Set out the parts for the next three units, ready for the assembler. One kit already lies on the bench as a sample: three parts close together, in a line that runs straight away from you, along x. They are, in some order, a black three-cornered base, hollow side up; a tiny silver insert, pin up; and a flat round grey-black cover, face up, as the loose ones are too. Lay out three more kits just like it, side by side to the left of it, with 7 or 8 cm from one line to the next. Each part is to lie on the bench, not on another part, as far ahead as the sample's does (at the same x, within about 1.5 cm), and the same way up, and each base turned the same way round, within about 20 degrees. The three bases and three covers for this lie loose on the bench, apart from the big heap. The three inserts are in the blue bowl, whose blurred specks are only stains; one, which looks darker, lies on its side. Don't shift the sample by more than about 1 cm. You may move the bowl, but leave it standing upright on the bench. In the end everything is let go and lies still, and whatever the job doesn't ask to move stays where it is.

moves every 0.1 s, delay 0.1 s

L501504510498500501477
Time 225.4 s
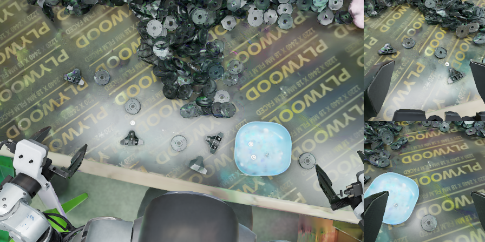C584 R567665246475559577595501531082e563662183 L431667256537556574590497456082e428667196

L501507519496500502477
L502516538492500505488
L501524552488500507500
L502533564484500509500
L501542568482499509500
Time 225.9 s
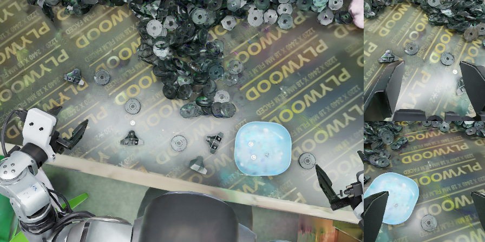C584 R567665246475559577595501531082e563662183 L433671272536563569589498454060e424665209

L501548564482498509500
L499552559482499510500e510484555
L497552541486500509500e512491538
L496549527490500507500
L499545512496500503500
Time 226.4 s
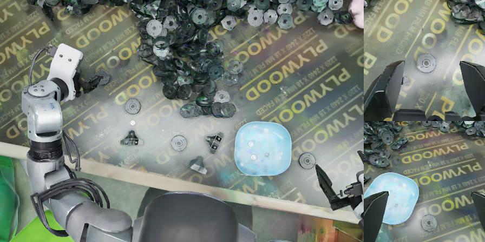C584 R567665246475559577595501531082e563662183 L434691297528581552589497455060e425660233

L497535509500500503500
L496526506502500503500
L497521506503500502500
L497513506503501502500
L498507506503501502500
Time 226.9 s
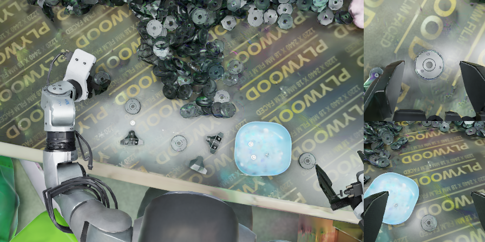C584 R567665246475559577595501531082e563662183 L434708298527583548590496456060e430665234

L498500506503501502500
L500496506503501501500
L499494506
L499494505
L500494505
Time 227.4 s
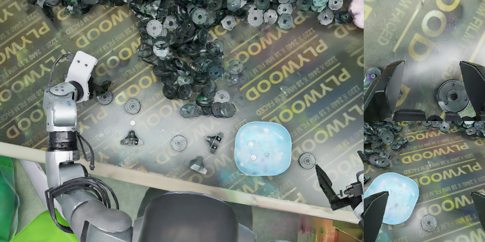C584 R567665246475559577595501531082e563662183 L433711298527583548590497456060e430666234

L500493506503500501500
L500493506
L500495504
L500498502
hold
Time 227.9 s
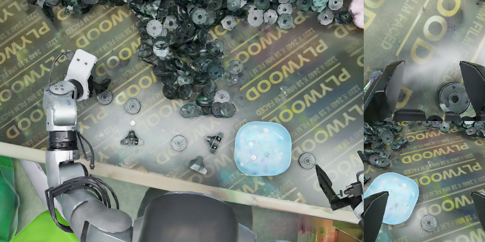C584 R567665246475559577595501531082e563662183 L434709299526583550589498455060e430666234

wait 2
L501499496499502501500
L502498492498504501500
L503498483495510503500
L504500475492514505500
L505502471491516506500
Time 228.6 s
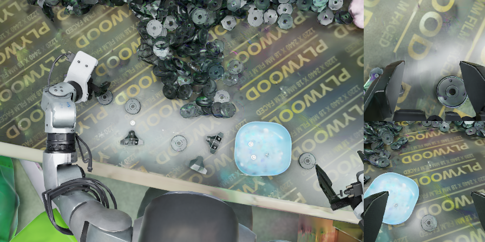C584 R567665246475559577595501531082e563662183 L434708296527584546586500450060e429665232

L507503470490516506500
L505503477493512504500
L503503483495509503500
L501503491497504501500
L500501496
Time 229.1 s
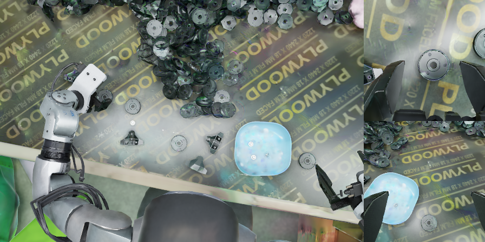C584 R567665246475559577595501531082e563662183 L436709287529590532576499435060e425662229

L499501498
L498501498
L498501498
L498501499
L498501499
L498501499
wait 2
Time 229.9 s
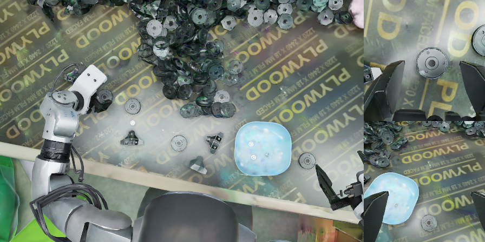C584 R567665246475559577595501531082e563662183 L436709286529591531575498434060e425662229

L500504499
L500509499
L500514499
L501517499
L501515499
L501512500
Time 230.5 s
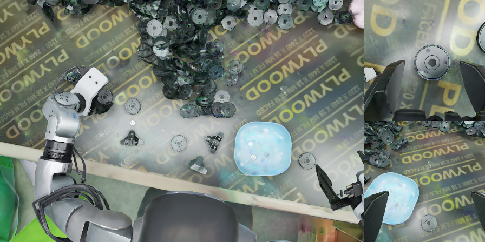C584 R567665246475559577595501531082e563662183 L436713286529591530575498434060e425663228

L501508500
L501505500
L502503500
L502502500
L502502500
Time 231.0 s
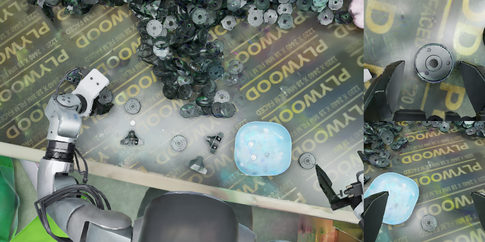C584 R567665246475559577595501531082e563662183 L435716285529591531575499434060e426664228

L502502500
L502502500
L502501500
L502501499500500500473
L502501499500500500473
L502500499499500500486
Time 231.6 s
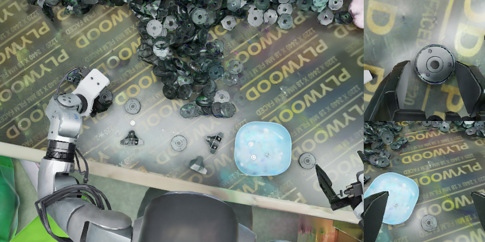C584 R567665246475559577595501531082e563662183 L436716286528591531575499434045e426665228

L501500499499500500492
L500500499500500500492
L500500499500501500492
L500495499
L500491500
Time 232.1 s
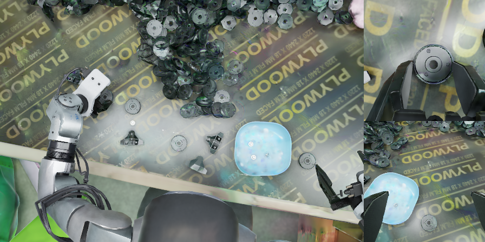C584 R567665246475559577595501531082e563662183 L436716285529591531575499434042e426665228

L499483501
L498477502
L499478503
L501483503
L501489504
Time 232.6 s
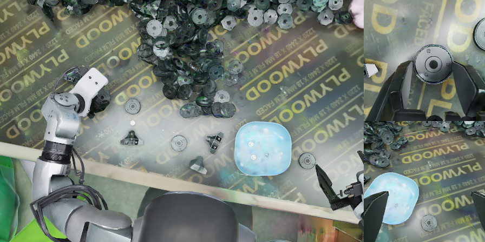C584 R567665246475559577595501531082e563662183 L436711285527592529574499433042e425662228

L500492504
L500494504
L499495503
L499495503
L499495504
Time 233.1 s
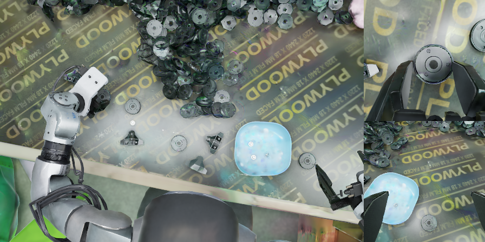C584 R567665246475559577595501531082e563662183 L436709285528591529575499433042e424662228

L500496503
L500498502
hold
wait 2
L500501496
L500502493
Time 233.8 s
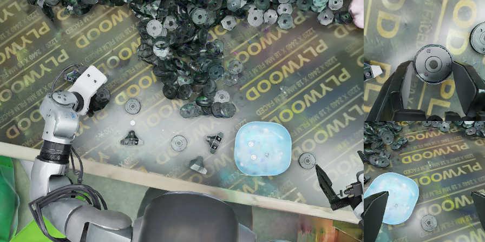C584 R567665246475559577595501531082e563662183 L436708285528591530575499433042e424662228

L501507488
L501511486
L502514489
L503515495
L502513499
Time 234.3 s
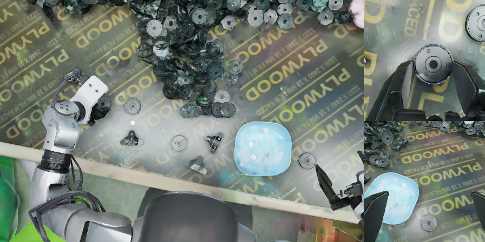C584 R567665246475559577595501531082e563662183 L436712280528591530575499433042e424663223

L500513499
L499510498
L499507497
L499504498
L499504498
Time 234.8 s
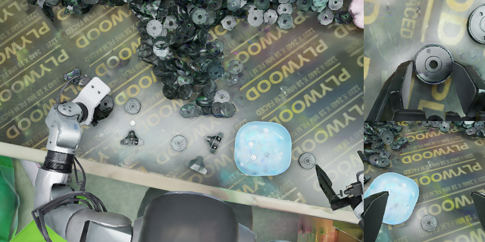C584 R567665246475559577595501531082e563662183 L437715281529590531575499433042e425665223

L499503498499500501514
L500503498499500501509
L499503498
L499502499
hold
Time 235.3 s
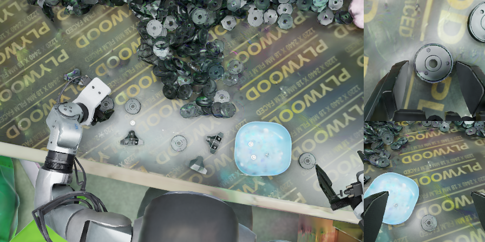C584 R567665246475559577595501531082e563662183 L437716280529591531575499433051e425665223

hold
hold
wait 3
L501494500
L501488500
L504476499500501500500
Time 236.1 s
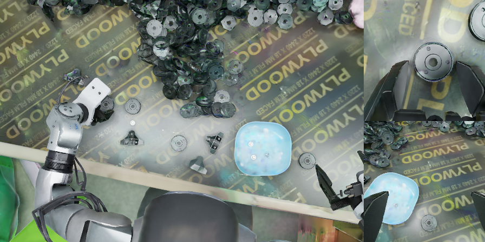C584 R567665246475559577595501531082e563662183 L436716280528591530575499434051e425665223

L506468499500502499500
L519466495500508498474
L530467492500512499474
L545477488499519499486
L554487484498523500500
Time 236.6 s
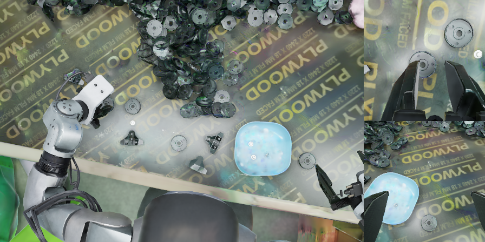C584 R567665246475559577595501531082e563662183 L443703279530591529567501426026e423660225

L563497479497528501500
L568501475497531501500
L575503472496534502500
L576504471497535503500
L576506470497537505500
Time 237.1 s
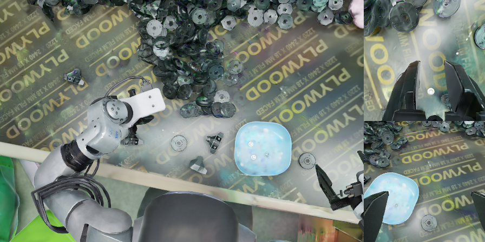C584 R567665246475559577595501531082e563662183 L474699273540591512528501404026e429660237

L574508469497537506500
L572508472498536506500
L569508474499534506500
L564507478500532505500
L561506482500530505500
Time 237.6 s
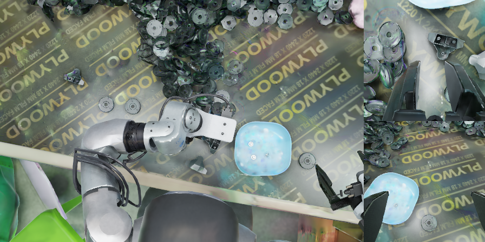C584 R567665246475559577595501531082e563662183 L509699261537592489471500404026e453659253

L553505486500526504500
L549504488501523503500
L536506492501518502500
L528508496501513502500
L515512499501508501500
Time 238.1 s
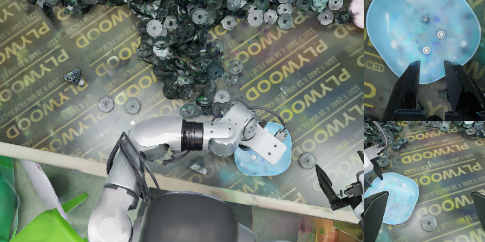C584 R567665246475559577595501531082e563662183 L532701254527593477438499422026e476655254

L507515502501504500500
L502514502
L502511500
L503505499
L502501500
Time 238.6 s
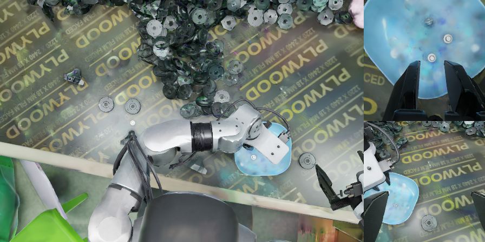C584 R567665246475559577595501531082e563662183 L534707254526594476434498425026e480656252

L502499499
L502499499
L502499499
L502499499
L502499499
hold
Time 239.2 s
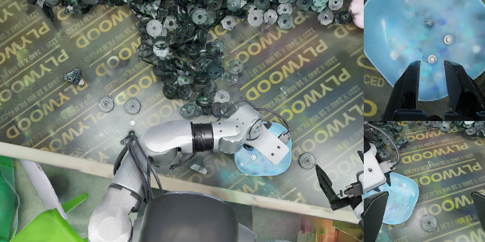C584 R567665246475559577595501531082e563662183 L535708254526594476434499425026e480656252

hold
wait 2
L499505500
L499510500
L499517499
L498521499
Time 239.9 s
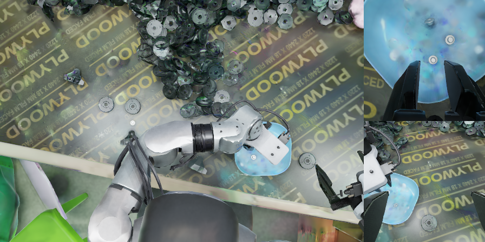C584 R567665246475559577595501531082e563662183 L535709254526594476434499425026e480657251

L498519499
L498514500
L499509499
L500506499
L500503498
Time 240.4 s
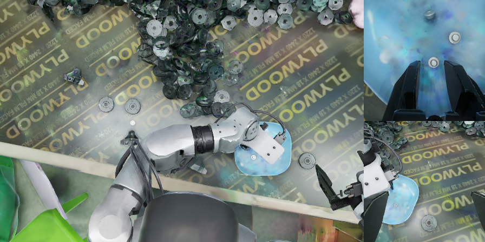C584 R567665246475559577595501531082e563662183 L534716254526594477434499425026e481660250

L500502498
L499502498
L499502498
L499502498
L499501499
L499501499499500501475
L499501499499500501475
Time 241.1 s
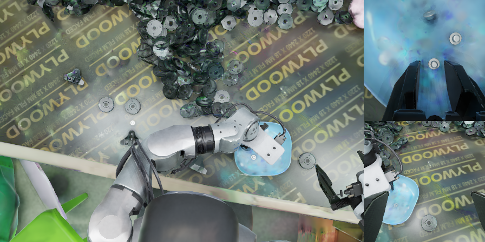C584 R567665246475559577595501531082e563662183 L534716254526594476434499425019e481660249

L499501500500499500489
L500501500500499500490
L500501500500499500489
L499496501
L499490500
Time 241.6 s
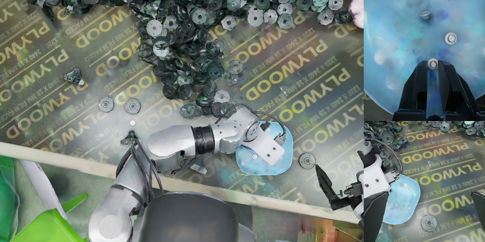C584 R567665246475559577595501531082e563662183 L535716253526594476433499425011e481660250

L500482500
L502475500
L503476498
L502481497
L502488498
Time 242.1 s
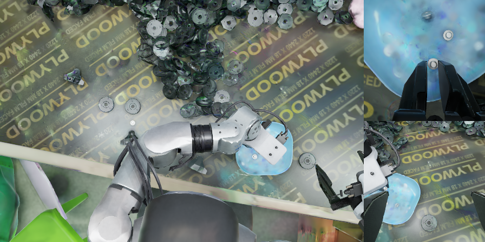C584 R567665246475559577595501531082e563662183 L534710254525594478434499425011e480658251

L502493499
L502495499
L502495500
L502495500
L502495499
L501497499
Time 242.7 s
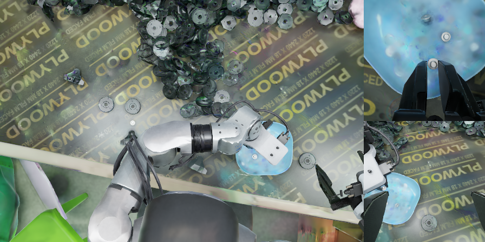C584 R567665246475559577595501531082e563662183 L534708254525594477434499425011e480657252

L501498499
hold
hold
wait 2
L500495500
L500490500
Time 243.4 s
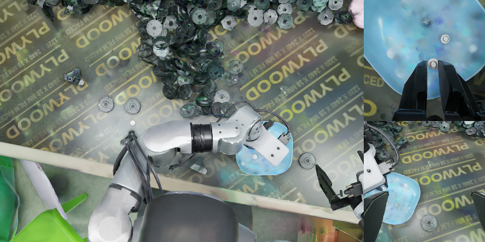C584 R567665246475559577595501531082e563662183 L534708253526594476434499425011e480657252

L498484500
L495481500500498500490
L486486501500495500490
L478492501500493500490
L466497502499489500490
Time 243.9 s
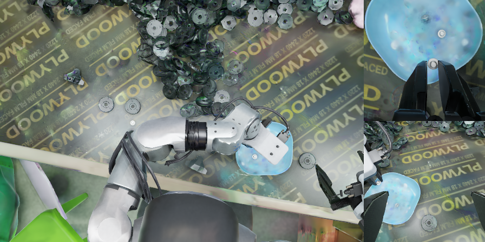C584 R567665246475559577595501531082e563662183 L531701255526594478437499423011e475655254

L458498501499487499490
L449498503500483499490
L444497504501482499490
L437497505501480499490
L434496506501479498490
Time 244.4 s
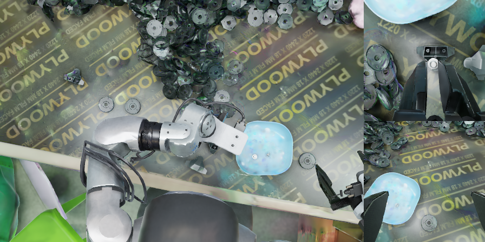C584 R567665246475559577595501531082e563662183 L511702257529594483456498410011e457658255

L430496508501477498490
L428495509502477498490
L428494511502477497490
L428494513503476497490
L429493515504476497490e466479447
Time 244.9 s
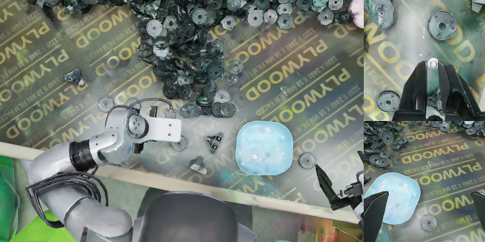C584 R567665246475559577595501531082e563662183 L475702259532595493492495400011e427656238

L429492519504476498490e477478453
L430491522506477498490
L429491522505478499490
L434494519505479499490
L437495518504480500490
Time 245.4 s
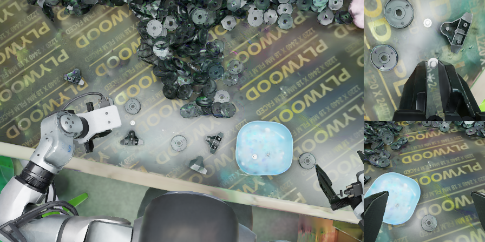C584 R567665246475559577595501531082e563662183 L440702264533594508532496405011e416647218

L445504512502483501490
L450513507501485501490
L461522502499489502490
L468528498498492503490
L480530495497496503490
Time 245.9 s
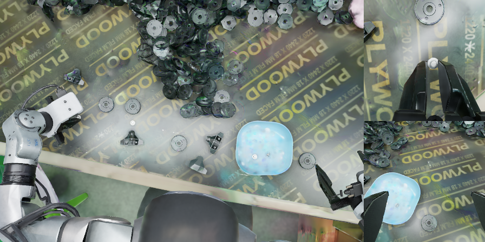C584 R567665246475559577595501531082e563662183 L421705270532593520553500415011e416649217

L486530492497498503490
L490524492497499503490
L491518493498499503490
L492511494498500503490
L493507494498500503490
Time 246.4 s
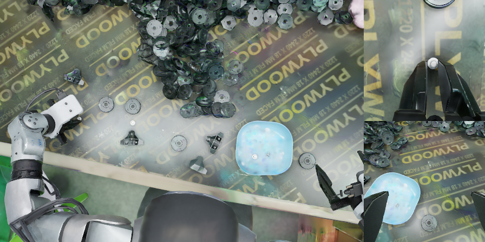C584 R567665246475559577595501531082e563662183 L419714270532593520555499417011e418655219

L493504495498500503490
L494504494498500503490
L494503495498499502514
L495503495498499502509
L496502496499500502506
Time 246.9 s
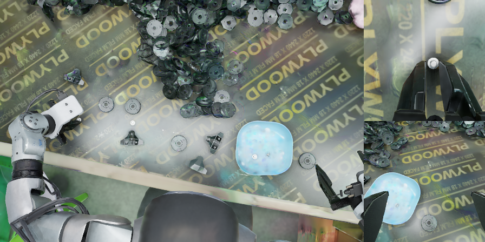C584 R567665246475559577595501531082e563662183 L418715269531593519555499417017e418655219

L496502496
L498500498
hold
hold
hold
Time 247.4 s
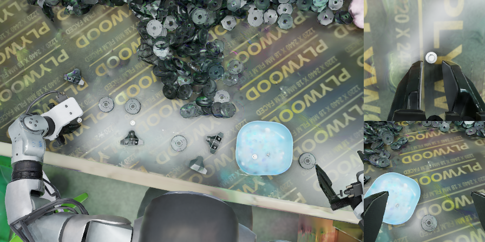C584 R567665246475559577595501531082e563662183 L417716268530594518555499416020e418655218

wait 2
L500494501
L500488501
L503478500
L508470499500501498500
L520468498500504497505
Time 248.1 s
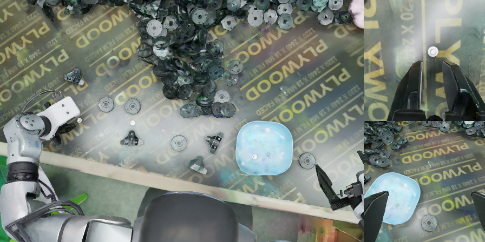C584 R567665246475559577595501531082e563662183 L416711268527595518555500416020e417652217

L530468498501507496505
L543478496502511495500
L550486495502514495500
L559493493502517496500
L564497489501519496500
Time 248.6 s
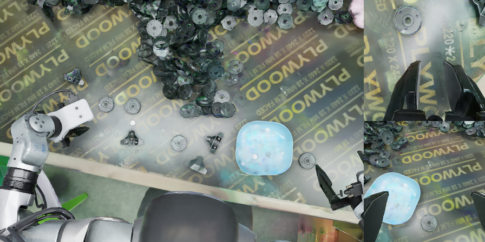C584 R567665246475559577595501531082e563662183 L428702266532594514544499410024e415645215

L572500485500521496500
L576502481499522496500
L580504477498524496500e513527530
L580507472496525497500
L578509472495526499500
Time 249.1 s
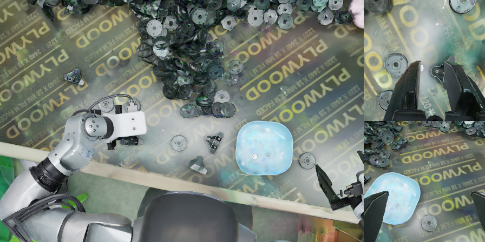C584 R567665246475559577595501531082e563662183 L461698263542591507512502401024e417649223

L577509472495526501500
L575510472495526501500
L572509473496525501500
L568509478497523502500
L567507482498523501500
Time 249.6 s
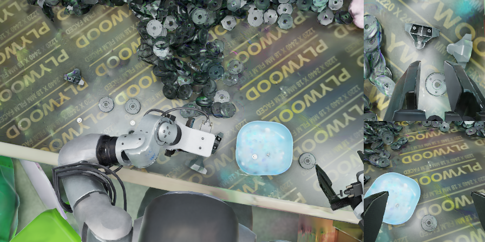C584 R567665246475559577595501531082e563662183 L501699253546588485468500405024e441662246

L561506485499521501500
L558505487499520500500
L551503489499517500500
L545503492500515500500
L534505495500512500500
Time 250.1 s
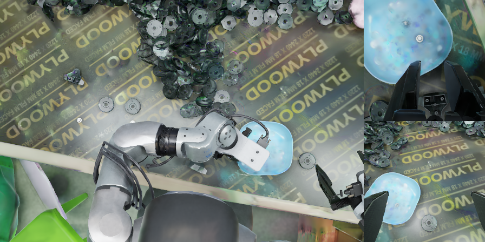C584 R567665246475559577595501531082e563662183 L526700247541586471444498417024e465662253

L527508496501510500500
L515512498501506500500
L508515498502504499500
L504513498502503499500
L505510497502503499500
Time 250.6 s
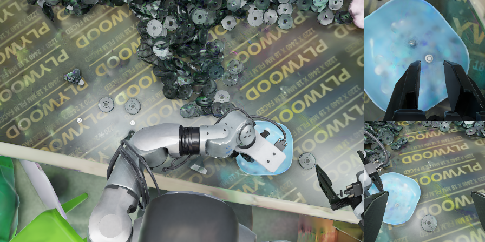C584 R567665246475559577595501531082e563662183 L535706246537586465436497423024e475661251

L505504497501503499500
L505500496501503499500
L504498496501503499500
L504497496
L504497496501503499500
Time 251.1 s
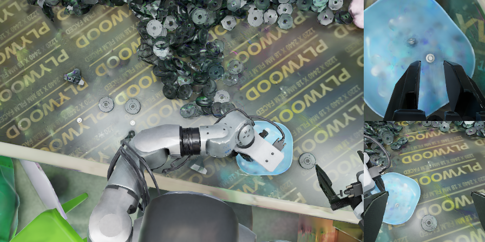C584 R567665246475559577595501531082e563662183 L535708246537586465436497424024e475662251

L504497496
L503498497
L502498499
L502499499
hold
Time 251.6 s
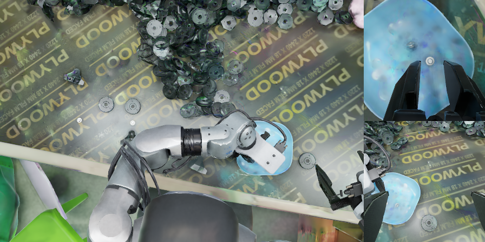C584 R567665246475559577595501531082e563662183 L536707245537586465434498425024e475662250

hold
hold
hold
L500505501
L500510501
L500517500
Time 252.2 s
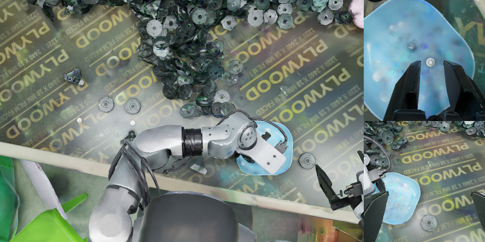C584 R567665246475559577595501531082e563662183 L536708245537586465434499425024e476662250

L500520499
L501518500
L500514500
L500509500
L499506499
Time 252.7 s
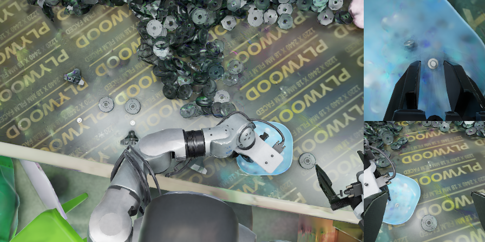C584 R567665246475559577595501531082e563662183 L537715246537586466434499425024e477665248

L500504499
L500503498
L500502499
L500501498
L499501498
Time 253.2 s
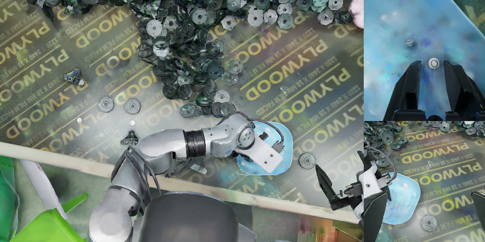C584 R567665246475559577595501531082e563662183 L537716246537586466434499425024e477665248

L500501498
L500501498500500500475
L499501500500499501475
L499500500500499501489
L499501500500499501495
L499501500500500501495
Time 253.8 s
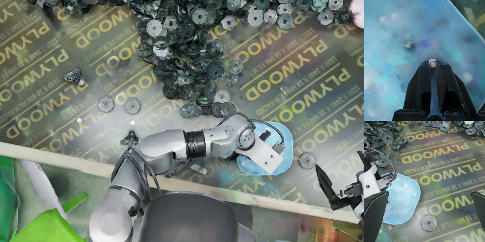C584 R567665246475559577595501531082e563662183 L537715245538586466434499425006e477665248

L499501500500500500495
L499496500
L499490501
L500482500
L502475500
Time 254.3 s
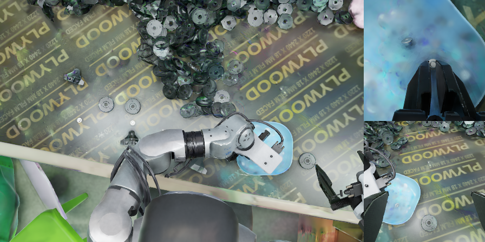C584 R567665246475559577595501531082e563662183 L536715245537587466434499425006e476665248

L502477499
L502482499
L502489498
L502493499
L502495499
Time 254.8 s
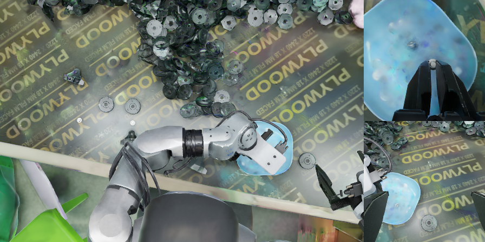C584 R567665246475559577595501531082e563662183 L536708246537587467434499425006e476663250

L502495500
L502495500
L501497499
L501498499
hold
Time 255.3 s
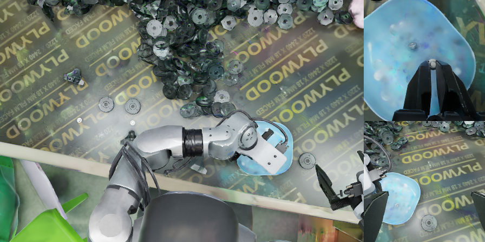C584 R567665246475559577595501531082e563662183 L537707246537586466434499425006e476662250

hold
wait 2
L500495500
L500490500
L497484501500499501495
L493481501500498501495
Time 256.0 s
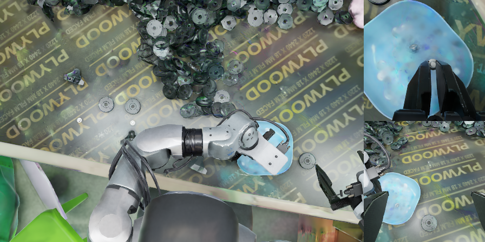C584 R567665246475559577595501531082e563662183 L537706246538586466434500425006e476662251

L481486503499494500495
L471493505499491500495
L458497508500487499495
L451497509500485499495
L441497511500482499495
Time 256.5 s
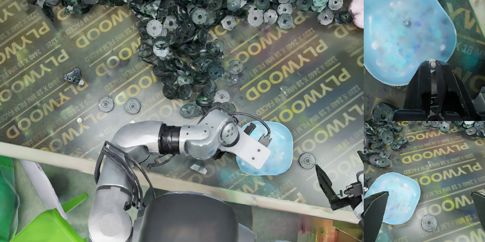C584 R567665246475559577595501531082e563662183 L524701249540587471444498417006e463662252

L435496513501481499495
L428496516501479499495
L428494516502478497495
L426494518502478497495
L426493520503478497495
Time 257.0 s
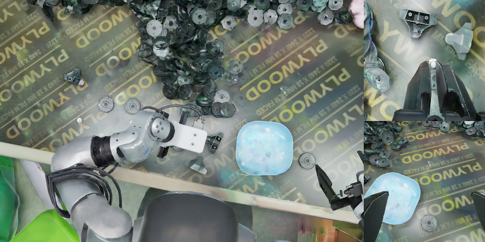C584 R567665246475559577595501531082e563662183 L490702255546587484476495403006e433661240

L428492523504478497495e462477449
L427492525504477497495e474478455
L429492527504478498495
L430493528505479499495
L439501524504482499495
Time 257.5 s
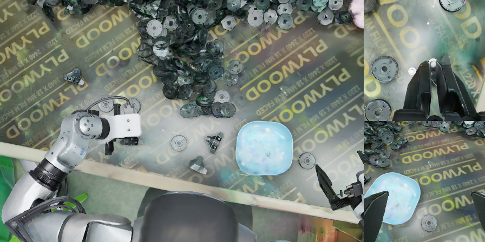C584 R567665246475559577595501531082e563662183 L457702262550587502511496401006e418652220

L443509519503484500495
L455518513501487501495
L463526507499490502495
L476530501499495503495
L484531496498498503495
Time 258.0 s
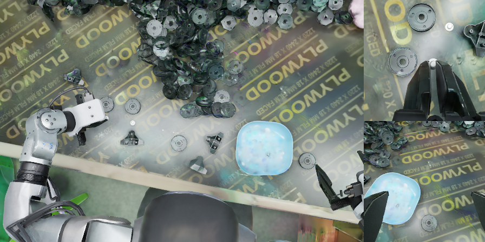C584 R567665246475559577595501531082e563662183 L439707270551585516531500405006e418654217

L490526494498499503495
L492520495498499504495
L493513495498500504495
L493508495498500503495
L494505496
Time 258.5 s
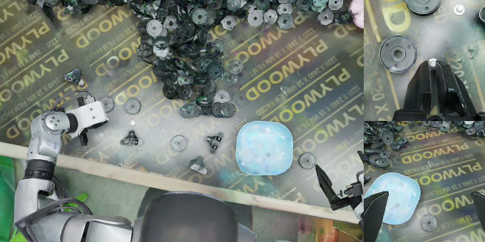C584 R567665246475559577595501531082e563662183 L437715270550585516532500405006e420658218

L494504495
L495504496498500502515
L494504496498500502514
L495503496499500502510
L497501497
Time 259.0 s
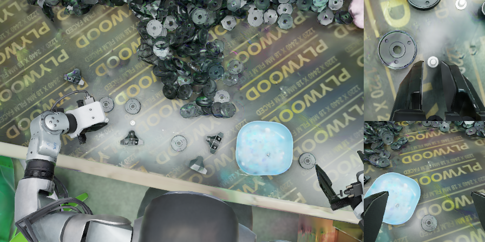C584 R567665246475559577595501531082e563662183 L436716269549586515532499405018e420658218

hold
L499499502
hold
hold
hold
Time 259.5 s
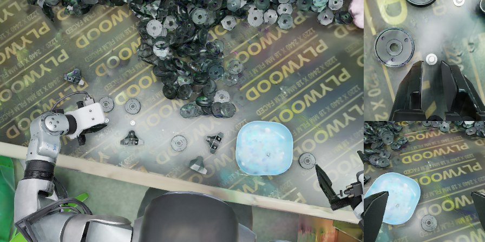C584 R567665246475559577595501531082e563662183 L436716269548586515531499405019e420658218

hold
L500494500
L500488500
L504477499
L509469499
L521466497500503496507
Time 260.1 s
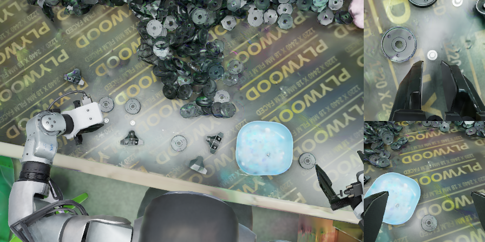C584 R567665246475559577595501531082e563662183 L435711268546588515531500405019e418655217

L531467496500505495507
L545477493500507495500
L553486490500509495500
L563494487500511495500
L568499483499512494500
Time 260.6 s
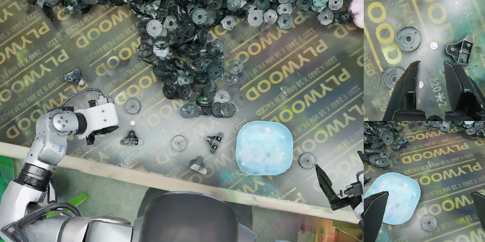C584 R567665246475559577595501531082e563662183 L450700267551585512521501402025e417651218

L575502479498514494500e514528521
L577504475497515495500
L579505476498516497500
L578507474497516498500
L578507473497516498500
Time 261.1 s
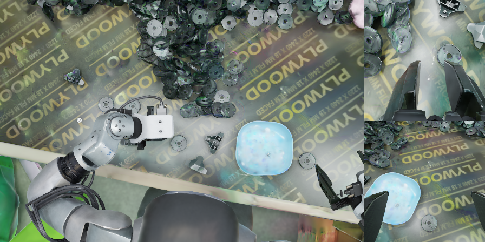C584 R567665246475559577595501531082e563662183 L482698262561579503502502400025e424661228

L577508473497516499500
L575508476497516499500
L571508479497515499500
L565508481498514499500
L562506484499513499500
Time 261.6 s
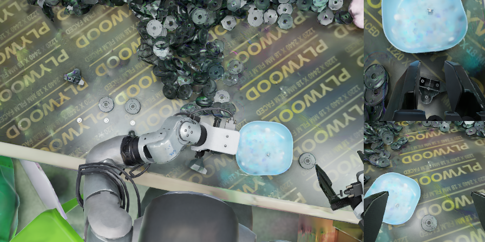C584 R567665246475559577595501531082e563662183 L521699252564575483476499403025e452670244

L555504486500512499500
L550503488500511499500
L538506490500509499500
L530508492500507499500
L518512494500505499500
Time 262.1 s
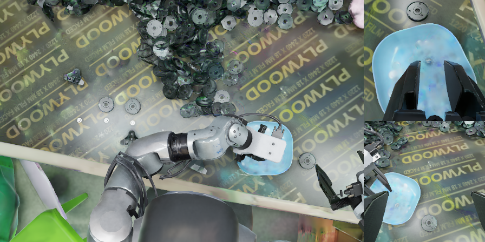C584 R567665246475559577595501531082e563662183 L543701248563572473462498407025e471668247

L511514495501504499500
L506512495501503499500
L505509494501503499500
L505503494501503499500
L505499493501503498500
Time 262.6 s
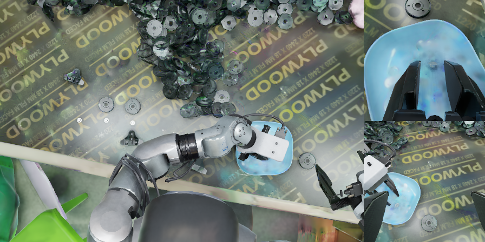C584 R567665246475559577595501531082e563662183 L545707248563572471461497408025e474669245

L506496493501503498500
L506496493501503499500
L505496494501503499500
L505496494501503499500
L503497496
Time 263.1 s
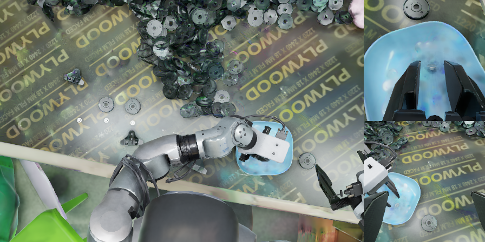C584 R567665246475559577595501531082e563662183 L546708247563572471460498408025e474669245

L503497498
L502498498
L501499499
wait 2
L501505499
L501510499500498500500
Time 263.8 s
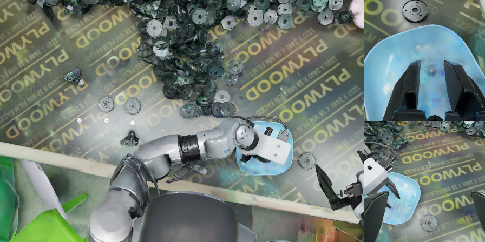C584 R567665246475559577595501531082e563662183 L546707247563572471459499409025e475669245

L500518500500496500500
L500522501500495500500
L500519501500496500500
L500515501500497501500
L499510500
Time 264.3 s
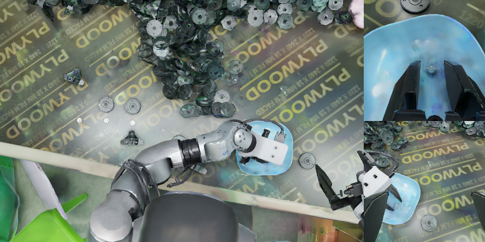C584 R567665246475559577595501531082e563662183 L547713246564572473463499407025e475671242

L500506499
L499504500
L499503500
L499502500
L499502499
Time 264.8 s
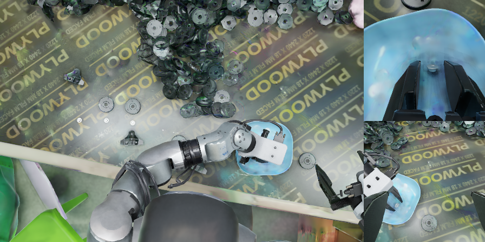C584 R567665246475559577595501531082e563662183 L547715246564572474464499407025e476672242

L499502499
hold
L500501500500500500481
L500501500500500500481
L500501500500500500492
hold
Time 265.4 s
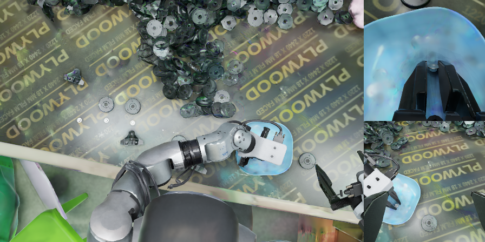C584 R567665246475559577595501531082e563662183 L547715246564572474464499407012e476672241

hold
L500500500500500500495
L500495500
L500490500
L500481500
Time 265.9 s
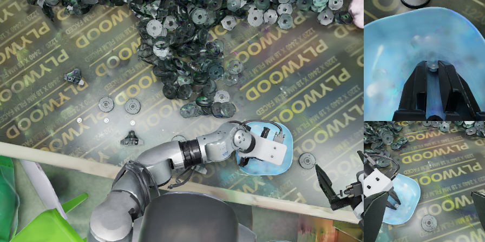C584 R567665246475559577595501531082e563662183 L547715246564572474464498407012e475672242

L500475502
L500478501
L501482499
L501489499
L500493500
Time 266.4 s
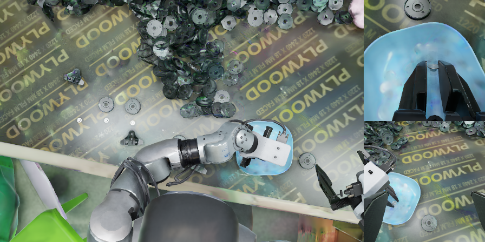C584 R567665246475559577595501531082e563662183 L546709246564573475464500407012e475671243

L500496500
L501496500
L501496500
L501496500
L501497500
hold
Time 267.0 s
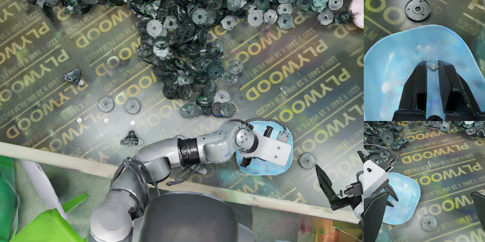C584 R567665246475559577595501531082e563662183 L547707246564572475464499407012e475670244

hold
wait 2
L500495500
L500489500
L497484501
L494482501500499502490
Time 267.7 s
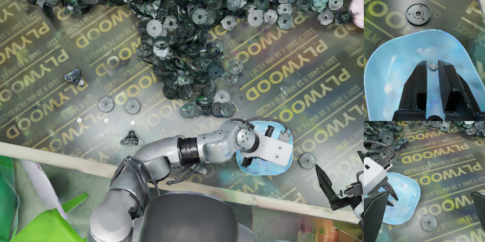C584 R567665246475559577595501531082e563662183 L547704247564572474464499407012e475669245

L485487502501500504490
L477493502502500506490
L464499505503501509490
L458499504504502511490
L448500505506502513490
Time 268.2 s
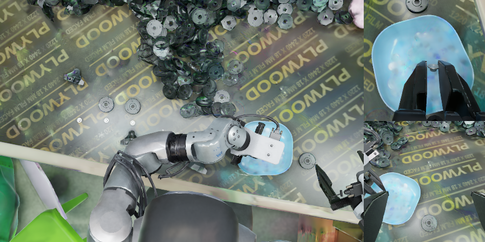C584 R567665246475559577595501531082e563662183 L537700249558578477464499407012e469667248

L443500505506503515490
L435501506507503517490
L430501507507503518490
L423501508507503519490
L422500508508503519490
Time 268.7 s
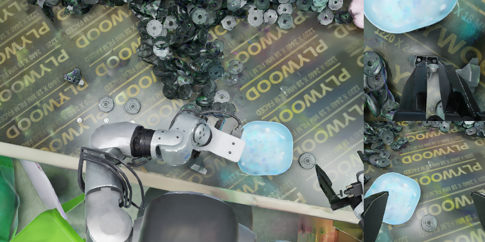C584 R567665246475559577595501531082e563662183 L508701253536592484461500408012e452660252

L419500509509503520490
L418501509509504521490
L416501512510504521490
L416501512510505521490
L416502513511505521490
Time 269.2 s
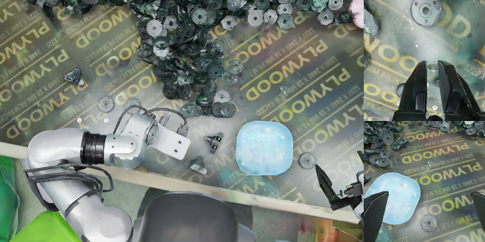C584 R567665246475559577595501531082e563662183 L470700258504600496459498409012e430644246

L417502513511506521490
L418502514510505520490
L418502515510505520490
L423502515510504519490
L425501514510504519490
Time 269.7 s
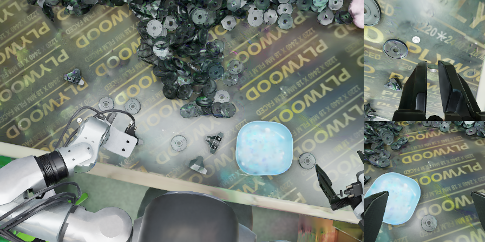C584 R567665246475559577595501531082e563662183 L434701263475596512454499411012e419632230

L430501513510503518490
L433500512509502517490
L441506510508502515490
L446511508507501514490
L457518505505501511490
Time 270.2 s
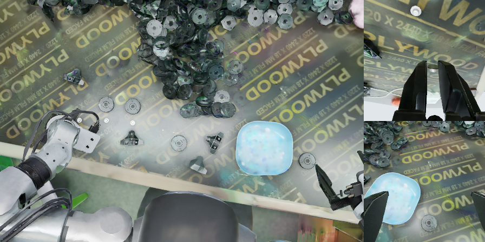C584 R567665246475559577595501531082e563662183 L410702267458587524451500413012e417630225

L465521504504500509490
L475523502503500507490
L480522500502499506490
L485516498501498505490e501518501
L485510498501497504490e500514498
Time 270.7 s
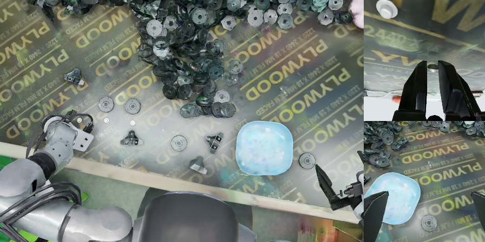C584 R567665246475559577595501531082e563662183 L401715269452583529449500414012e418638229

L488501502502498504490
L493500502
L494500499
L494500498
L494500498
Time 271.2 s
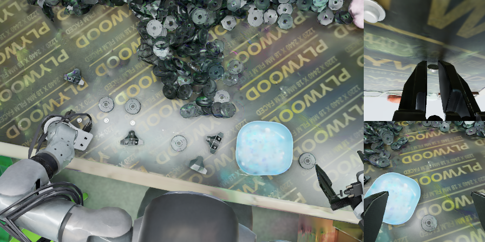C584 R567665246475559577595501531082e563662183 L399716269449581528451500413012e418641229

L494500498
L494500497499501502514
L496500497500500501511
L497500497499500501508
L497500497
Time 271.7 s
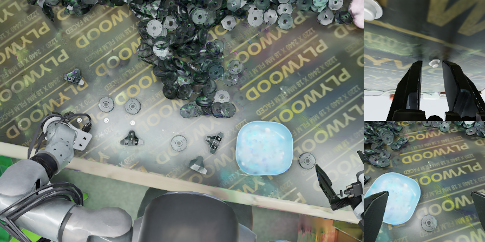C584 R567665246475559577595501531082e563662183 L399716270449581530450501414021e418642229

L497500497
L497500498
L499500498
hold
hold
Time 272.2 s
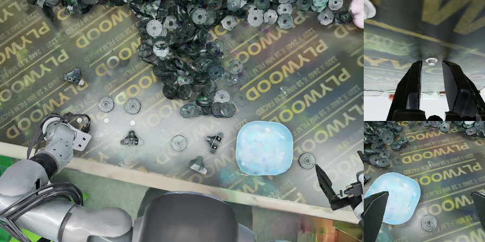C584 R567665246475559577595501531082e563662183 L398716269449581529450499413021e418641229

hold
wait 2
L500494500
L500487501
L504476502502501498500
L508467505504501497500
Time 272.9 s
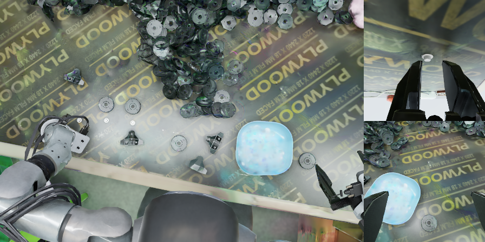C584 R567665246475559577595501531082e563662183 L397714267448581527451497413021e418639228

L522466505508503492540
L535470504510505487540
L550480501511505481539
L559489501512506477520
L570496498509506472508
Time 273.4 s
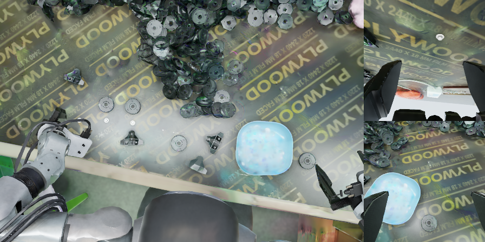C584 R567665246475559577595501531082e563662183 L408702267462585537447513416070e417628222

L574497496506505470500
L581499493499504469500
L586499491493504469500
L589498491487504473500
L591498489483503477500
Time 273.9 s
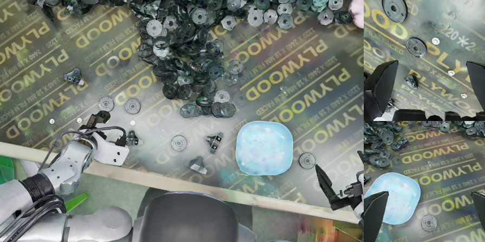C584 R567665246475559577595501531082e563662183 L442701264503592539453535419074e418629223

L589497488480501485500
L584497488479500492500e532565558
L576497489480498500500e557561563
L570494496485495504500
L562493503491493509500
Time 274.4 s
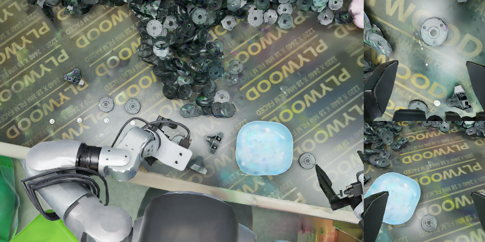C584 R567665246475559577595501531082e563662183 L483702256523597505452516413074e432651244

L556499497491494511500
L547501497494494511500
L543500497496495510500
L533503500499496508500
L526505502500497505500
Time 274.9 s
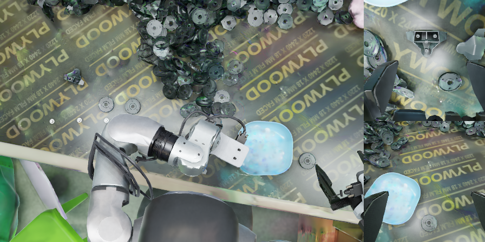C584 R567665246475559577595501531082e563662183 L508702254509599495455500411074e464655257

L514510503501498502500
L509513503
L506512502
L507508503
L507501504503501498500
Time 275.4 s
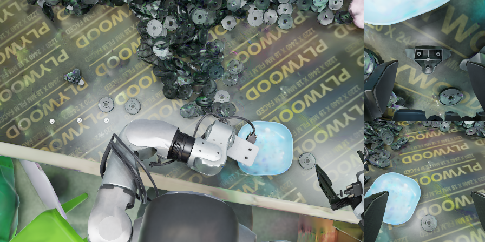C584 R567665246475559577595501531082e563662183 L511708254504600493458496410074e471657255

L507498504503501498500
L507496503503501498500
L507495503502501498500
L507495503502501498500
L507495502502501498500
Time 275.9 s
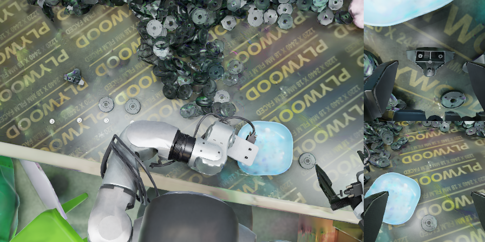C584 R567665246475559577595501531082e563662183 L511709254504600494457496410074e471658254

L505495503
L504496502
L502498501
hold
hold
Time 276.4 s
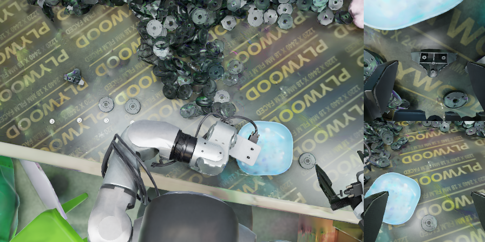C584 R567665246475559577595501531082e563662183 L513708255505600495457498410074e472658254

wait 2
L500504500
L500509499
L499516498500501500500
L498520498
L498517499
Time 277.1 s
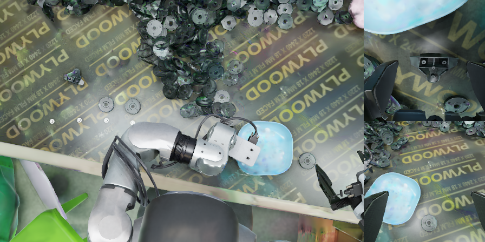C584 R567665246475559577595501531082e563662183 L513711254506600496457499410074e472659254

L498514499500502501500
L499509499
L499507499
L499504499
L498503499
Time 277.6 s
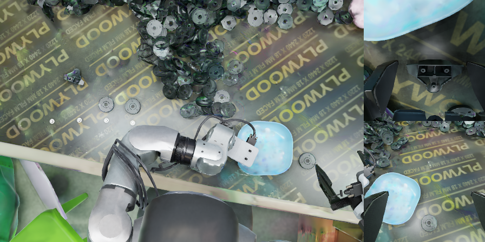C584 R567665246475559577595501531082e563662183 L513715254506600496455499411074e471662252

L498503498
L498503498
L498502499
hold
L500500500500499500476
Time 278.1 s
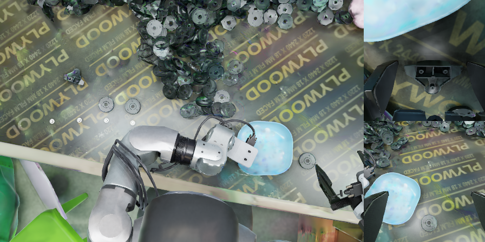C584 R567665246475559577595501531082e563662183 L513716254506600495455498411074e471662252

L500500500500499500476
L500500500500499500487
L500500500500500500492
L500500500500500500492
L500500500500500500492
L500495500
L500490500
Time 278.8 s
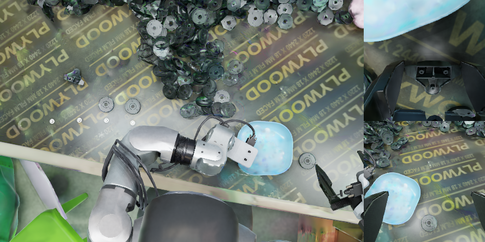C584 R567665246475559577595501531082e563662183 L513716254505600496455498411060e471662252

L500483500
L500479499
L500482498
L499487497
L499493497
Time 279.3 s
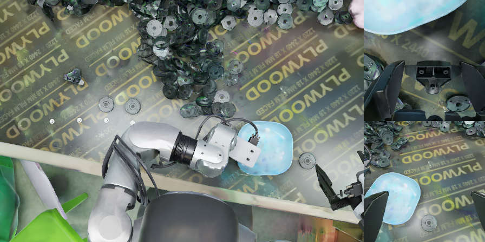C584 R567665246475559577595501531082e563662183 L513709254506600497455500411060e472658254

L499496498
L499498499
L500498499
L500498499
L500498499
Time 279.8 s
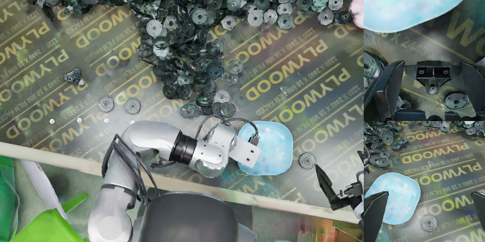C584 R567665246475559577595501531082e563662183 L513708254506600497455500411060e472658254

hold
hold
hold
hold
L499496500
L499493500
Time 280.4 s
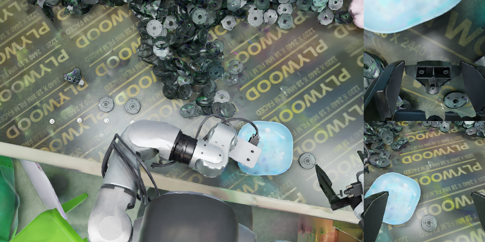C584 R567665246475559577595501531082e563662183 L513708254506600496455499411060e471657255

L487491500500505500490
L476491500500509500490
L459494498500517500490
L449498495499524500490
L436500493498531500490
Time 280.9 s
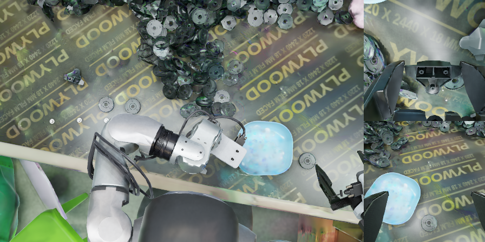C584 R567665246475559577595501531082e563662183 L502704256505600497445500416060e460652256

L430501493498534499490
L425501492498538499490
L425502491498541498490
L427503490498542498490
L427503492498540499490
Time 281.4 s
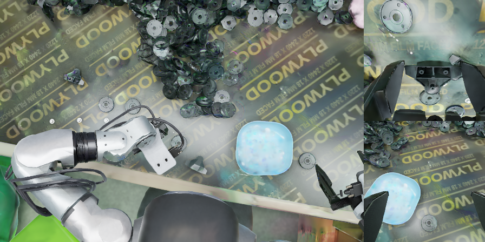C584 R567665246475559577595501531082e563662183 L467704256503600495414500450060e427639244

L432506492497536500490
L435508493496531501490
L447515494497523501490
L455521494497516502490
L472526494497509502490
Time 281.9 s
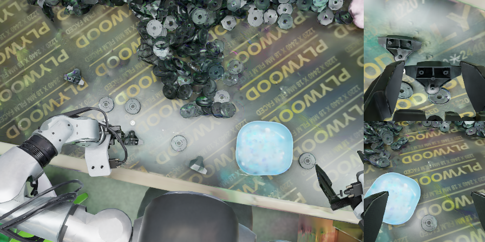C584 R567665246475559577595501531082e563662183 L442706255503600494400502494060e420632232

L483527496498504502490
L491523496
L492518498e500512501
L494511498e499509499
L495505501
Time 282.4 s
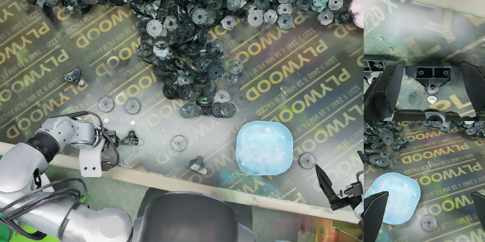C584 R567665246475559577595501531082e563662183 L437715253502600491400502500060e420636234

L496501503
L495502499
L495502497499499502514
L495502497499499502507
L496502498
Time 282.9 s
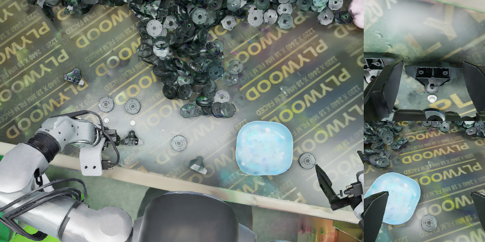C584 R567665246475559577595501531082e563662183 L437716254501600492400502500066e420637234

L498502498
L499501498
hold
hold
hold
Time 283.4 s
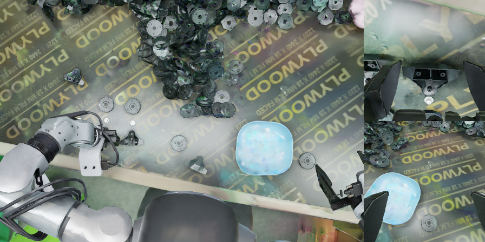C584 R567665246475559577595501531082e563662183 L436716254500600492400500499067e420637234

hold
L500496500
L500492500
L501488500
L502487500
L503491500
L503495500
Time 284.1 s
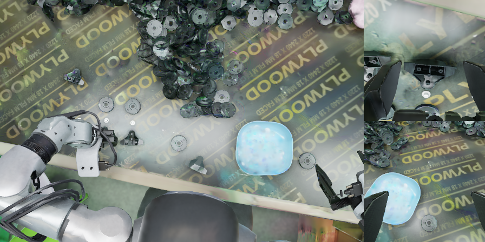C584 R567665246475559577595501531082e563662183 L435713254499600492400499500067e420635233

L503497501
L502498501
L502498501
L502498501
L502498501
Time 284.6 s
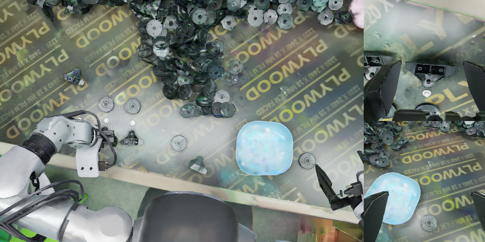C584 R567665246475559577595501531082e563662183 L435712254499600492400499500067e419635233

hold
hold
hold
hold
R501504499495497498477 L500494500
R502508499490495497477 L500489500
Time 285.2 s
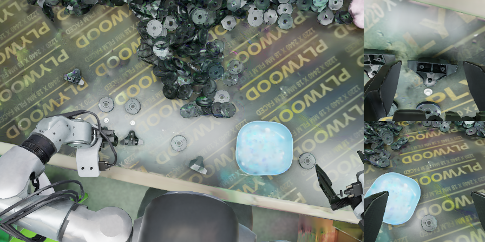C584 R567665246474559576595500531077e564661183 L436712254500600492400500499067e419634233

R504518497481490493487 L508483500498497499492
R506526496476487491500 L517480499496495499492
R507534495474486488500e521461504 L540485498492487498500
R508539495474487488500e518464509 L559492497488480498500
R503543497482490492500 L578497497483473496500
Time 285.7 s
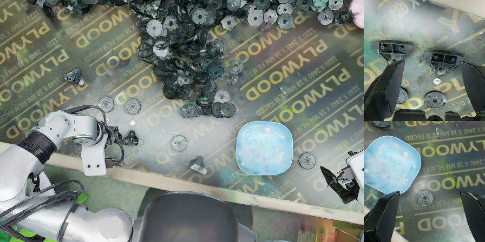C584 R570675245474584549588499548060e571650184 L444705255501599487400500491060e421634234

R503544499489494495500 L584498496481469496500
R502545499495498498500 L582500497481468495500e529532533
R503545500 L577501499483469495500e531533526
R502543501 L557504503489476495500
R502541501 L539507507494482497500
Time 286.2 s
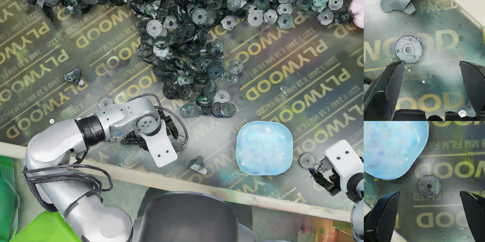C584 R570694244475591534584503554059e572649186 L480706253518592465412500453060e431646248

R502535501 L518510505498490499500
R502530501 L509509503500495499500
R502521501 L503505503
R502515500 L502503502
R501507501 L502501502
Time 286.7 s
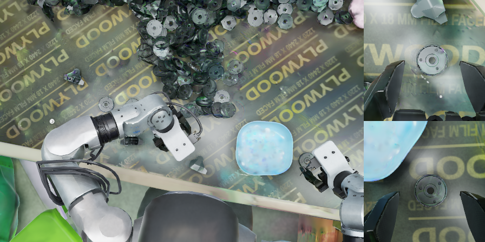C584 R570708243475591534584503554059e570655186 L486709254524590464419499442060e436650250

R501502502 L502501501
R501499503 L502501501
R501499502 L502501501
R501499502
R501499502
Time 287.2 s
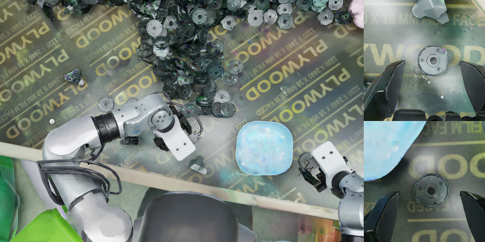C584 R570709243476591534584503554059e569656186 L487709254525590464419499442060e436650250

R501499502
R501499502
hold
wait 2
R501504500 L500504499
R501509500 L500509499
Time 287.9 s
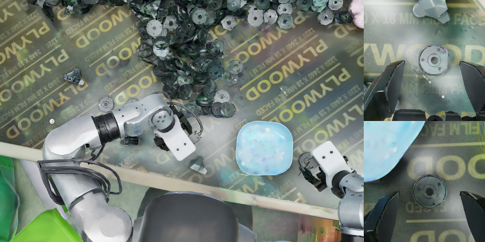C584 R570709244476591534584502554059e569656187 L487709254525590465419499442060e436651250

R501514499 L499514498
R500518498 L498516499
R500516498 L498514499
R499513498 L498511500
R499508498 L499507500
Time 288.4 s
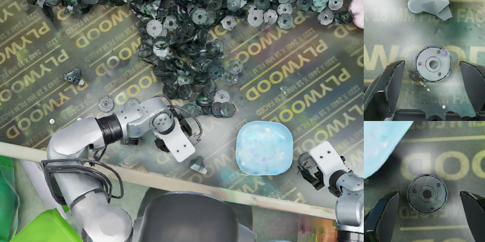C584 R571715244476591535584501553059e568658187 L487715254525590464419499442060e437653250

R499506498 L499504500
R499503499
R499502499
R498502499
R498502499
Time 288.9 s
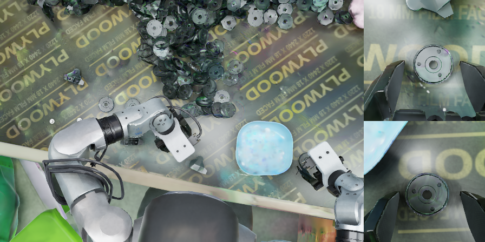C584 R571716244477591535584501554059e568659187 L487716254525590465419499442060e438654250

R499501499
R499501498
R499501498500500500474 L500500500499500500473
R499501498500500500474 L500500500499500500473
R499501499500500500485 L500500500500500500486
R499500499500500500491 L500500500500500500492
R500500499500500500491 L500500500500500500492
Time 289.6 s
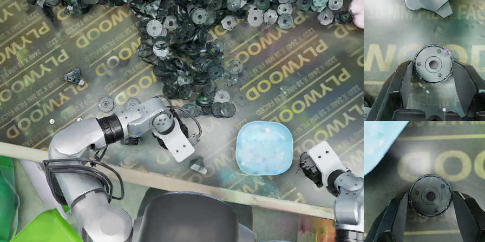C584 R571716244477591536584500554042e568659187 L486716253524590464418499442042e438654250

R500500499500500500491 L500500500500500500492
R500496499 L500495500
R500491499 L500491500
R500483500 L500483500
R502477504 L502478500
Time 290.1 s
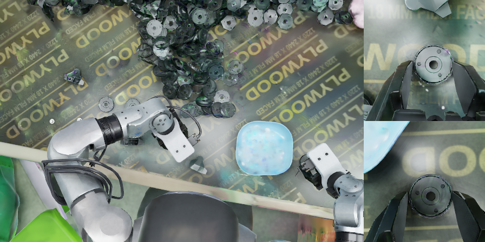C584 R571716243477591534584501554042e568658187 L486716254524590465418499442042e437654250

R501478506 L502480500
R501483505 L502484499
R501489504 L501490500
R501493504 L501494500
R501495504 L501497500
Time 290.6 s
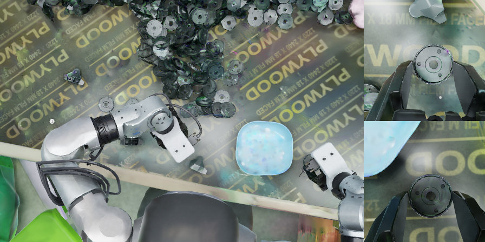C584 R571710243478591534584501553042e569656186 L486709254524590465418499442042e436650250

R502496504 L501497501
R502496504 L501497501
R502496504 L501497501
R501497503 L501497500
R500498502
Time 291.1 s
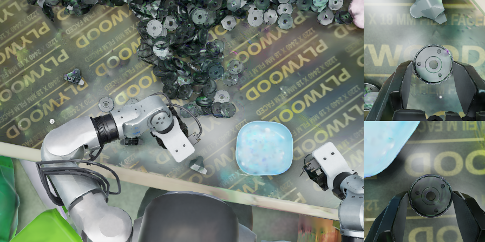C584 R571709243478591535584500554042e569655186 L486709254524590465418499442042e436650250

R500499502
hold
hold
hold
hold
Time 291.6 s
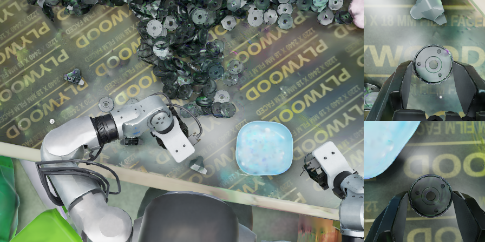C584 R571709244478591535584500554042e569655186 L487708254524590465418500442042e435650250

R500494499 L500497501
R500488499 L500493501
R496480500499499500490 L491489503500493500490
R492477502500497501490 L483488506500486500490
R478482505500492501490 L468492511500474499490
R467489507500488500490 L460497514499466499490
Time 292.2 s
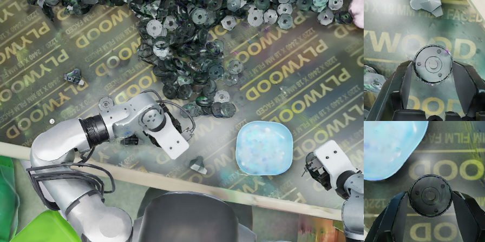C584 R569702245477591535582500557042e571653187 L481705256527591468426499433042e431646247

R450496510499481500490 L446499520499456499490
R439501510498477500490 L441499524500451498490
R428503511498473500490 L432499528501445498490
R422505509497471500490 L429499531501442498490
R418507507496468499490 L428499532501442499490
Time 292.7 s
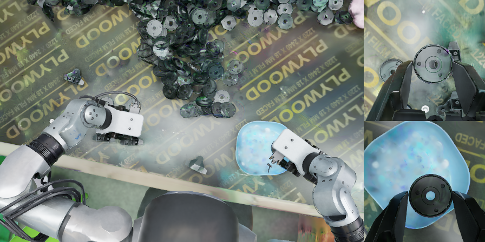C584 R544698253465590527559498581042e572655201 L454704265541591493489498401042e419638232

R416509506495467499490 L427500532501442499490
R418511505495467497490 L431502528501447500490
R421513506495468496490 L433505524501451501490
R428513508496470495490 L446512518500462501490e499516500
R432512511497471495490 L458519512500471501490e501522503
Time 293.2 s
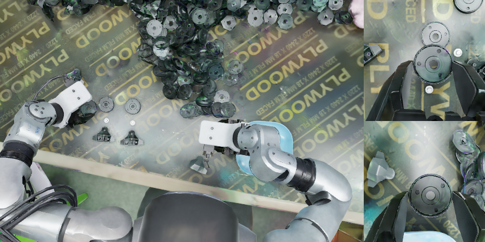C584 R505698259455589506511499599042e559659233 L427706277534590525562498422042e418636228

R441516512499474496490 L473520508501483502490
R447520513500477497490 L483517509502491502490
R460526512501483498490 L489518501500496502490
R468528512501486498490 L489516498500498503490
R484529509502492498490 L489510496499499504490
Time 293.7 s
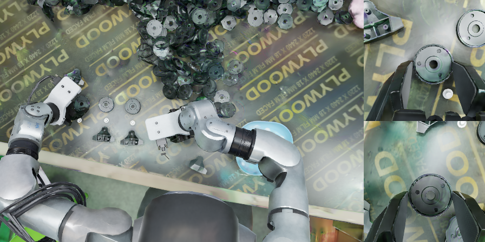C584 R479706262458590487475502597042e536658246 L421714280531590532577497436042e419644230

R493527507502495499490 L490506496499500504490
R499520505503498499490 L491504495499500503490
R498514503503498499490 L492503496
R497507502 L493504496499500503514
R497502502 L493504495498500503509
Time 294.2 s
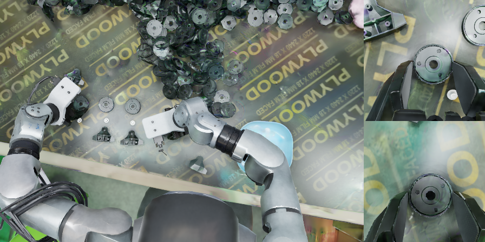C584 R477716264460590485471503596042e530660244 L420715281530590533577498436043e419645230

R498500502 L495503495
R498500501 L496502497
R498500501 L498501498
L498501499
hold
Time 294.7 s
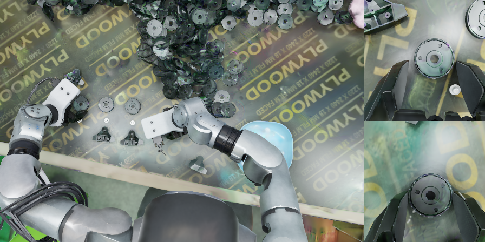C584 R476716264460590486470502595042e530661244 L418716279528591531577499436051e419645230

hold
R500500501500500500514
R500500501500500500509
R500500501500500500505
hold
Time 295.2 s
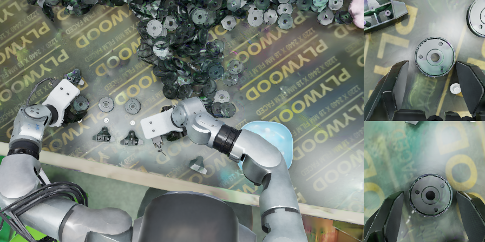C584 R476716264460591486469501595051e529660244 L418716279527591531577499436051e419645230

hold
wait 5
R500493500 L500494500
R500487500 L500489500
R502476495500496501500 L501482502501499499500
R502468490500492501500 L501476506502497498500
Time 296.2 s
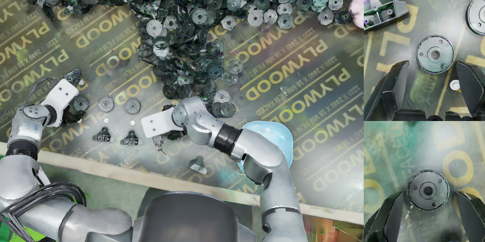C584 R477714265461591487470501595051e531659245 L417714279527591531577499436051e419644230

R511469477500481500524 L501478515506493494524
R519474465501471499524 L500483522509489492524
R528485454501462499514 L498490529513485490513
R529491448502456499500 L496493533515482490500
R529497450503457499500 L494495535516482491500
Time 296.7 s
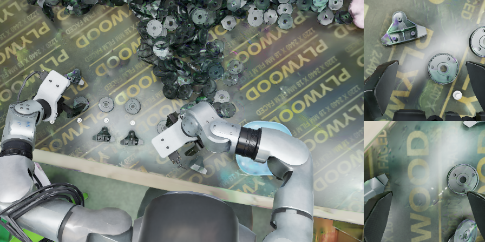C584 R485705256469592478445501584074e540655247 L417708285529587541583499444074e418642230

R527500452502459499500 L492494534517482492500
R519506465501470500500 L492494527514486494500
R513510476501480500500e506495500 L493493520511489495500
R505511487500490501500e501496501 L496494513506493497500
R502510493499495501500 L498495507504496498500
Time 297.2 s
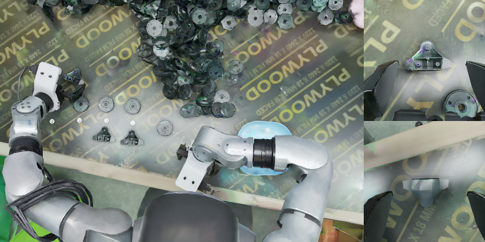C584 R497707239485594470411501546074e549653245 L415708297525573563593499463074e420649232

R500506496 L499496504
R499502497 L500496503
R499499497 L501496503
R499499498 L501496503
R499499498 L500497502
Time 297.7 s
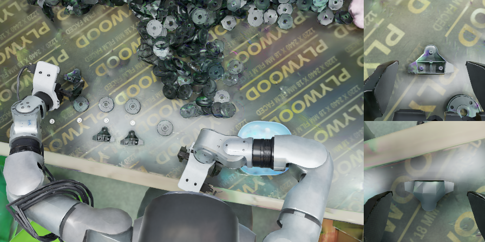C584 R498710239486594469410501544074e548652246 L414708297524572565594499466074e421650232

R499499498 L499498501
R499499498
R499499498
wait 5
R500504500 L500505500
R500509501 L500510500
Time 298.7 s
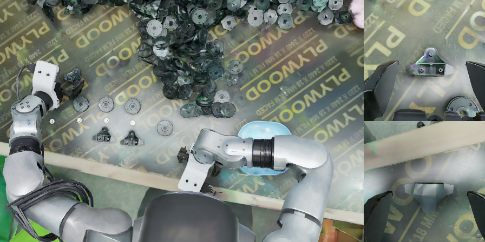C584 R497709238485594468410500543074e548653245 L414707298525571566594499466074e421650232

R500515501 L500516500499499501500
R501519501 L500520499
R501517502 L499518498499499502500
R502514503 L498514497
R502509502 L499509498
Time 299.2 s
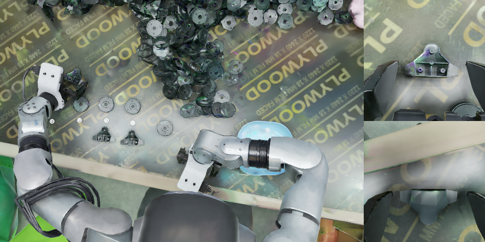C584 R497715238485593467410501544074e547655245 L415713299524570567595498468074e423654233

R502506501 L500508497
R502504501 L500506497
R501503501 L501505498
R501502501 L501505497
R502502501 L501505497
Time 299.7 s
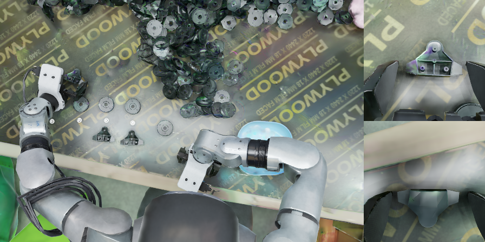C584 R497716238484593467410500544074e547656244 L414714299522570568595499469074e424655234

R502502501 L502504498
R502502501 L501503498
R502502501501501499477 L501502499499501500477
R502502500501501499477 L500501500500500500477
R502502500501501499486 L500501500500500500488
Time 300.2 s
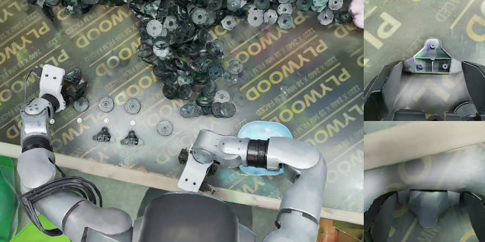C584 R497716238485593468410500543063e547656244 L415715298523571566595499468062e424656234

R502502500500501499491 L500500500500500500491
R502502500500501499491 L500500500500500500491
R502502500500501499491 L500500499500500500491
R502497500 L500495500
R502492500 L500491500
R501485500 L500484500
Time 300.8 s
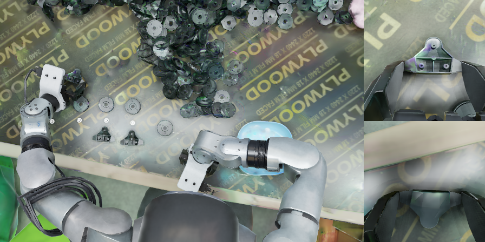C584 R497716238485594469410500544060e547656244 L415714298523571566595500467060e423655233

R499478500 L500479500
R498480500 L502481501
R498484499 L504487502
R497490499 L503492502
R498494500 L500495502
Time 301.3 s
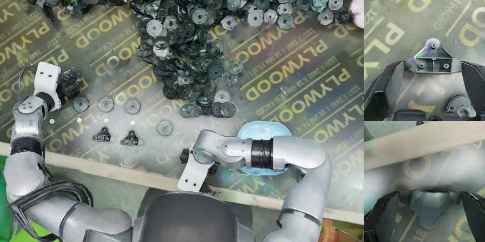C584 R497710238485594469410500544060e548653245 L414708297523572565594500467060e421650231

R499496501 L499496502
R498497501 L499497502
R498497501 L500497502
R498497500 L500497502
R499498500 L500497501
L499498500
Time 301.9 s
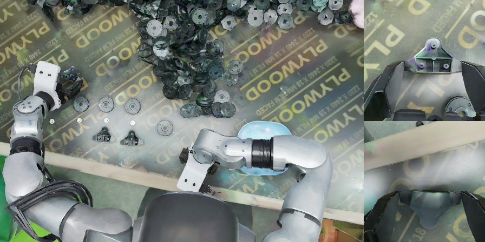C584 R497709239485594469410500545060e548653246 L415708298523572566595499467060e420649231

hold
hold
hold
L495500488500497500490
L491500476500495500490
L486499456501490499490
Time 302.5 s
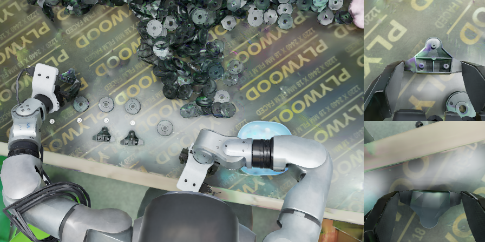C584 R497709238485594469410500544060e548653246 L412708294521573566595500470060e419647229

L485496444503487498490
L482495434503484497490
L483493435505483496490
L482498443506485498490
L481505449505486499490
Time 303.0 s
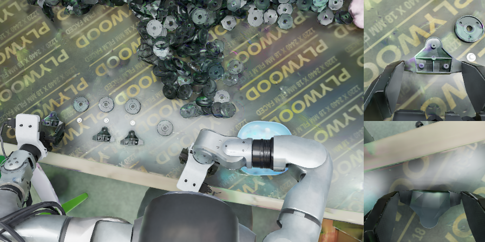C584 R497709238485594469410500544060e548653246 L404708267508574567599500489060e416634218

L487513468503492500490
L493519484501496500490
L497516500
L498518493
L498512491497501502490e500509489
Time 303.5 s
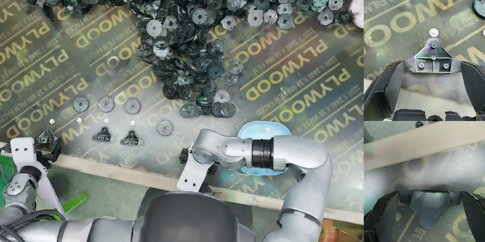C584 R497709239485594469410500544060e548653246 L399713257500569573600498502060e415640212

L499508491497501501490e500505490
L499504493
L500502498
L500504494498501500514
L500505492497501500507
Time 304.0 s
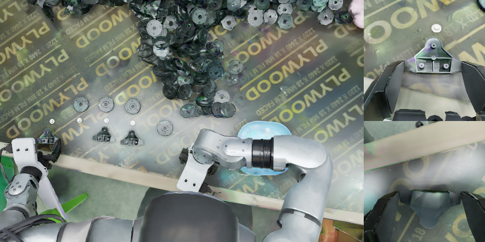C584 R497709239485594469410500544060e548653246 L398714256499569572600499502060e415642210

L500504493
L501503495
L501502497
hold
hold
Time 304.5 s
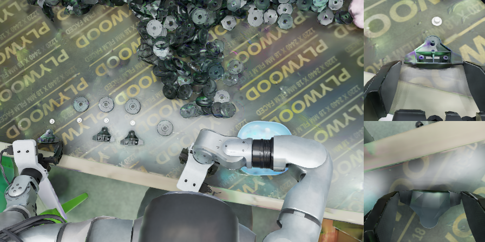C584 R497709239485594469410500544060e548653246 L398715255500571571600499501067e415641210

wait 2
L500496500
L500492500
L501487502
L500484506
L500489505503499500500
L500494505503499500500e500498497
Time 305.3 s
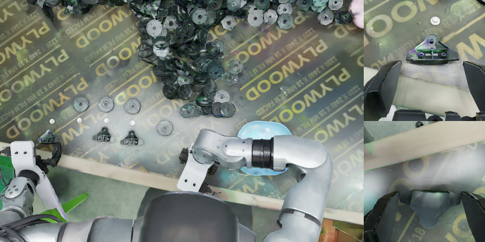C584 R497709238485594469410500544060e548653246 L399712253500573569600500500067e415638211

L500497504
L500498504
L500497506
L500499503
hold
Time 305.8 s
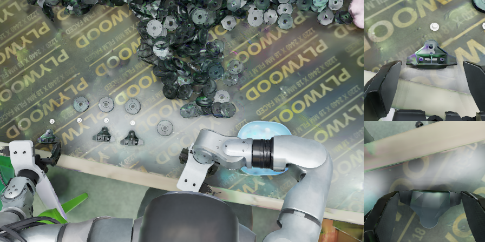C584 R497709238485594469410500544060e548653246 L399711254500571571600499501067e415638210

hold
hold
hold
hold
hold
L500497500497500500460
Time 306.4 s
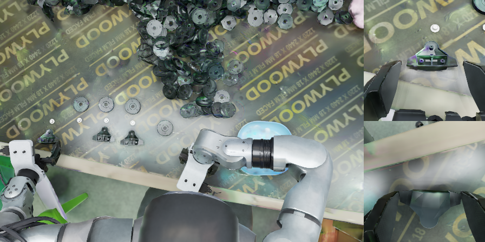C584 R497709238485594469410500544060e548653246 L399711255500570571600500501067e415637211

L500494501494499500460
L501494502492499499460
L501495503491498498467
L501498502491498498479
L501500502492498498500
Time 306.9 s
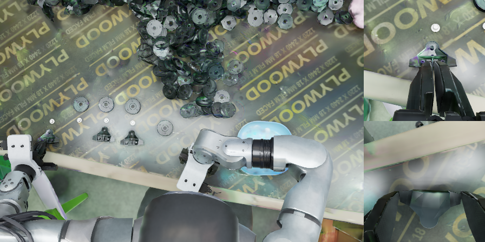C584 R497709238485594469410500544060e548653246 L398709255499577564600501500003e415632215

L502501504497498498500
L502499507
L500503505
L499509500
L499509499
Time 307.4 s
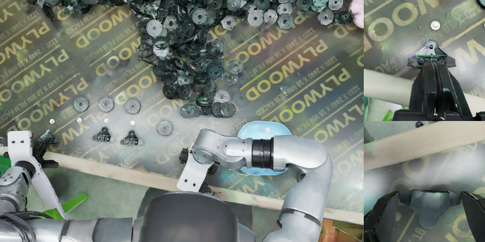C584 R497709238485594469410500544060e548653246 L399710255500581559600499502000e416631216

L500507498
L499505497
L500505497e499506488
L499503498e499505490
L500499503
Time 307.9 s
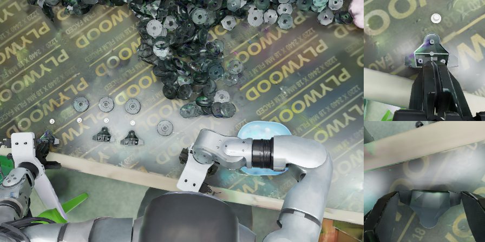C584 R497709238485594469410500544060e548653246 L399713254500581559600498502000e415635212

L500498502
L500498502
L501496502
L501495503
L501494502
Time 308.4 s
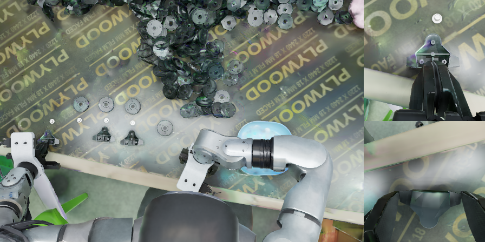C584 R497709238485594469410500544060e548653246 L398713254500581558600500501000e415634211

L501493502e500496496
L501490502e501492496
L502486504
L504483508
L504481511504500499500
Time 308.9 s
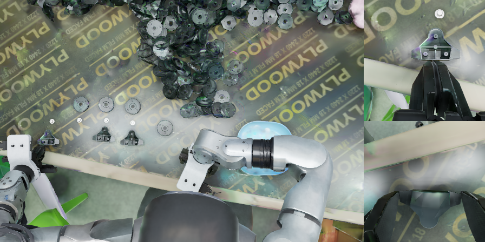C584 R497709238485594469410500544060e548653246 L397710251499583555600501501000e415631211

L504485515505500498500e500496488
L504490514505500499500e499500489
L502497504
L500501497
hold
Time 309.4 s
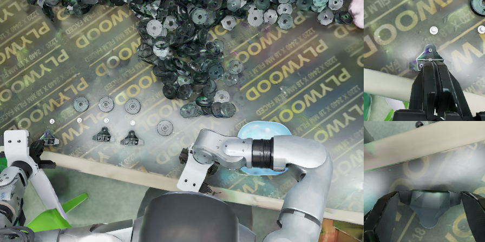C584 R497709238485594469410500544060e548653246 L399705255500581559600500501000e415628209

hold
L500501498
R500495500 L500495499500500500540
R500490500 L500490499500500500540
R499479501497500502490 L504477502502501499540
R499472501495501504490 L508467506505502498527
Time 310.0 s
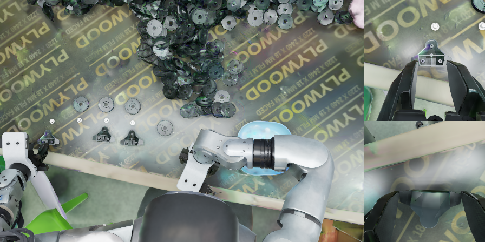C584 R497707239485594469410500544060e549652245 L398704253499582558600500502037e416627206

R497462504487504514490 L523458507511506495514
R495455506481506523490 L537453510517510493505
R492449512479509538490 L553451509523514487500e514495458
R490445514480512547490 L564451508527517483500e515503459
R490443518489516555490e525512471 L576458505528521475500
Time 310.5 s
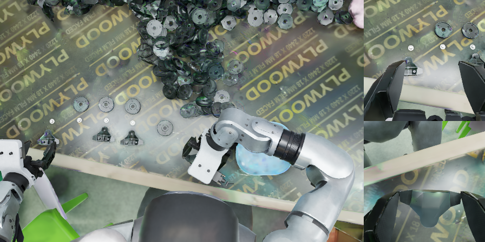C584 R497691241456576452417486554060e558649241 L410686254513567573599489493057e420623192

R490441521496520558490 L584465500527524470500
R493446521504522553490 L588476497524528463500
R495451520509522547490 L588484494521530459500
R498463515509516531490 L587493492514533455500e493559514
R500475509507510518490 L584498489508535455500e498566523
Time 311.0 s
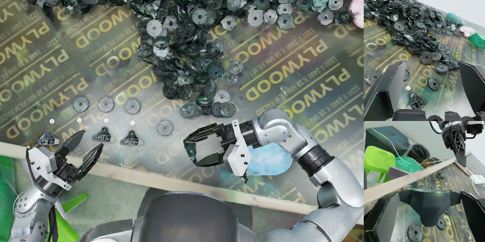C584 R494670249406519471466441573060e565656229 L446672256564512576572456446057e422637186

R500486504504504508490 L579503487500537457500
R500494501501502503490 L575505485495538460500
R500498501 L564505486492535466500
Re499504497 L555504486490532470500
L539504488491524480500
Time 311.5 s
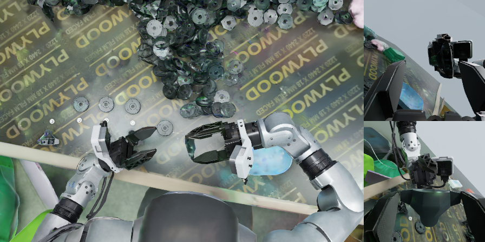C584 R494666250403510478477434571060e566658227 L479671255585460534500436423057e424664200

L527502491493517486500
L513501493496510493500
L505499495499505496500
L501498497
L501496498
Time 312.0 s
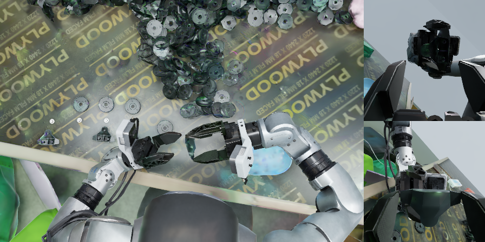C584 R494666250403510478477434572060e566658226 L487673252583449521476432431057e429672207

L501496498
L501495498
L501496499
L500497499
hold
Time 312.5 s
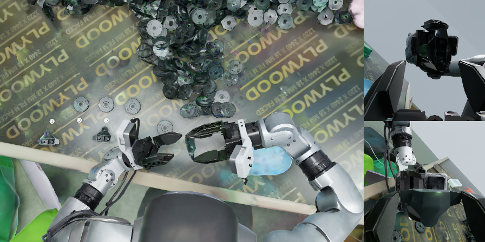C584 R494666250403510478477434572060e566659226 L488672252583448521475433430057e429672207

hold
hold
hold
L504498501499500500500
L509495502499501499500
L515491503498502498500
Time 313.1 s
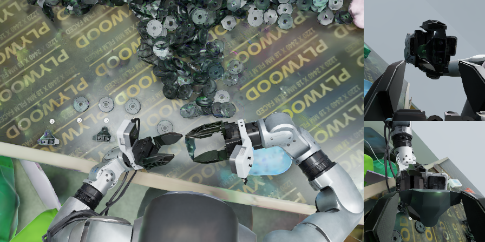C584 R494666250403510478477434572060e566659226 L488672252583447520474433430057e429672207

L519489503497502497500
L518489503497502497500
L515491502498502498500
L510493502
L508495501
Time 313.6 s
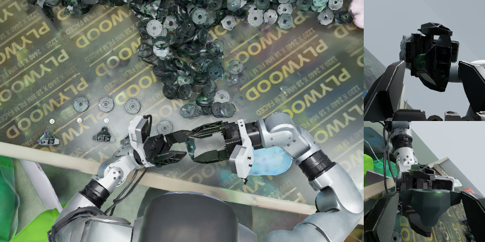C584 R494666250403510478477434572060e566659226 L495668253582446519471433432057e431674209

L505497501
L503498501
hold
hold
L501499501500500499473
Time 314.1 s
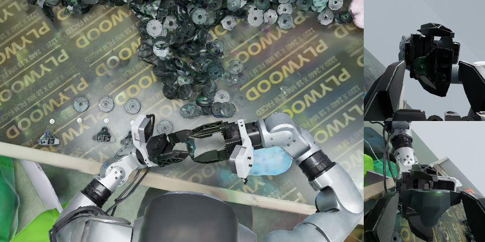C584 R494666250403510478477434572060e566659226 L496667253582446519470432433057e432674210

L501499501500500499473
L500500500500500500485
L500499500500500499492
L500499500500500499492
L500499500500500499492
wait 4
R500501500500500500516
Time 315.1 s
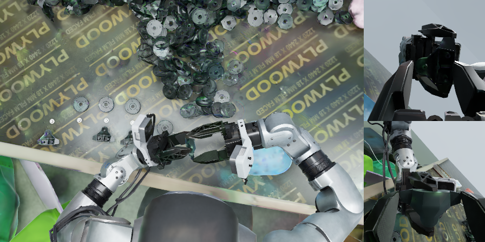C584 R494665250403509478477434572060e566659226 L496667254582445519470432433040e432675210

R500501500500500500516
R500500499500500500511
hold
hold
hold
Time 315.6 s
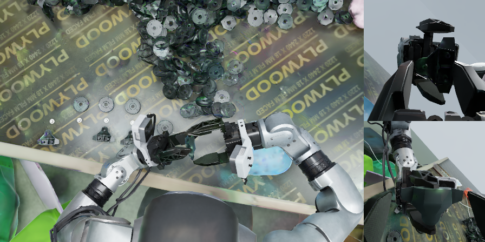C584 R494666250403510478477434572075e566659226 L496666253581444518469433433040e432675210

hold
hold
hold
R504500501 L497503499
R507500502 L494504498
R523500503496501494500 L484508498501499505490
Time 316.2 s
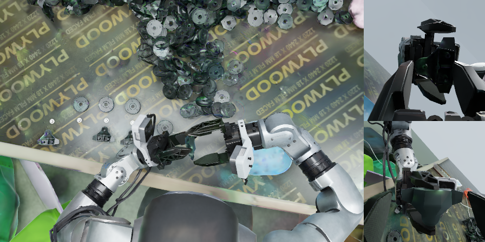C584 R494666250403510478477434572075e567657225 L496666253581445519469432433040e431674210

R537500504491504488500 L476510499502498510490
R556507503482509477500 L464512501505498520490
R566513501475513469500 L455511504508497527490
R571522501471520464500 L446513506512498536490
R571529500470524464500 L442515509515499541490
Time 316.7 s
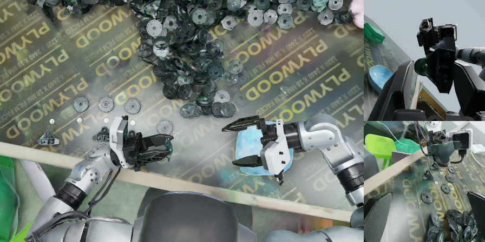C584 R517670252409539485469461587075e575643219 L482673252594470518491430430040e422663208

R561535499474524469507e504477483 L436521511519504548490
R553538500479523473507e502490489 L430527512522507552490e490459506
R535536503488515482500 L425531513524513554490e496471508
R521532505496508490500 L422534513524516555490
R510526503499504496500 L422536512521520555490
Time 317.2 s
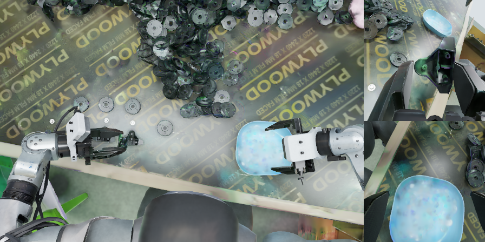C584 R538684251428568491487500599081e578634213 L457683254595531510524454415040e415643210

R507520501500502497500 L424538510518521552490
R505510501 L431538508514521546490
R504505501 L436540504510520542490
R504502501 L448537501506516533490
R503502501 L458535498503512526490
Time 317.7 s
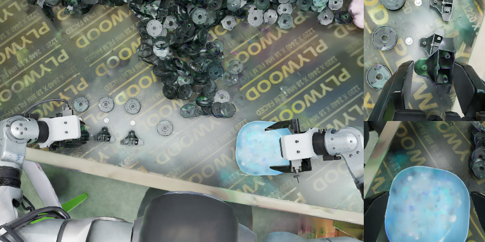C584 R539691251429570492490501599081e577638213 L427700259548588502509497400040e415641216

R503501501 L473530496500506516490
R503501501 L483525497499502509490
R502501501 L489518498499500505490
L490513498499499503490
L491509498500499503490
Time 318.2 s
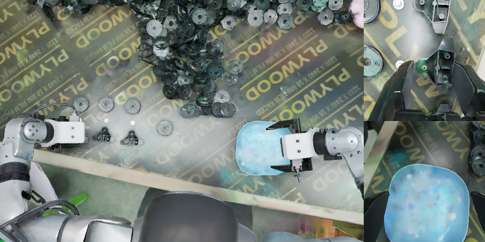C584 R540691251430571493490501600081e577638213 L421711259533594500500500400040e416648218

L493508499
L494507501
L494507501
L493504501
L493502500
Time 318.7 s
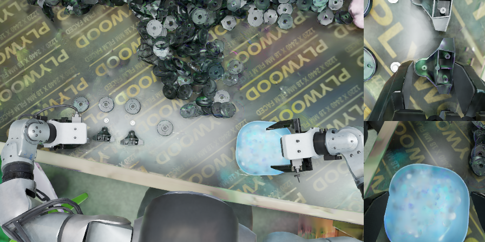C584 R540691251430571493490501600081e577638213 L420715258533595500500500400040e417651219

L494500500
L495500500
L495500500500499501514
L494500500500499501509
L495499500
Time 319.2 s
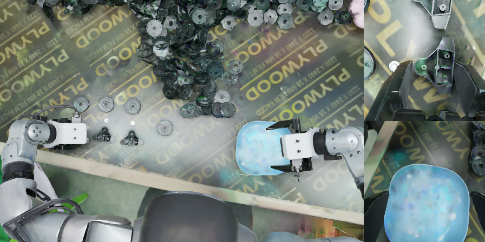C584 R540691251430571493490501600081e577638213 L419716258532595500500500400046e417651219

L498499500
hold
L499499501
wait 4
L499497500
L499494500
L500489499
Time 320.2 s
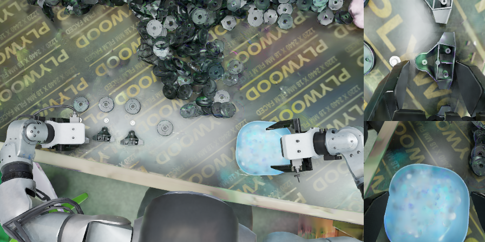C584 R540691251430571493490501600081e577638213 L418715258531595500500500400049e417651219

L503485500
L508478502
L514472504500500497500
L533471506501503494510
L550473509501505490510
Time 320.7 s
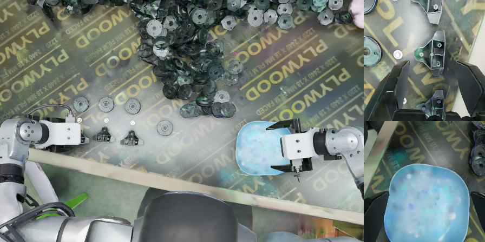C584 R540691251430571493490501600081e577638213 L419707258529596498499498400051e416644218

L568482509501507487506
L578488510500507486500
L584496507498508487500
L585502501495509487500
L576505497494510490500
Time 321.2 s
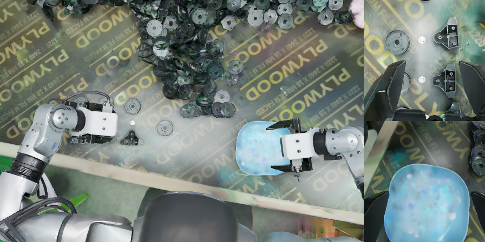C584 R540691251430571493490501600081e577638213 L450699264547588497488503401058e417645222

L569506497494510492500
L553511497495508495500
L541515498496506496500
L520520497498503499500
L509521499
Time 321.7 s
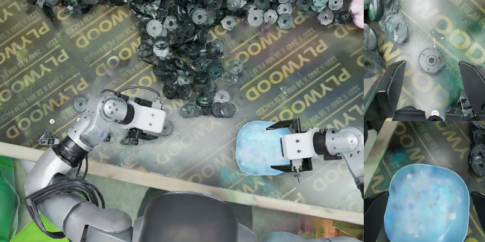C584 R540691251430571493490501600081e577638213 L475701265556582486476500403058e424658232

L503518500
L504513500
L504507500
L504503499
L504501499
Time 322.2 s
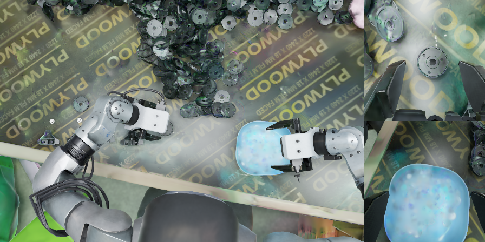C584 R540691251430571493490501600081e577638213 L477708265555582485476498403058e426661233

L505500499
L505499499
L505499499
L504499499
L502499500
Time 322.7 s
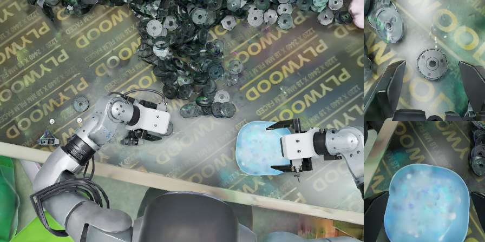C584 R540691251430571493490501600081e577638213 L477708264556582485475499403058e427662233

hold
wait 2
L500505500
L500509499
L499515499
L498519499
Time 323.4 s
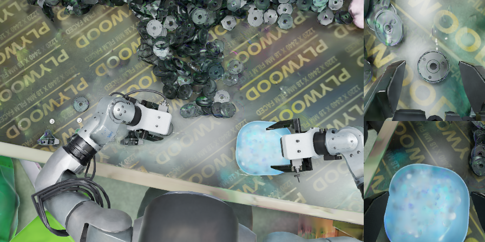C584 R540691251430571493490501600081e577638213 L478709264556581485474499403058e427662233

L498517499
L497514499
L497509499
L498506499
L498504499
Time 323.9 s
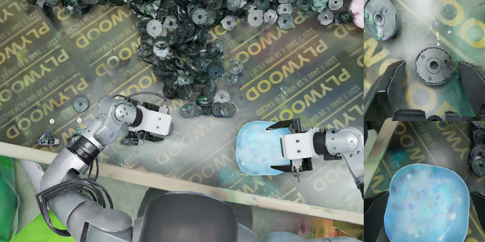C584 R540691251430571493490501600081e577638213 L478715264556581485475500403058e428665232

L499503499
L499502499
L499502499
L499501499
hold
L500501499499500500475
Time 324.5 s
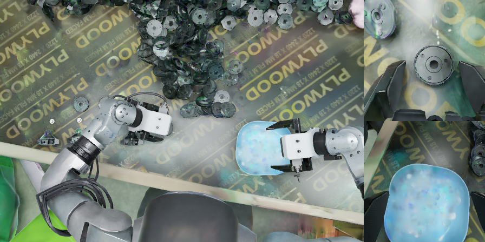C584 R540691251430571493490501600081e577638213 L477716264556582485475499403058e429665232

L500500499499500500475
L500500500499500500486
L500500500500500500491
L499500500500500500491
L500500500500500500491
L500495500
L500491500
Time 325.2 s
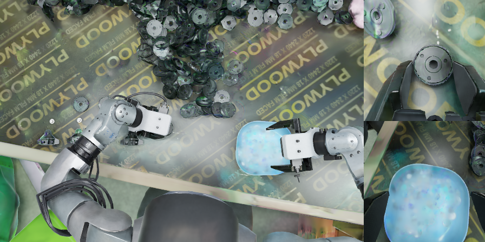C584 R540691251430571493490501600081e577638213 L477716264556582485475499403043e429665232

L500483500
L501477501
L502479501
L502483501
L502490501
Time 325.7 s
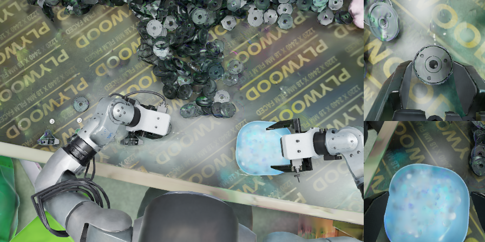C584 R540691251430571493490501600081e577638213 L477710264555582484475499403043e427662232

L501493501
L502496501
L501496501
L501497502
L501497502
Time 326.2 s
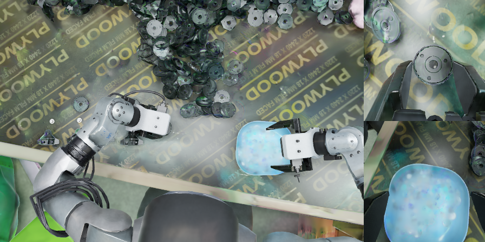C584 R540691251430571493490501600081e577638213 L477709264555582484475499403043e426662232

L501497501
hold
hold
hold
hold
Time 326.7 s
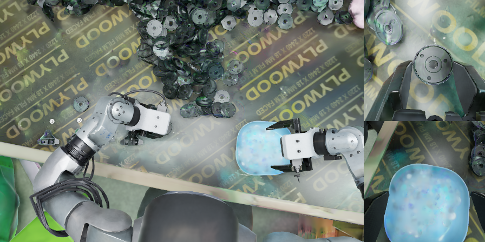C584 R540691251430571493490501600081e577638213 L477708264556582485475499403043e426661232

L500496500
L499492500
L490489502500493500490
L481488504500486500490
L463492508500473499490
L453494513501465499490
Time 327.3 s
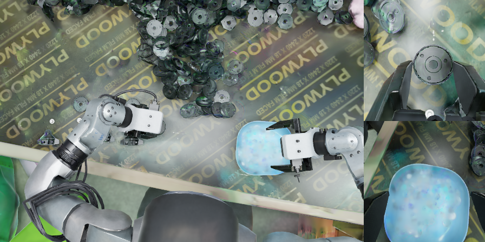C584 R540691251430571493490501600081e577638213 L472705264556582490486498401043e423658229

L438495518502455499490
L431493523503450499490
L420493527504444499490e493495466
L414492529504441500490e499504473
L410493527504440501490
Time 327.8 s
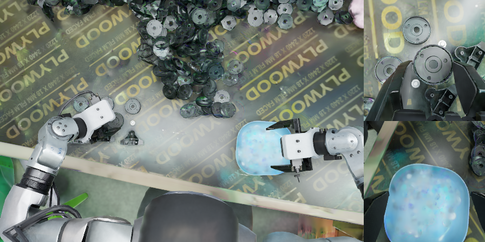C584 R540691251430571493490501600081e577638213 L443706270549583528554496416043e417652214

L409495522502442501490
L417500515500447501490
L423504510499451500490
L440513504498461500490
L452521500497470500490
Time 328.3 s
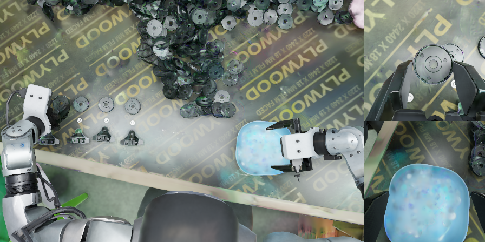C584 R540691251430571493490501600081e577638213 L408704280513581557598499480043e418656213

L471527496497483501490
L483531493496492502490
L491527493497497503490
L493521495498499503490
L495513495498500503490
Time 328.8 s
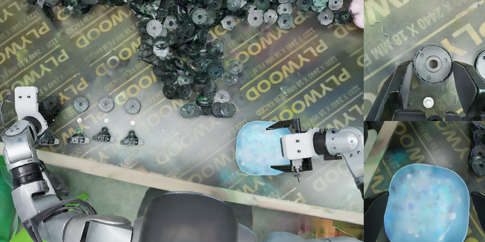C584 R540691251430571493490501600081e577638213 L400713281502581558600497501043e421661217

L495508495498500503490
L497505495498500502490
L497504495
L497504495498500502514
L497504495498500502508
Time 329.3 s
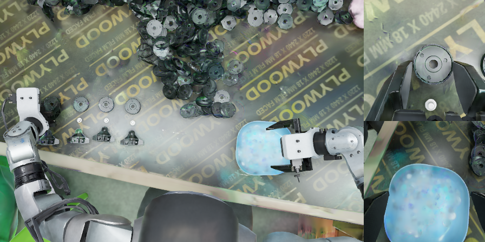C584 R540691251430571493490501600081e577638213 L399715280501581558600498501044e421662218

L497503496
L499502498
L499501499
hold
hold
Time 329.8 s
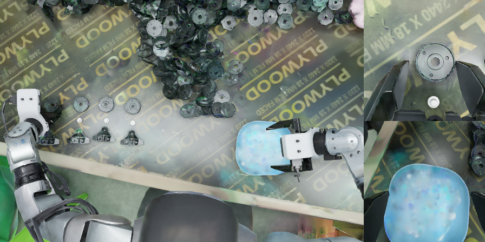C584 R540691251430571493490501600081e577638213 L399716279500582557600499501050e421662217

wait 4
L500495500
L500489500
L500476497499502500500
L501465497500504499500
L504456488499511498531
L506451482498516497531
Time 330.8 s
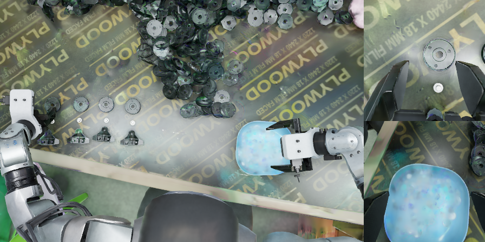C584 R540691251430571493490501600081e577638213 L397708276500584554600502498056e419657214

L507447478497520498519
L508445480499521498500
L507448485501517498500
L505450493502514499500
L502460500503508500500
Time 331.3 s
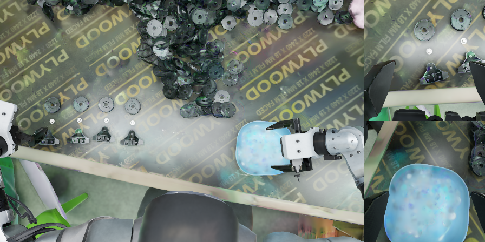C584 R540691251430571493490501600081e577638213 L398691265514588545596498474081e415643206

L501471503503503500500
L500484502
L500492501
L499496500
L499498500
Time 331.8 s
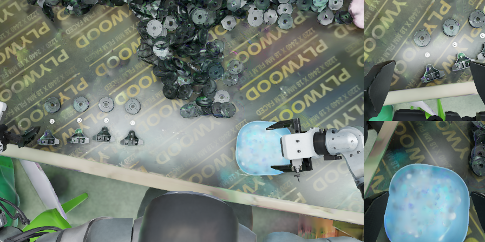C584 R540691251430571493490501600081e577638213 L399679265518587547594499467081e415639206

hold
hold
hold
hold
hold
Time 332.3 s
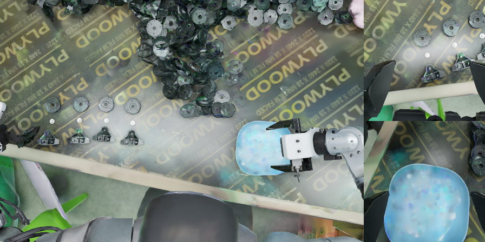C584 R540691251430571493490501600081e577638213 L399679265517586547594499467081e415639206

hold
hold
hold
hold
hold
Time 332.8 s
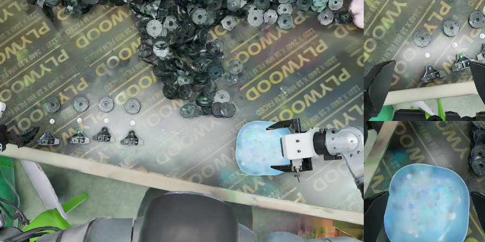C584 R540691251430571493490501600081e577638213 L399679265517586547594499467081e415639206

hold
hold
hold
hold
hold
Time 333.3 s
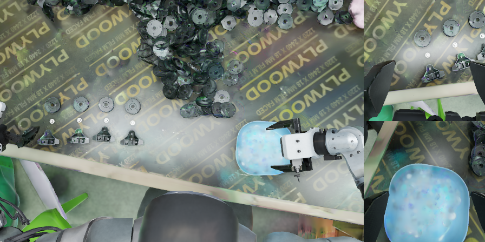C584 R540691251430571493490501600081e577638213 L399679265517586547594499467081e415639206

hold
hold
hold
hold
hold
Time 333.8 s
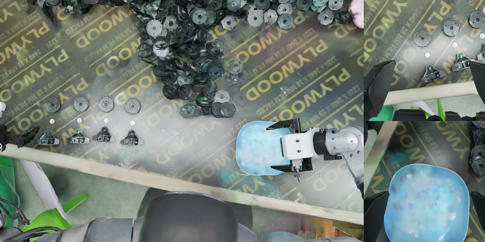C584 R540691251430571493490501600081e577638213 L399679265517586547594499467081e415639206

done
